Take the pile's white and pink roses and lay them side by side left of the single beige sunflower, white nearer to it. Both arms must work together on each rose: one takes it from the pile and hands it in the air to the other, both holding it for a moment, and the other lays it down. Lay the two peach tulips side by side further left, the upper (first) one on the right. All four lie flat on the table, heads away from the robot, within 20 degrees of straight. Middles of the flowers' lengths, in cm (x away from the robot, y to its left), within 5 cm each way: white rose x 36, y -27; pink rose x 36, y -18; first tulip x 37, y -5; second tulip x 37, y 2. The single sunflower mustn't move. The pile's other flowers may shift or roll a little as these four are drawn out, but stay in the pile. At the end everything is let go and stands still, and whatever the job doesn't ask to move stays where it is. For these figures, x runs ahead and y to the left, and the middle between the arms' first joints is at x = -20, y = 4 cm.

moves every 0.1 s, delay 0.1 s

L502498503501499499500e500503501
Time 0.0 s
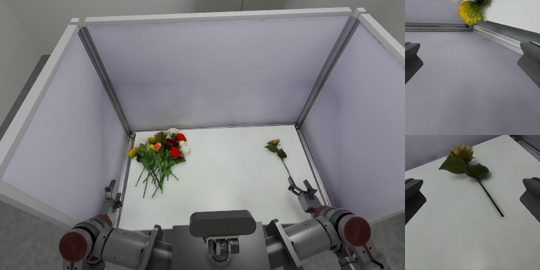C556 R621777372495535593595530494081e640726229 L386776362494535593507594465083e385730218

R497499501 L505493509503497495500e501511505
R497499501 L511488517506494489500e500521511
L518487521506493485500e501530517
L526490522505493483500e502535522
L534498520502493480500e503538527
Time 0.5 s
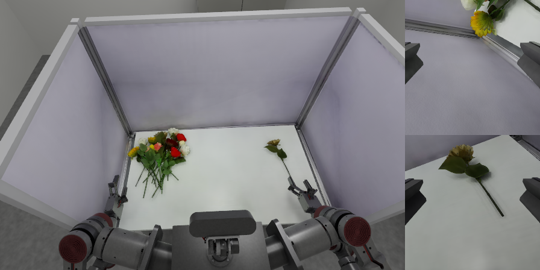C556 R621777372495535593595530494081e640726229 L395772371492529595528592474083e385740225

L543505516498496481500e504538530
L551511510495500483500e506535531
L554513504493502486500e506530530
L552513500493504490500e507525528
L541511498494504493500e505518521
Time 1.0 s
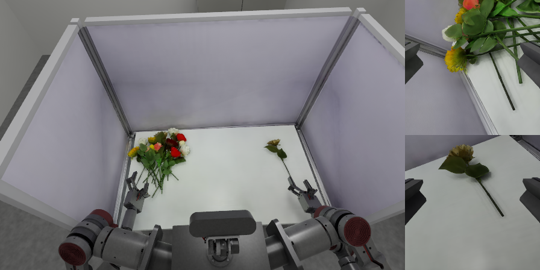C556 R621777372495535593595530494081e640726229 L421778375502539592552578466083e386755238

L524506498496503496500e504510513
L508501500e502503504
hold
hold
hold
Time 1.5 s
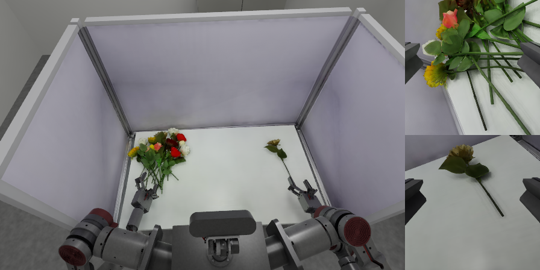C556 R621777372495535593595530494081e640726229 L428780375506542590553575461083e388761245

hold
L498500501e501501501
L498502504499499500500e502505507
L498504509498498500500e502511516
L499504513497498500500e502516525
L500505516496500501500e503518533
L503505518495501501500e503519539
L507506518494502501500e505519547
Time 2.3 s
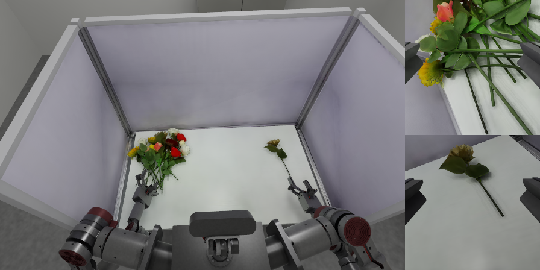C556 R621777372495535593595530494081e640726229 L427784381504550587552573456083e389767258

L511504518494504503500e506517553
L515502517493506505500e507514559
L517500514492508506500e509510563
L517497511492510508500e510504564
L516492510493512510500e510498564
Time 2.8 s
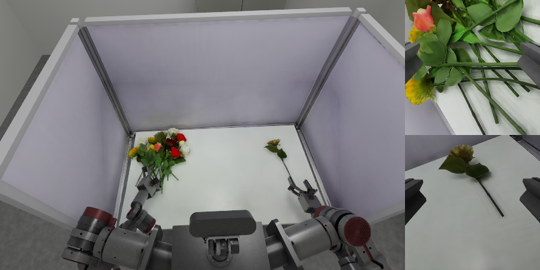C556 R621777372495535593595530494081e640726229 L433787387508564577538569439083e391773287

L512489508494514512500e510493563
L508486506495514514500e509488559
L503483504496513515500e510484556
L499481502497513515500e509481550
L495481502498511514500e507480543
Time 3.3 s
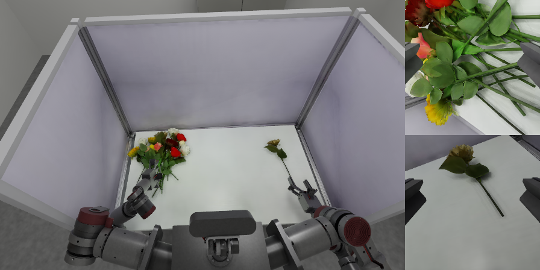C556 R621777372495535593595530494081e640726229 L436782388508575566501566425083e395768316

L492482503498509513500e506480536
L491483503499508511500e505482529
L493486502500506508500e503487520
L495492501500503505500e502492511
L498497501e501497505
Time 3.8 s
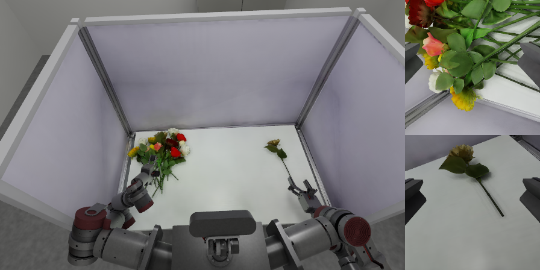C556 R621777372495535593595530494081e640726229 L432775389502578563480562424083e397761330

hold
hold
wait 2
L502500501500501501500e501499501
L505503502499504505500e501496505
L509507504497509509500e502492511
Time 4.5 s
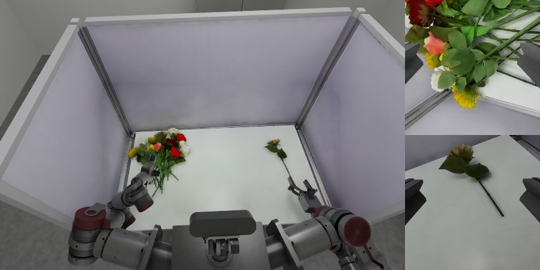C556 R621777372495535593595530494081e640726229 L432776389501578562476561424083e397758332

L512511506495513513500e503487515
L512514507493514516500e504483519
L510515508491516518500e505479522
L506516508489517519500e505475524
L502516506487516519500e505472525
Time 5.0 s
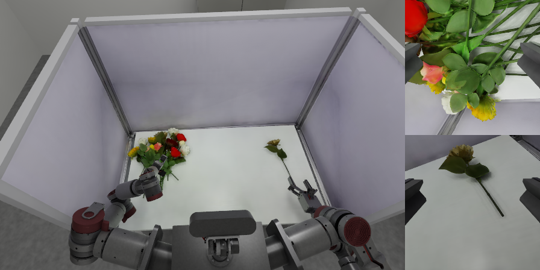C556 R621777372495535593595530494081e640726229 L437785392492587549439534429083e399750341

L496514505485514518500e505469524
L491511503483512517500e505467523
L488507501483510514500e504465521
L488502499483508510500e502465519
L489498497483506507500e503466516
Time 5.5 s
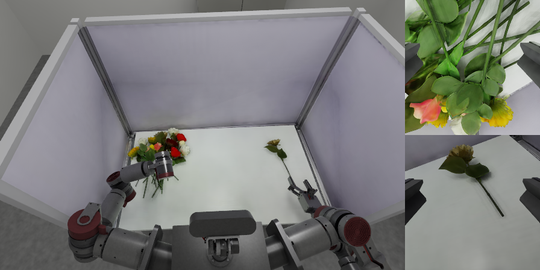C556 R621777372495535593595530494081e640726229 L432791392475594522419493442083e400733352

L491493497484503504500e503467513
L495490495485501501500e502470511
L497489496488500499500e501474508
L499490497491500498500e500478506
L501491499494500498500e500484504
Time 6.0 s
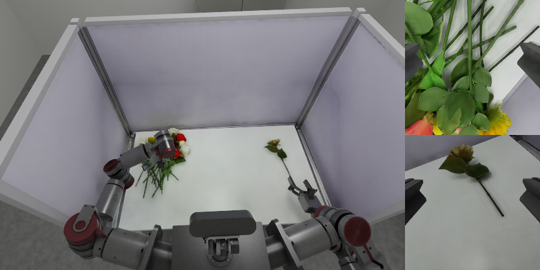C556 R621777372495535593595530494081e640726229 L430787389475597498417477449083e401720358

L501494500497499498500e501490502
L501497500e500496501
hold
hold
hold
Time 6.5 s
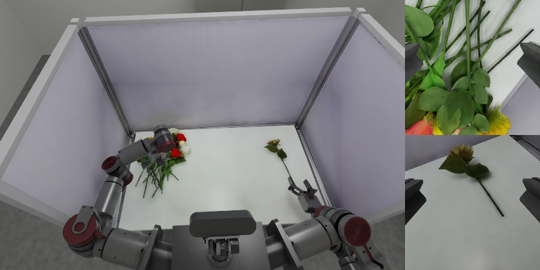C556 R621777372495535593595530494081e640726229 L430786389476597496417478449083e401717359

hold
L499506500500500500460
L498512500500500501460
L497514500499500501460
L498515500499501500462
L498515500500500500476
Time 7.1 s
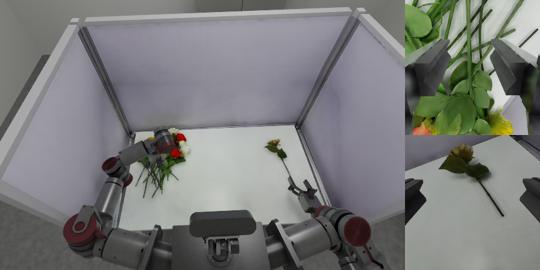C556 R621777372495535593595530494081e640726229 L429790389476597495417477450026e400718358

L497514499500500500489
L498509499
L498509499
L497512499
L496514499
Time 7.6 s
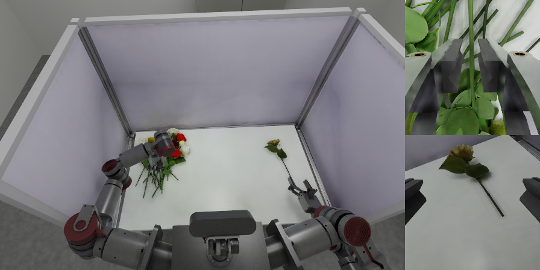C556 R621777372495535593595530494081e640726229 L428796389476597496417477450015e399722357

L497511499
L497508499
L498506500
L499503500500500500486
L500501500500500500486
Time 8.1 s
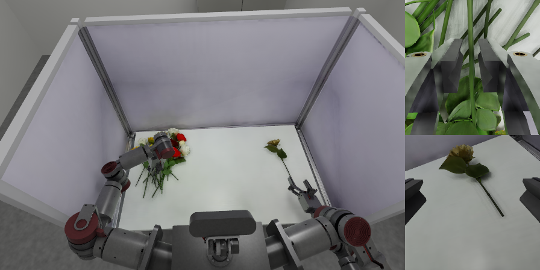C556 R621777372495535593595530494081e640726229 L427800389476597495417477450006e398724357

L500500500500500500495
hold
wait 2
L500494500
L500488500501500501497
L501486500
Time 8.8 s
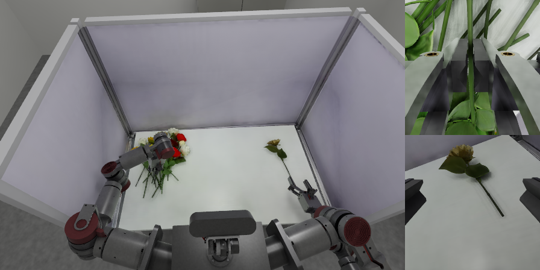C556 R621777372495535593595530494081e640726229 L427799389476597496417477450005e398723357

L502486500
L502486501501501500497
L501485501502501501497
L501485501
L502485500
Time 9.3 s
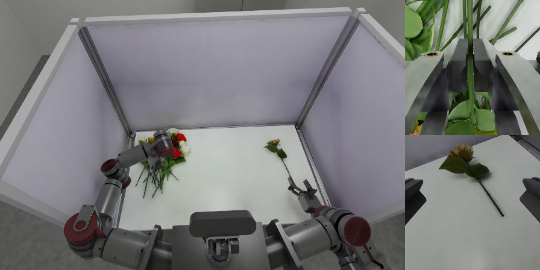C556 R621777372495535593595530494081e640726229 L427791389474597498417477450005e399720358

L501491500
L502492501501500500497
L503488500
L503486500501501501497
L503486501
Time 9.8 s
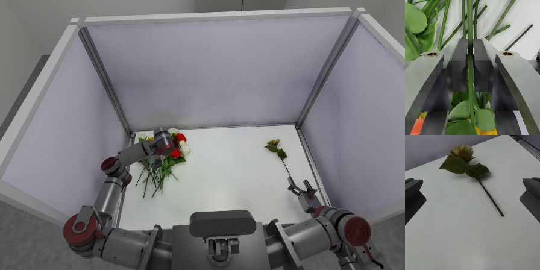C556 R621777372495535593595530494081e640726229 L428785389474596499417477450005e400717359

L504486501502500500497
L504485500
L503485500
L503486501501501501497
L502492501e501488502
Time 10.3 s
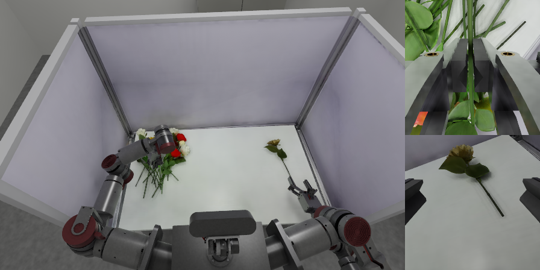C556 R621777372495535593595530494081e640726229 L430778389473596501416477450005e401713360

L501497500e498491501
hold
hold
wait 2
R498501500e500501501
R490504502500498502500e499506502
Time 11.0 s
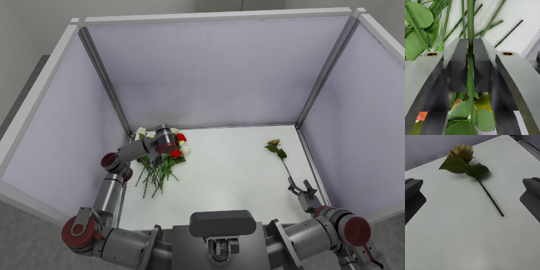C556 R621777372495535593595530494081e640728230 L430777389472596501416477450005e402710360

R478508505499496504500e499513505
R466511507498494505500e494521507
R455512509499493506500e492527511
R445513511499491506500e492532515
R435512512499488507500e490536519
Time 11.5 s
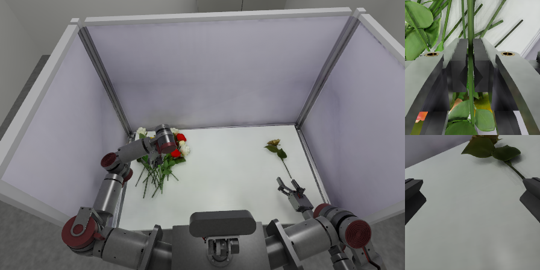C556 R600784374480537591592539504081e637738235 L430777389472596501416477450005e402710360

R426510512499486507500e488539524
R417507510498485508500e486541529
R412503508499483505500e484542535
R408498506500481504500e482541540
R405494503501480503500e479540546
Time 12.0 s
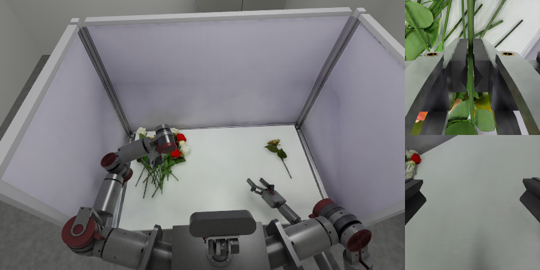C556 R556789376450538578582549529081e629758250 L430777389472596501416477450005e402710360

R407492498501479500500e477536550
R411489496502479497500e476533556
R418491492503479494500e475527558
R427490492505480491500e474521560
R437490494507483489500e473515563
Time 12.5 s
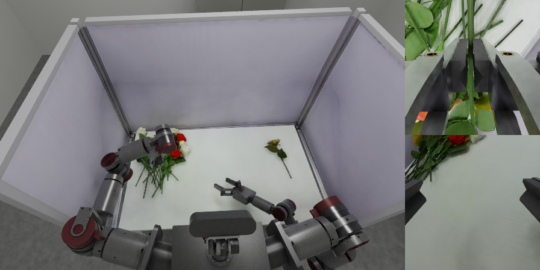C556 R511787369427542554569542559081e616773277 L430777389472596501416477450005e402710360

R448491498509485486500e474508563
R460494502509487484500e473502563
R470494507510490483500e473496561
R481489516512493483500e474490559
R490488521513496483500e476486555
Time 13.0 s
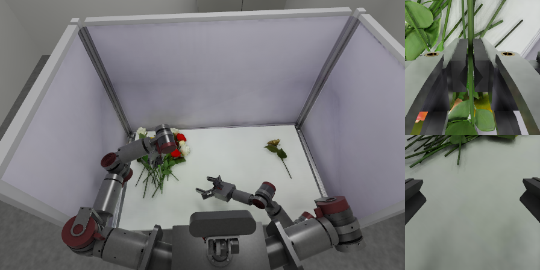C556 R492786369431555547562511578081e601774307 L430777389472596501416477450005e402710360

R496484528514499483500e477482552
R502482531514502484500e478479546
R506477532514504487500e481478540
R509475531513504488500e484478535
R511475528512505490500e486478530
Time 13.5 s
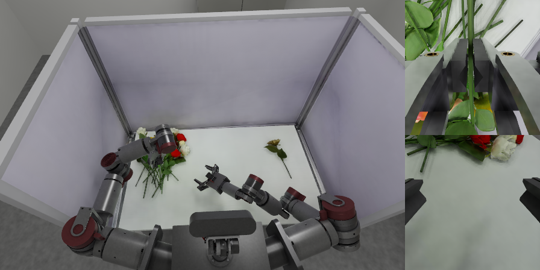C556 R494778384449559563562475574081e590765329 L430777389472596501416477450005e402710360

R511475525510505492500e488481524
R509478521508504494500e490484518
R506483514506504496500e493488513
R504490508504502498500e496493507
R501495503e500498503
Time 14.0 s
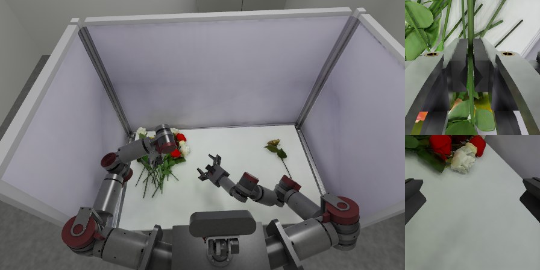C556 R497769393459554574564460565081e585757338 L430777389472596501416477450005e402710360

hold
hold
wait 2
L510501501501499499497e506497500
L533502504504497498497e520488500
L559501508508494496497e537477497
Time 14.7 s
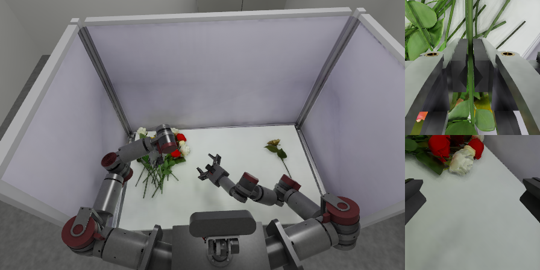C556 R497769393459554574564459565081e585757338 L436778390473596503418479447005e407707359

L578498512512491493497e549469492
L586494516516489491497e555465486
L586489520518489490497e556465479
L577483523518490489497e550469476
L564481521516492490497e540476477
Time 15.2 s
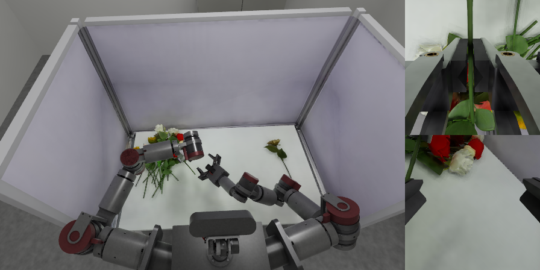C556 R497769393459554574564459565081e585757338 L477775401486595526431510428005e429694355

L539485514511495494497e525486484
L516493505505499497497e509494494
L504498501
hold
hold
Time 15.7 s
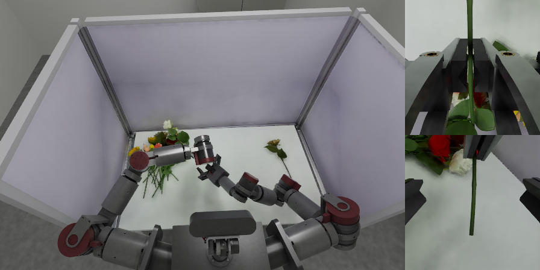C556 R497769393459554574564459565081e585757338 L487771405490593535435521427005e437688350

hold
R500500500500500500460 L499497499
R500500500500500500460 L498495498
R500500500500500500460 L497494499
R500500500500500500469 L498494499
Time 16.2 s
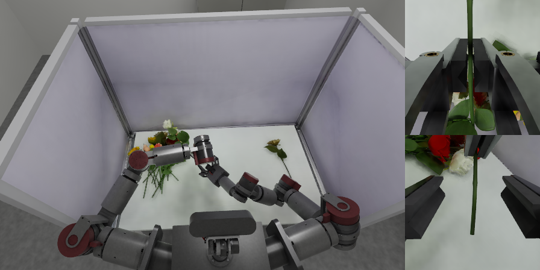C556 R497769393459554574564459565039e585757338 L487769405490593536435521427005e437687350

R500500500500500500484e497504492 L498494499
R500500500500500500494e497505491 L498495498
L499496499
L499496499
L499496499
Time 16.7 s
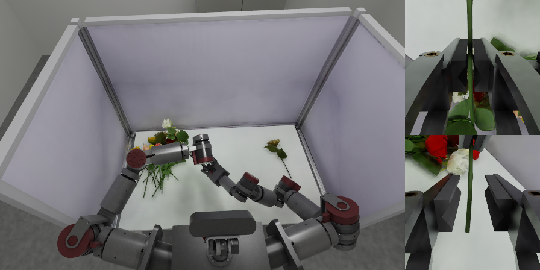C556 R498768394460553574564459564023e585758337 L486767404490593536435521427005e435685351

L499497500
L499497500
L499497499
L499498499
L499498499
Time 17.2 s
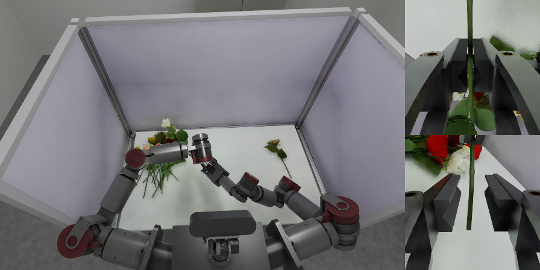C556 R498769394460553574564459565023e585758337 L485766404490593536435521427005e435684351

Re498503495 L499498499e501494498
Re498503494 L499498500e502493497
L499497500
L499497500
L499497500
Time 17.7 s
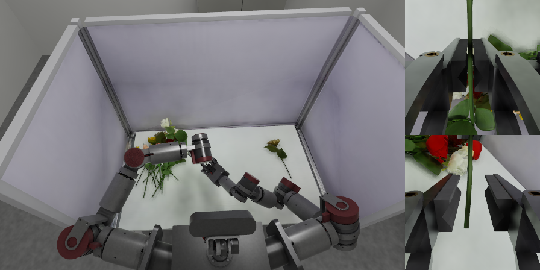C556 R498768394459553574564459565023e584759335 L485764403490593535435521427005e434682350

L499497499
L499498499
L500499500
hold
hold
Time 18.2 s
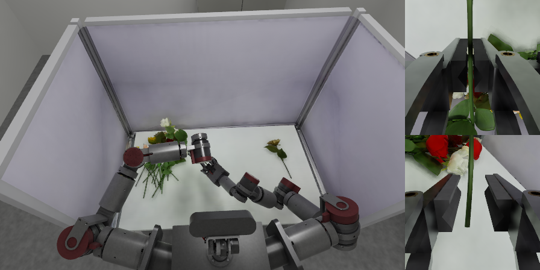C556 R498768394459553574564459565023e584759335 L485764403490593536435521427005e434681350

hold
hold
R500500500500500500477
R500500500500500500477
R500500500500500500489
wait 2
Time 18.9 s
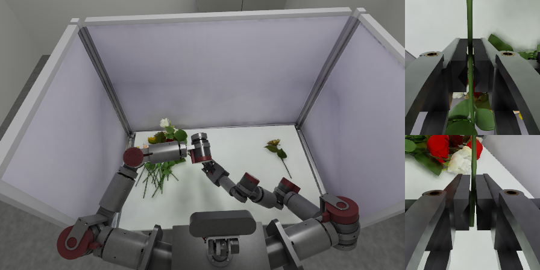C556 R497768394459553574564459565004e584759335 L485764403490593536435521427005e434681350

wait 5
L500500500499500500521
L500500500500500500521
L500500500500499500515
hold
hold
hold
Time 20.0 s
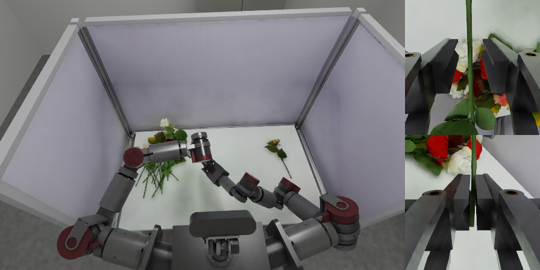C556 R497768394459553574564459565004e584759335 L485763404490593535435521427024e434681350

hold
L500494498
L501489496
L502486495
L502486495
L501486495
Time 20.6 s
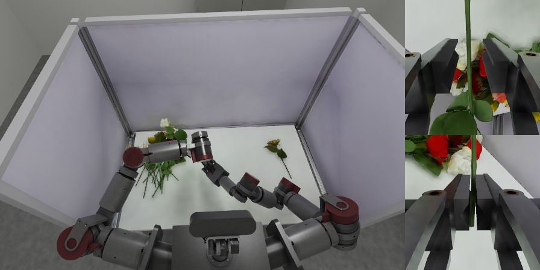C556 R497768394459553574564459565004e584759335 L485759401490593535436521426024e435679349

L501490497
L501496499
hold
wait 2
R508502502499503501497e501503496
R529508506496510503497e505511486
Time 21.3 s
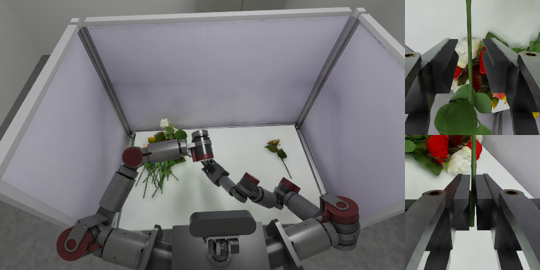C556 R498768394460553575565459564004e585761332 L485756401490593535436521426024e435677349

R558517509492519506497e510520473
R587529508489527507497e515525461
R611542502486533505497e518526453
R624549491485535503497e518522451
R622547479487534500497e519518453
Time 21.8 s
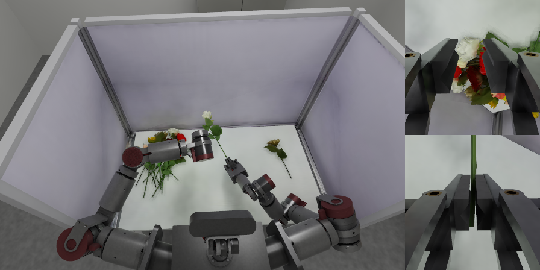C556 R545783399493566575593477529004e591769317 L485756401490593535436521426024e435677349

R603539473490528498497e515512462
R566525477493518498497e510506475
R525511489497507499497e503502490
R505503497
hold
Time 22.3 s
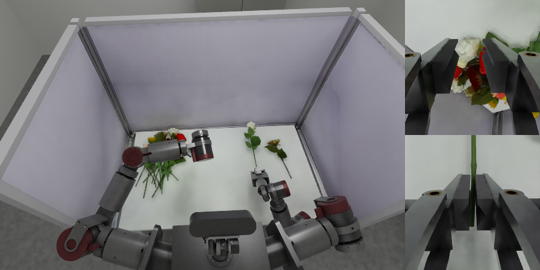C556 R575794392515573566597476505004e597774304 L485756401490593535436521426024e435677349

hold
hold
L497501500500501501500e499500501
L489506501498505504500e495501504
L478513502496509507500e489503507
L466519502494512510500e483504511
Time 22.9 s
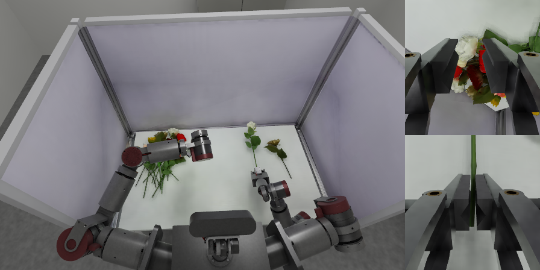C556 R575794392515573566597476505004e597774304 L481758401488593533429515432024e432678350

L456525500492515512500e478507513
L449529498490517513500e474508514
L443532494487518514500e472510514
L439533489485518514500e471511513
L438533484484519513500e469511512
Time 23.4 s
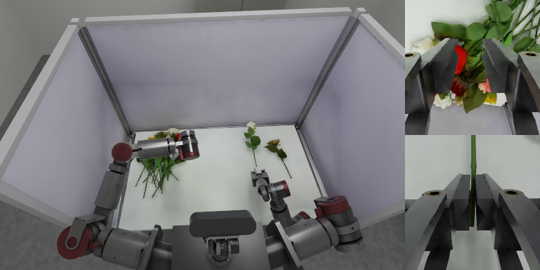C556 R575794392515573566597476505004e597774304 L454774397474594519409483461024e420682356

L439531481483519512500e469511511
L442528478483517510500e471511508
L449524477484514508500e473510507
L458519479486512506500e478509505
L468514483490509504500e483507503
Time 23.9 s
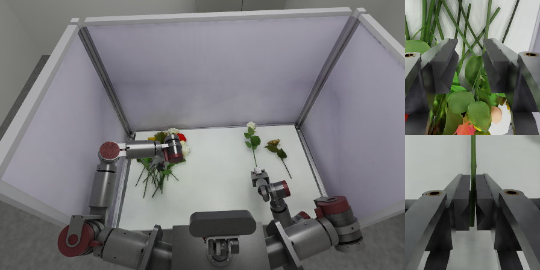C556 R575794392515573566597476505004e597774304 L427787385462592501408462501024e407687359

L481509490494505503500e490504502
L493504496e498502501
hold
hold
hold
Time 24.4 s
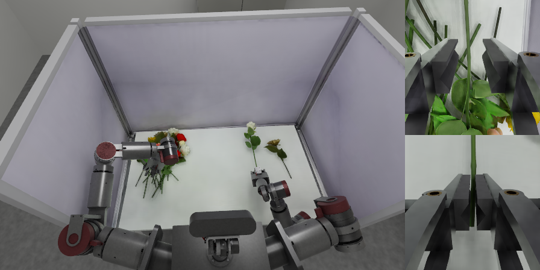C556 R575794392515573566597476505004e597774304 L422789382459591498409460507024e403689360

hold
R500502500499500500497 L498505500500500499490
R500504500498500500497 L496511500500500499490
R500505500 L495513500500500500493
R500506501498500500497 L495514499
R500507500e505500510 L495514499
R500504500499501500497e507500510 L496511500
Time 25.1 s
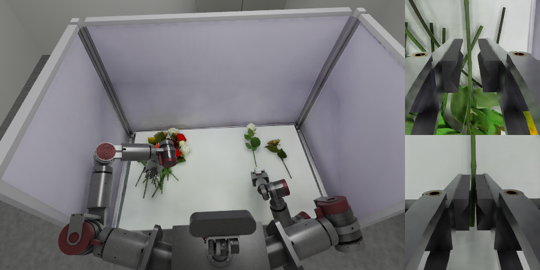C556 R576798391515576564597477505004e597774305 L419796381459591498409460508014e401691360

R501505501498501500497 L495511500
R500507501497500500497 L494512500
R500509500497500500497 L494513500
R500507500 L495511500
R500505500 L497507499
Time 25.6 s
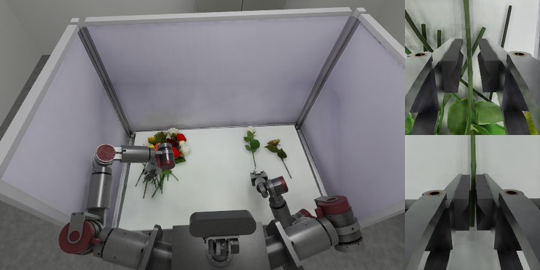C556 R576801391516578561597476505004e599774308 L417802381459591498409460508014e400694361

R500505499e506501504 L498505500
R500503499500500500517e505500505 L499503500500501500486
R501500501500500500517 L499501500500501500486
R500500500499500500513
hold
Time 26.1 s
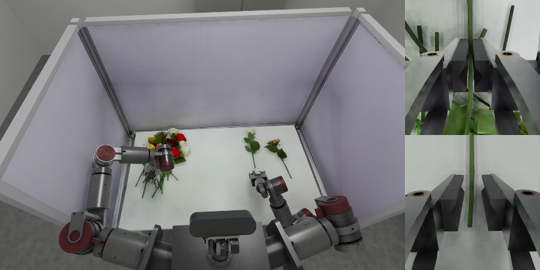C556 R576802391516578560597477505019e600774308 L416803381459591498409460508005e399695361

hold
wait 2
R500494500500500500511 L501494500
R501488500500500500511 L501488500501500500497
R500485501501500500507 L501486500
R499485501 L501485501501500500497
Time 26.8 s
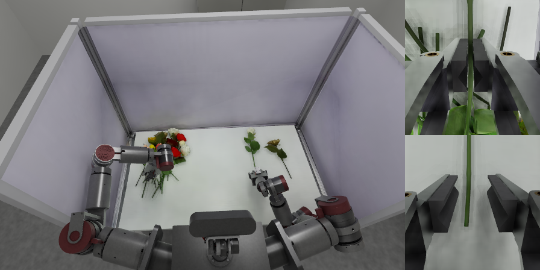C556 R576799391516578560597476505029e598773311 L416800381459591499409460508005e399694361

R499486501 L501485501502501500497
R500485501 L501485501
R500485500e495494515 L501485501
R499485500e494494515 L501485501501500499497
R500491502 L501491501
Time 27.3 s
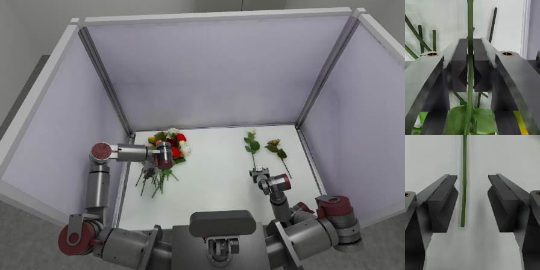C556 R576791391516578560597476505029e595771316 L417792381460592501409460509005e398689360

R496492501 L502491501
R494490500 L503488500501500500497
R492487501 L503486500
R492487501 L503486501502501500497
R491488500 L503486501
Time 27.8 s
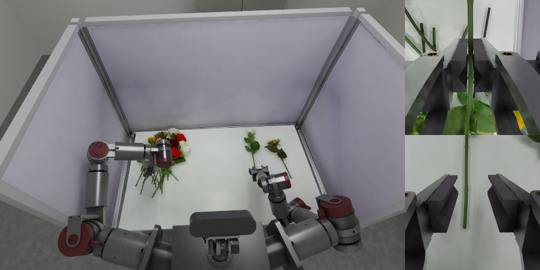C556 R574786391516578561597476505029e591768320 L418786381460592503409460508005e397685359

R492488500 L503485501
R492487500e484492504 L504485500501500500497
R492487501e483492503 L504486500502500500497
R494493500 L502492501
R497498500 L500497501
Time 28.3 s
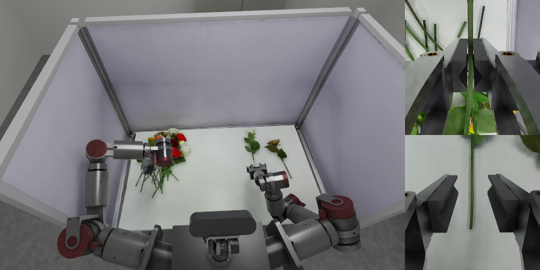C556 R570780391516578561597476505029e585765322 L419780381460591505409460508005e397682359

hold
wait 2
R493496505501497499500e499498503
R473487517507490496500e499497506
R446476528513480493500e499496510
R422470530517472491500e500494514
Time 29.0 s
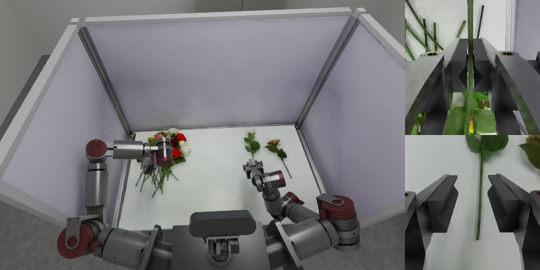C556 R558775397510571570594470517029e584764325 L419780381460591505409460508005e397681358

R405471524519468491500e501493518
R398479512518466490500e502492519
R402491500516468489500e502491519
R418501492513473491500e501491518
R439506490508479493500e501492514
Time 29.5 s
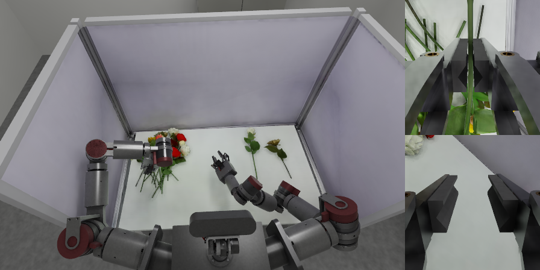C556 R508767400473548584566446552029e584760333 L419780381460591505409460508005e397681358

R466507493504488495500e500494509
R488503497502496498500e499497504
R498500499
hold
hold
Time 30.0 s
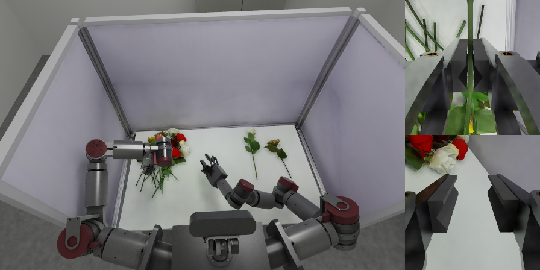C556 R499769397466545582558441557029e585759336 L419780381460591505409460508005e399681358

hold
L505501500500498499497e502499500
L517503502502492497497e512496499
L533504505505484494497e525493497
L548504510508478492497e536491494
L561503517511474490497e545490490
L572499524513471487497e550490486
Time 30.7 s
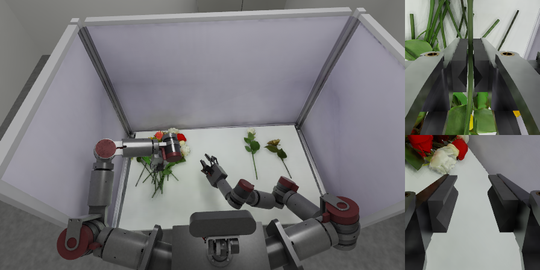C556 R499769397466545582558441557029e585759336 L438782386469595504408472471005e412678356

L581493531515471484497e551490482
L585486535516473482497e549492479
L582480534516476481497e543494477
L574476530514481482497e536496479
L559477523511487486497e527498482
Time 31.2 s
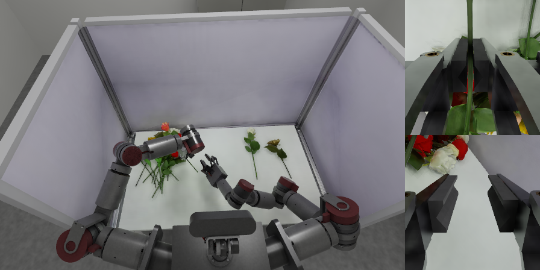C556 R499769397466545582558441557029e585759336 L480774406495597523432513428005e434675349

L536485513507493491497e516500489
L514494504502498497497e506499496
L502498500
hold
hold
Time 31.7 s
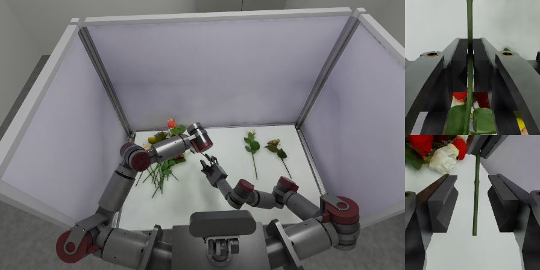C556 R499769397466545582558441557029e585759336 L489769410501596529439523424005e440674345

hold
hold
R500500501500500500493 L499498499
R500500500500500500493 L497495498
R500500500500500500495 L497495497
L497494498
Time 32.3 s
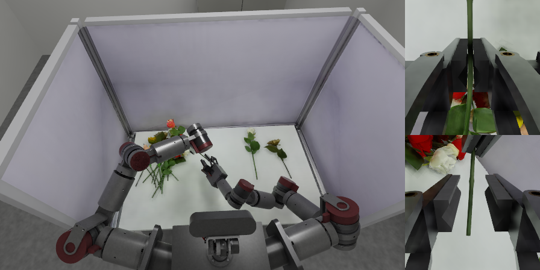C556 R499769397466545582558441556023e584759336 L488769408500596528439522424005e440673345

L498495498
Re499504493 L498495499
Re499504493 L498496499
L498496499
L498497499e493497503
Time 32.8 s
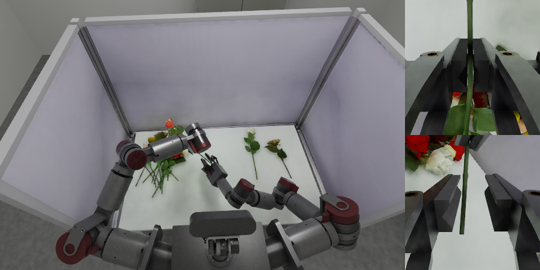C556 R499768398466545583558441556023e584759335 L487767407500596528439522424005e438670344

L499497499e493498504
L499498499
L499498499
L499498499
L499498499
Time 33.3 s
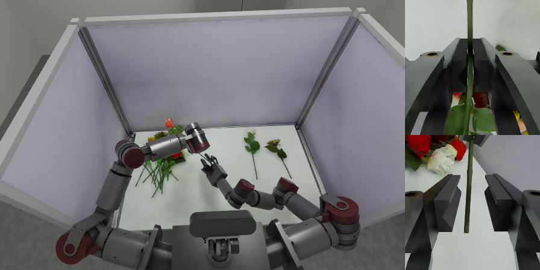C556 R499769398466545583558441556023e584759335 L486766407500596528439523424005e436669345

L499498499
L499498499
L499497500
L498497500
Re499503495 L498498499
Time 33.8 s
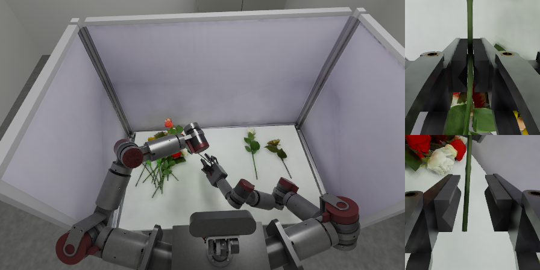C556 R499769398466545583558441556023e584759335 L486765406500596528439522424005e435668345

Re499503495 L499498499
L499498499
Le494500503
Le495501503
hold
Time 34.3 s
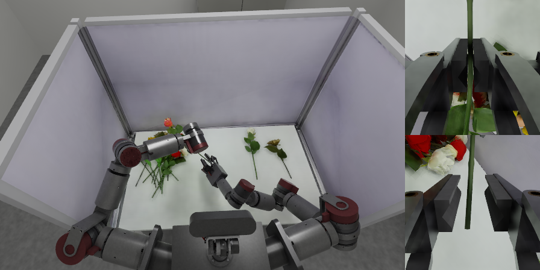C556 R499769398466545583558441556023e584760334 L486763406500596529439523425005e434667345

hold
hold
hold
R500500500500500500477
R500500500500500500477
R500500500500500500489
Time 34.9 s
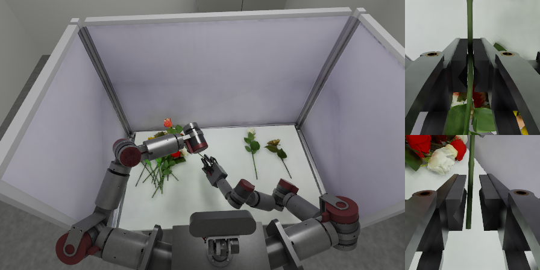C556 R499769398466545582558441556005e584760334 L486763406501596529439524424005e434668345

hold
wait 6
L500499500500500500521
L500499500500500500521
L500500500500500499515
hold
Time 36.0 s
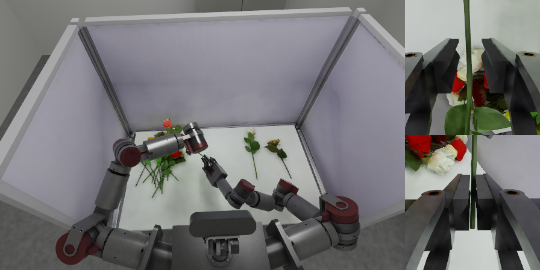C556 R499769398466545583558441556005e584760333 L485764406500596528438522425023e433667345

hold
hold
hold
L500494498
L500489497
L501486497
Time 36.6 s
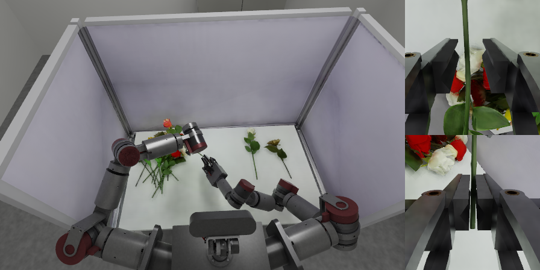C556 R499769398466545583558441556005e584760333 L485762405501596528438523425023e433666345

L500486496
L500486496
L500490497
L500495499
hold
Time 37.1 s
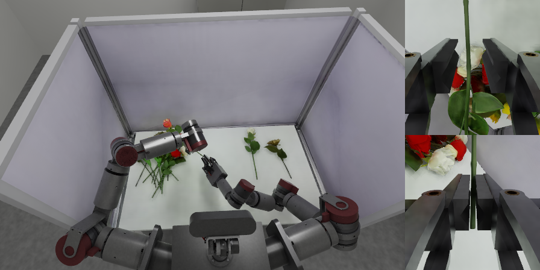C556 R499769398466545583558441556005e585761333 L485756404501596529439523424023e432664344

hold
hold
R512507500495504503496e505504497
R543526499484514512496e518513490
R578545495475525521496e534523480
R605556488471534524496e545527472
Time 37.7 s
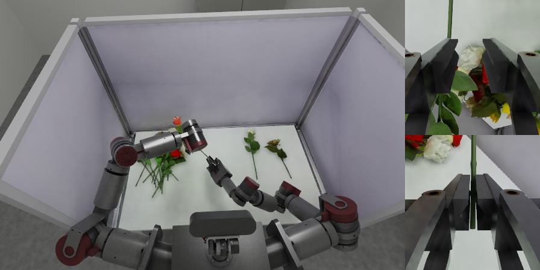C556 R515777398473557578577465553005e591764329 L485756404501596529439523424023e432664344

R614554481473537523496e548524468
R601543478479533517496e543518470
R568527483487521509496e528510480
R527511492495508503496e512504491
R505503498
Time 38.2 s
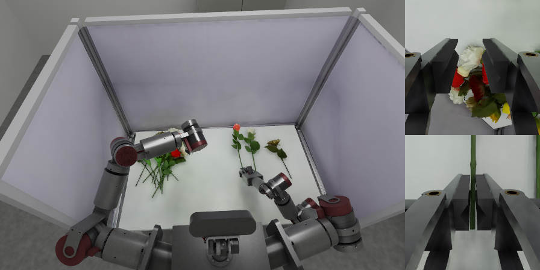C556 R556795392489576564599501516005e607772319 L485756404501596529439523425023e432664344

hold
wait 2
L494509497500500503500e502503501
L478531487498500509500e501509505
L461554476495502514500e499517510
L451566466493504517500e497522514
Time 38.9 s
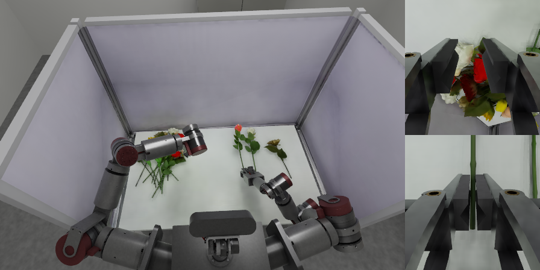C556 R556795392489576564599501516005e608773319 L477768398490596525436513425023e432667346

L450563462494506517500e497524513
L457550465495506514500e497521511
L473531476496504508500e498514507
L490512491498502503500e499505503
L497503498
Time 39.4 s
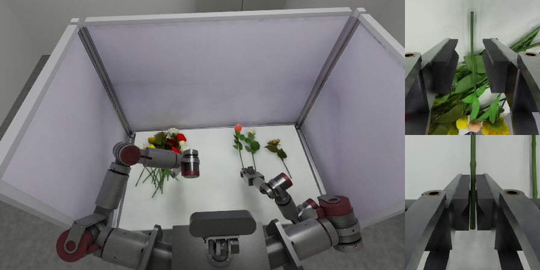C556 R556795392489576564599501516005e608773319 L459789383473594518430493429023e431675350

hold
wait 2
R500502500 L499506502
R501505499499499499497 L497511503
R501506499 L496513502
R500505500499500500496 L496514502
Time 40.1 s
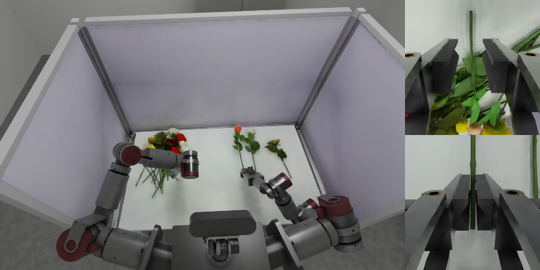C556 R557796391489576564599501516005e608773318 L458793384472594518429493430023e431677351

R500505500498500500496 L496514502
R500505500 L496513502
R500506500498500499497 L496513502
R500508500 L496513502
R500508500498500500497 L496514502
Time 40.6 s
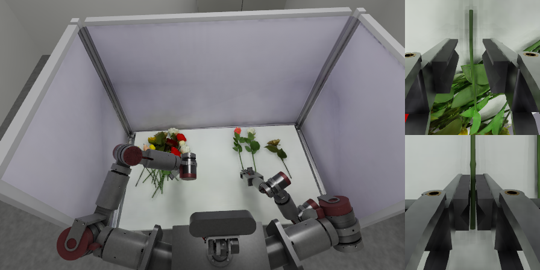C556 R557800391490579561599500516005e609773318 L456799385472594519429493430023e431681352

R500507500 L497511502
R500506500 L498507501
R500505500 L498505501
R500503500499500500516 L499503501500500500477
R500501500499500500516 L500501500500500500477
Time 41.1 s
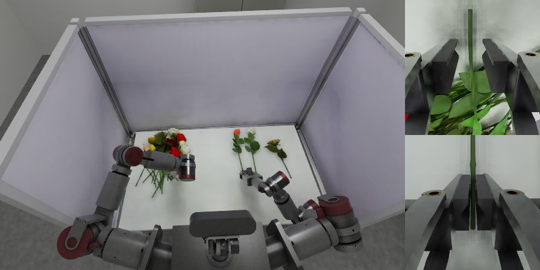C556 R556803391490580560599500516007e609773318 L455803386472594518429493430013e430683353

R500500500500500500513 L500500500500500500488
hold
hold
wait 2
R500494500500500500511 L501494500
R500488500500500500511 L501488500501500501497
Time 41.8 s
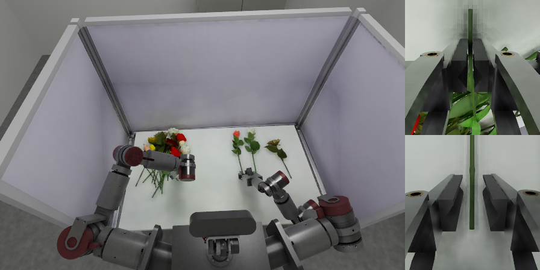C556 R557803390491580559599500516023e608773318 L455803386472594518429493430005e430683353

R500485500500500500507 L501486500
R499485500 L501485500502500501497e498495499
R499485501 L501485501
R499485501 L501486500501500501497
R499485501 L501486500501500501497
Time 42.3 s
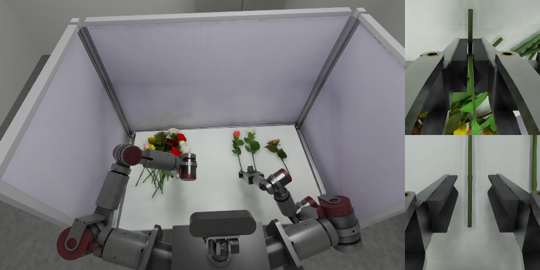C556 R557795390491580559599500516029e605771322 L455796386470593520430493429004e430680352

R499485500 L501485501502500501497
R499491500 L501491501
R504493501 L502491501
R510492501 L502488500501501501497
R511491501 L503486500
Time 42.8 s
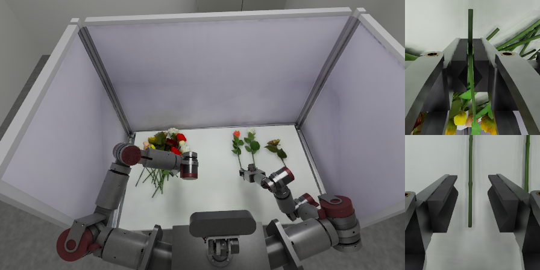C556 R558790390490580559599500516029e603769326 L456790386469592522430494429004e431677351

R511491500 L504486500501500502497
R512491500 L503486501
R512491501 L503486500502500501497
R511491501 L503485500
R511491500e500499501 L504485500501501501497
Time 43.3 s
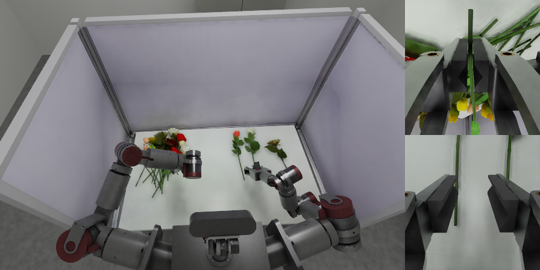C556 R564785391490580559599500516029e605768329 L458782386467591524430493429004e433674349

R507495501e498500498 L502491500e500502500
L501498500e499504502
hold
hold
hold
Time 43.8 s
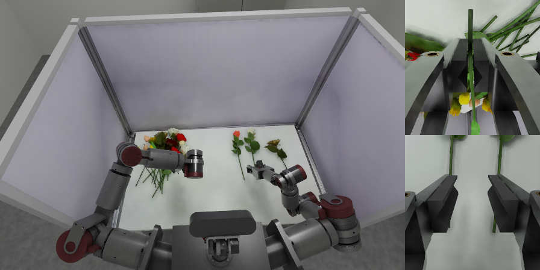C556 R566783392490580559599500516029e605767329 L459780386467591525429493430004e433673348

L503501503501500499497e501500500
L511503511503502497497e502501500
L522506521506505494497e502502500
L533509529508508491497e502503500
L542509532509512490497e503505501
L551508532509515489497e503505501
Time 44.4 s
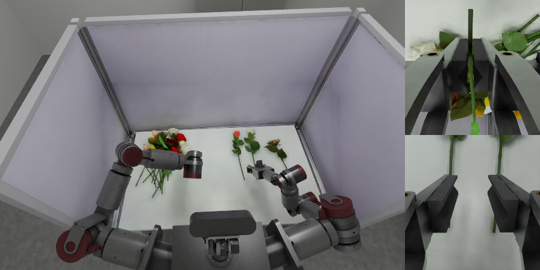C556 R566783392490580559599500516029e605767329 L472783399481590539422510439004e434674348

L558507528509517487497e503506501
L563506520508519487497e503505501
L564505511506521488497e503506501
L562505500504522489497e503506501
L557507489502522490497e503505501
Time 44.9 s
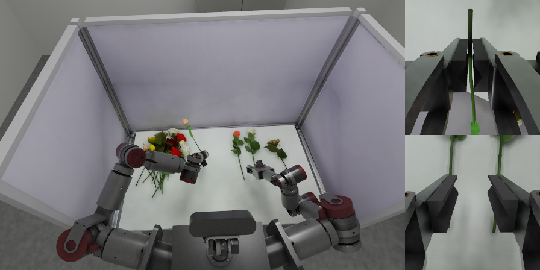C556 R566783392490580559599500516029e605767329 L504785409518584552411536473004e435677349

L550508481501521492497e503505501
L541507476500519494497e502505501
L531507475499516495497e501504501
L521506479499512497497e501502500
L511504487499507499497e501501500
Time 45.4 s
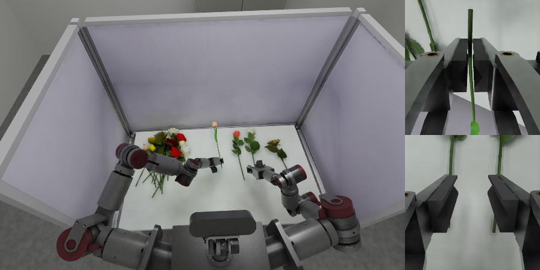C556 R566783392490580559599500516029e605767329 L525789399543580542412547502004e436680349

L504502495e500501500
hold
hold
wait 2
L500506500498501500497
L500512500496502500497
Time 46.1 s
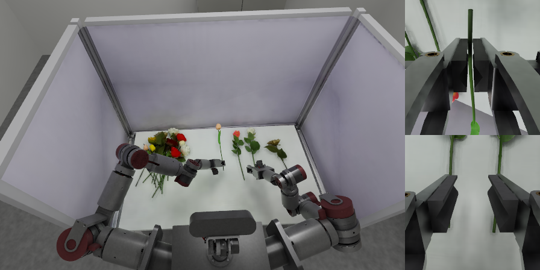C556 R566783392490580559599500516029e605767329 L526790398545581539412547504004e437681350

L499515500495502500497
L499515499495501500497
L500515498494501500497
L500515498494502500497e489526511
L499516498494500499497
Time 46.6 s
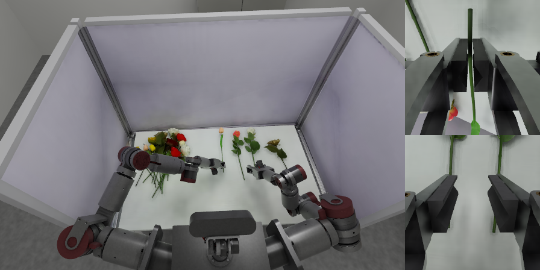C556 R566783392490580559599500516029e605767329 L527797397547583530412547506004e436687351

L498513499496499500497
L499508499
L500503499500500500514
L500501500500500500514
L500500500500500500511
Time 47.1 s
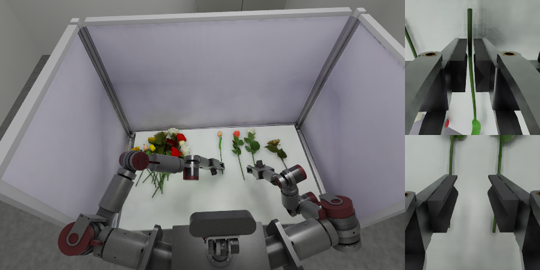C556 R566783392490580559599500516029e605767329 L526801397546584528412547504015e434693353

hold
hold
hold
hold
L498494499500500500508
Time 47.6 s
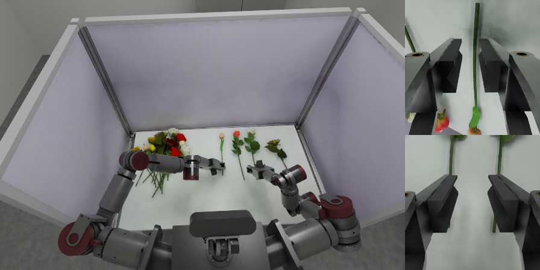C556 R566783392490580559599500516029e605767329 L526801397546584527412547504016e434692353

L496489498500500500508
L496486499500500500505
L496485500e491491503
L496486499
L495486499
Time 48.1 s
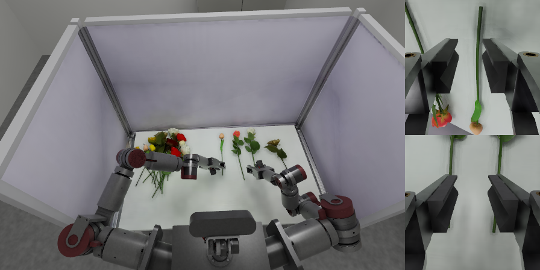C556 R566783392490580559599500516029e605767329 L524796395546584527412547503023e431688354

L496485499
L496485500
L497491500
L499497501
hold
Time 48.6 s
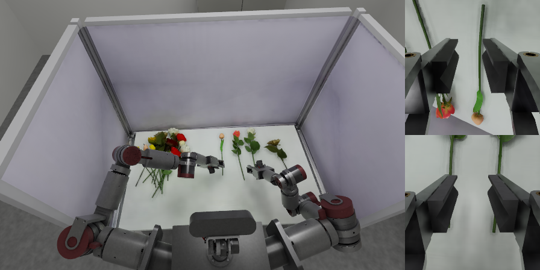C556 R566783392490580559599500516029e605767329 L523790395546584527412547504023e428684354

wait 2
L500501498e499501500
L499504493500502502500e499503501
L497508487500504503500e498507502
L496511481500505504500e497511503
L495512477501507506500e497516504
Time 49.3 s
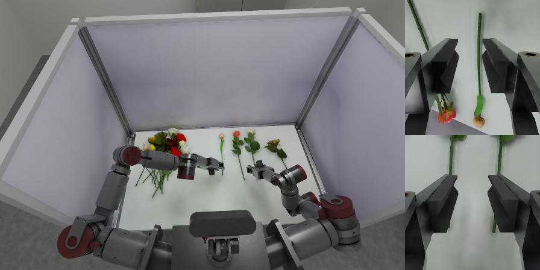C556 R566783392490580559599500516029e605767329 L522792390544586525410544508023e428687355

L494511476501508507500e496520505
L494510476501508506500e495523505
L493507478503507506500e493526505
L492503483504507506500e493528504
L491499489505506505500e491530503
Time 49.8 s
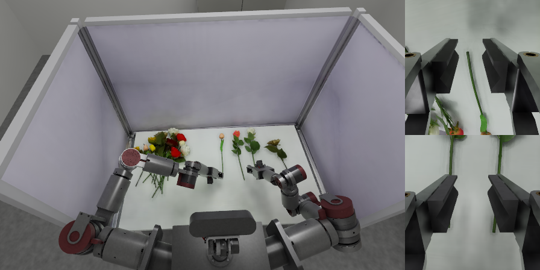C556 R566783392490580559599500516029e605767329 L519796379537590524408531523023e424698357

L489494497506504503500e490533502
L487490505507502503500e488535501
L481487514507498503500e489537498
L475485521507495502500e487538497
L466485527507491502500e486538495
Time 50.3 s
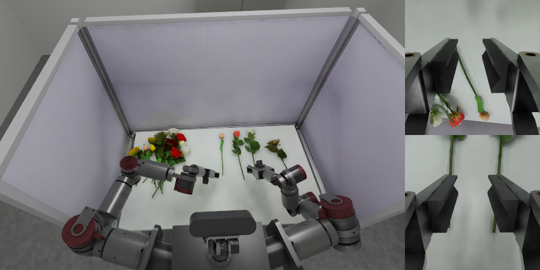C556 R566783392490580559599500516029e605767329 L510789384531588536406522528023e419716356

L458486532506488502500e486538492
L446490533505485503500e486538490
L437494530503482503500e486536488
L429499526501480504500e486534487
L423504519500479505500e487532485
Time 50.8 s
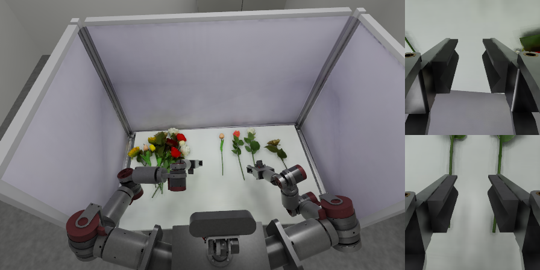C556 R566783392490580559599500516029e605767329 L480782400513586550401514501023e412734351

L420508511498479506500e488530484
L419511503496478506500e489527484
L424513496496479505500e489524484
L431514490495482505500e490521485
L441513485494484505500e492517487
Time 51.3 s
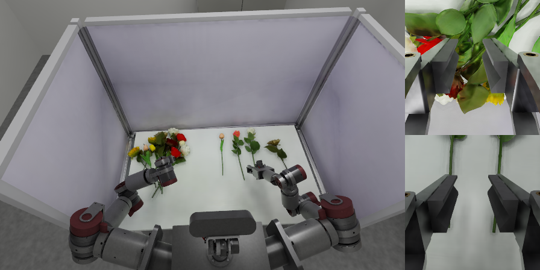C556 R566783392490580559599500516029e605767329 L439787400486588545407503464023e406748343

L453510484495487504500e494513489
L466508487497491503500e495510492
L481505492498495502500e497506495
L493503496e499502498
L499501499
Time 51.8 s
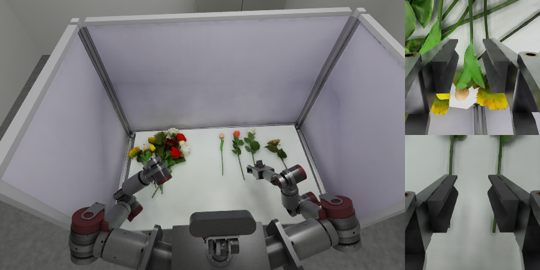C556 R566783392490580559599500516029e605767329 L423790394476590537413497451023e404753339

hold
hold
hold
L499505502500500500489
L497511505500500500489
L496513505500499500493
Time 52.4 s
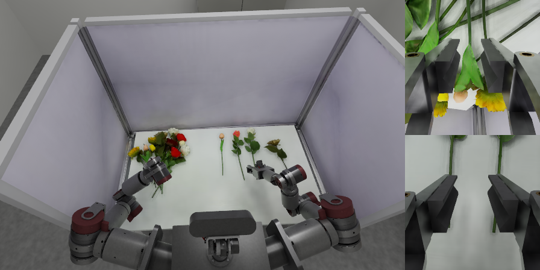C556 R566783392490580559599500516029e605767329 L423792395476590537413497451014e403753339

L496513505
L496513505
L496512504
L496512504
L496512505
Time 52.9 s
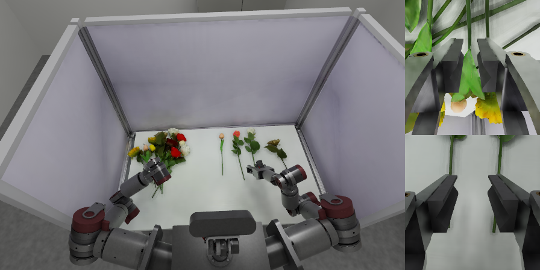C556 R566783392490580559599500516029e605767329 L421798397475590537413497450013e400755337

L496513504e490500499
L497510503e491499500
L496507503
L498505502
L499503501500500500487
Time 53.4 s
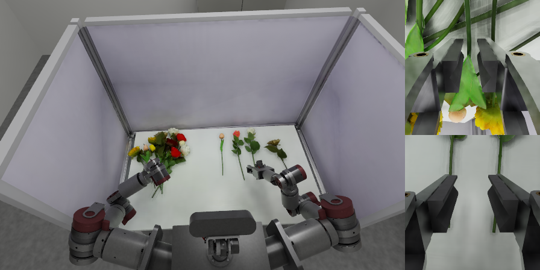C556 R566783392490580559599500516029e605767329 L420803399475590537413496450013e397755336

L500501500500500500487
hold
hold
hold
L497496504502500501497
L495491508503500502497
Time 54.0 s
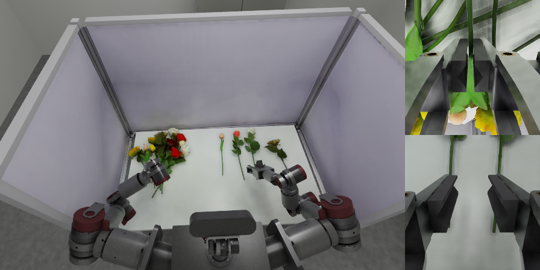C556 R566783392490580559599500516029e605767329 L419803399475589537413496450005e396755336

L495490509504500502497
L495490510505500502497
L495490510504500502497
L495490510504500502497
L495489510505500502497
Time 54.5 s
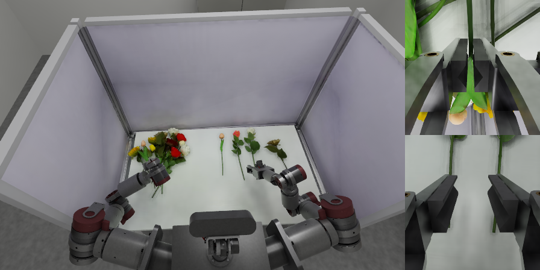C556 R566783392490580559599500516029e605767329 L416798404471585543414496450005e395754337

L495490509504500502497
L498489505503500502497
L502487503
L503486503502501501497
L503485503503501501497
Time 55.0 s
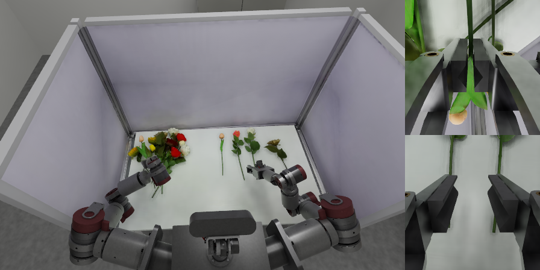C556 R566783392490580559599500516029e605767329 L415792407469582548414496450005e396753339

L503485502
L503485502502500501497
L503485502503500501497
L503485502
L502491502
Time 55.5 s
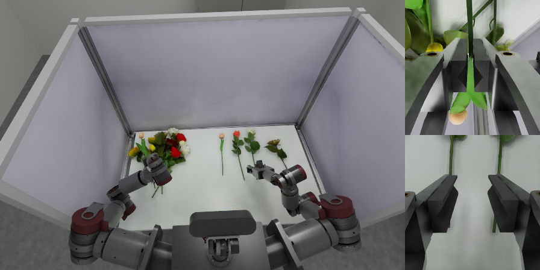C556 R566783392490580559599500516029e605767329 L416785408467579551413496450005e398751341

L501497501
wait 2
L503499502501501500497e501500500
L513498506502503499497e502497502
L526496512503506498497e503493506
L539494517505509497497e504489509
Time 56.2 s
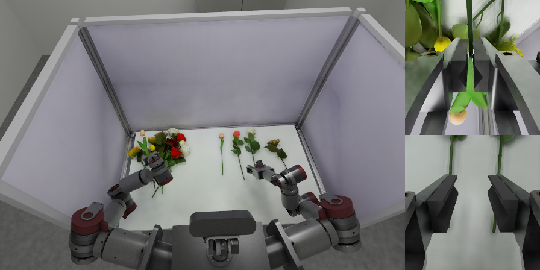C556 R566783392490580559599500516029e605767329 L422783411470578555411499454005e399748343

L550492518506511495497e505486511
L558492517505513494497e506482513
L565493515504514493497e508479514
L570495512504514493497e509477514
L572497507503515493497e509474515
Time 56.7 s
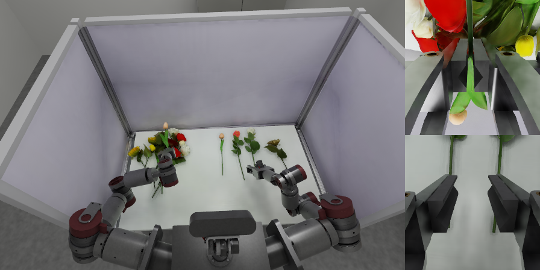C556 R566783392490580559599500516029e605767329 L454781420494575566404513477005e402739349

L571500501501515492497e508472514
L565504496500513492497e508471513
L559507494498511492497e509470512
L552510492496510492497e509469511
L545511492495508493497e508469509
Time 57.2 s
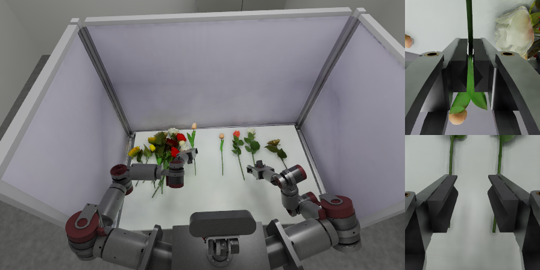C556 R566783392490580559599500516029e605767329 L489785418521575562404528498005e407724356

L537512493494505493497e509469508
L529510496494503492497e507470506
L524507499494502492497e505471505
L517505503493500492497e505473504
L512502506494498493497e505475503
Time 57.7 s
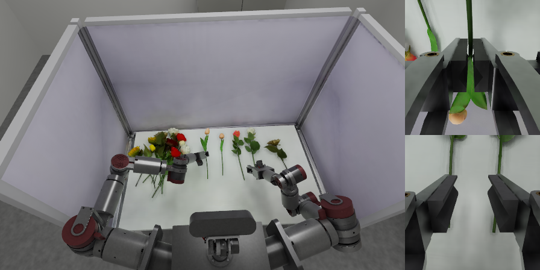C556 R566783392490580559599500516029e605767329 L504792416536578551409542498005e410710359

L509499508495497493497e505477501
L507496510496497493497e503480501
L506495511496497493497e502483500
L503495511497497495497e502486500
L501495508499498497497e502490500
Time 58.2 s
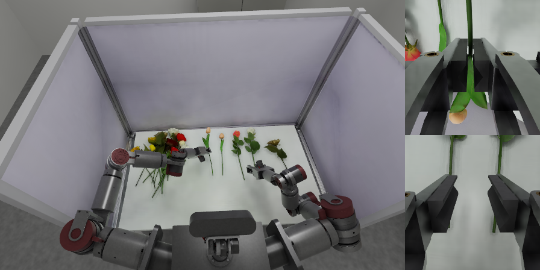C556 R566783392490580559599500516029e605767329 L507791421542577548416553489005e412700360

L501496505499499498497e500494500
L500498503e500498500
hold
hold
hold
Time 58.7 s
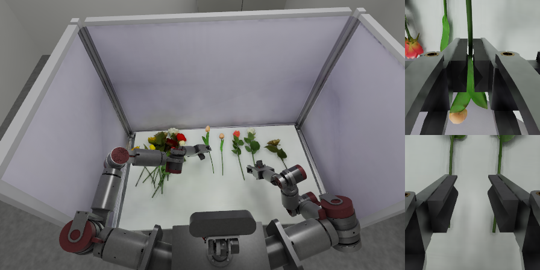C556 R566783392490580559599500516029e605767329 L507790422543577547417554488005e412699360

hold
L500506499499501500497
L500512499497502500497
L500514499495502499497
L500514499495502499497
L500515499495502499497
L500515499495502499497
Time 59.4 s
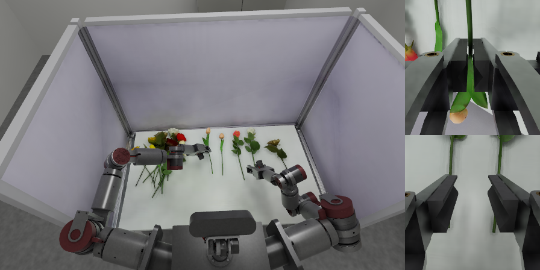C556 R566783392490580559599500516029e605767329 L506796423546579540417554489005e413700360

L500514499495502499497
L501510498497500499497
L501507498
L500504499500501501514
L500502499499501500514
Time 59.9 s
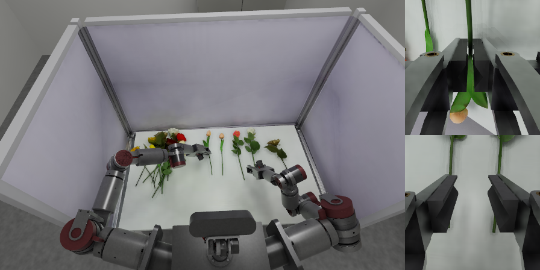C556 R566783392490580559599500516029e605767329 L507801423548580536417555488006e415703360

L501500499499500500510
hold
hold
hold
hold
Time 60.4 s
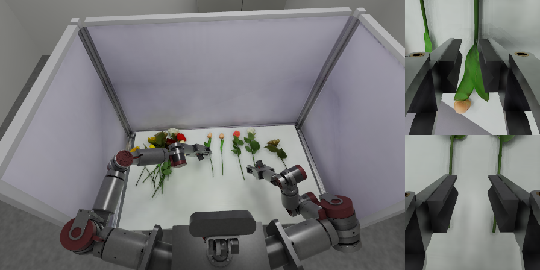C556 R566783392490580559599500516029e605767329 L507801423548580536417554488016e414703360

L498495499500500500508
L496489497500500500508
L495486498501500500505
L495485499
L495486499
L495486499
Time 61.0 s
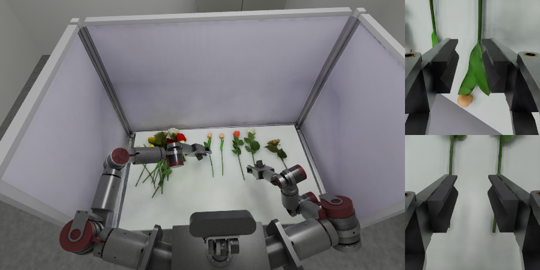C556 R566783392490580559599500516029e605767329 L505795420548580536417555488023e411699360

L495486498
L495485498
L497485500
L499485501
L500485500
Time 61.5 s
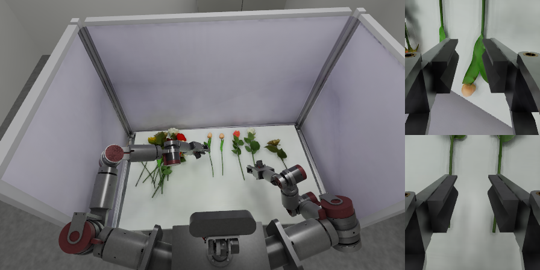C556 R566783392490580559599500516029e605767329 L503788419548580536417555488023e408694360

L500485501
L500485501
L500491500
L500497500
hold
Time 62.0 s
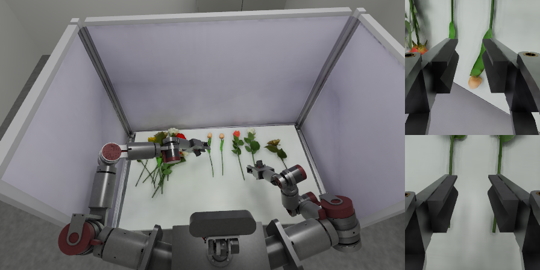C556 R566783392490580559599500516029e605767329 L503783419548580536417555488023e407691360

hold
hold
hold
hold
hold
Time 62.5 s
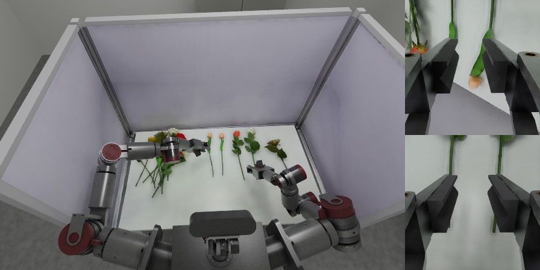C556 R566783392490580559599500516029e605767329 L503783419548580536417555488023e407691360

hold
hold
hold
hold
hold
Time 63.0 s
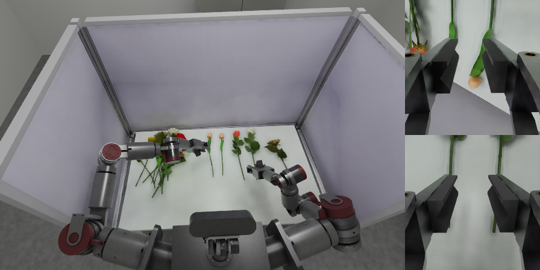C556 R566783392490580559599500516029e605767329 L503783419548580536417555488023e407691360

hold
hold
hold
hold
hold
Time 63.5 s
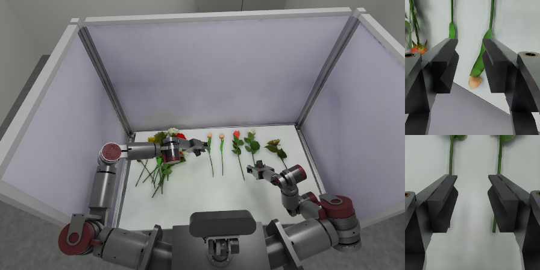C556 R566783392490580559599500516029e605767329 L503783419548580536417555488023e407691360

done
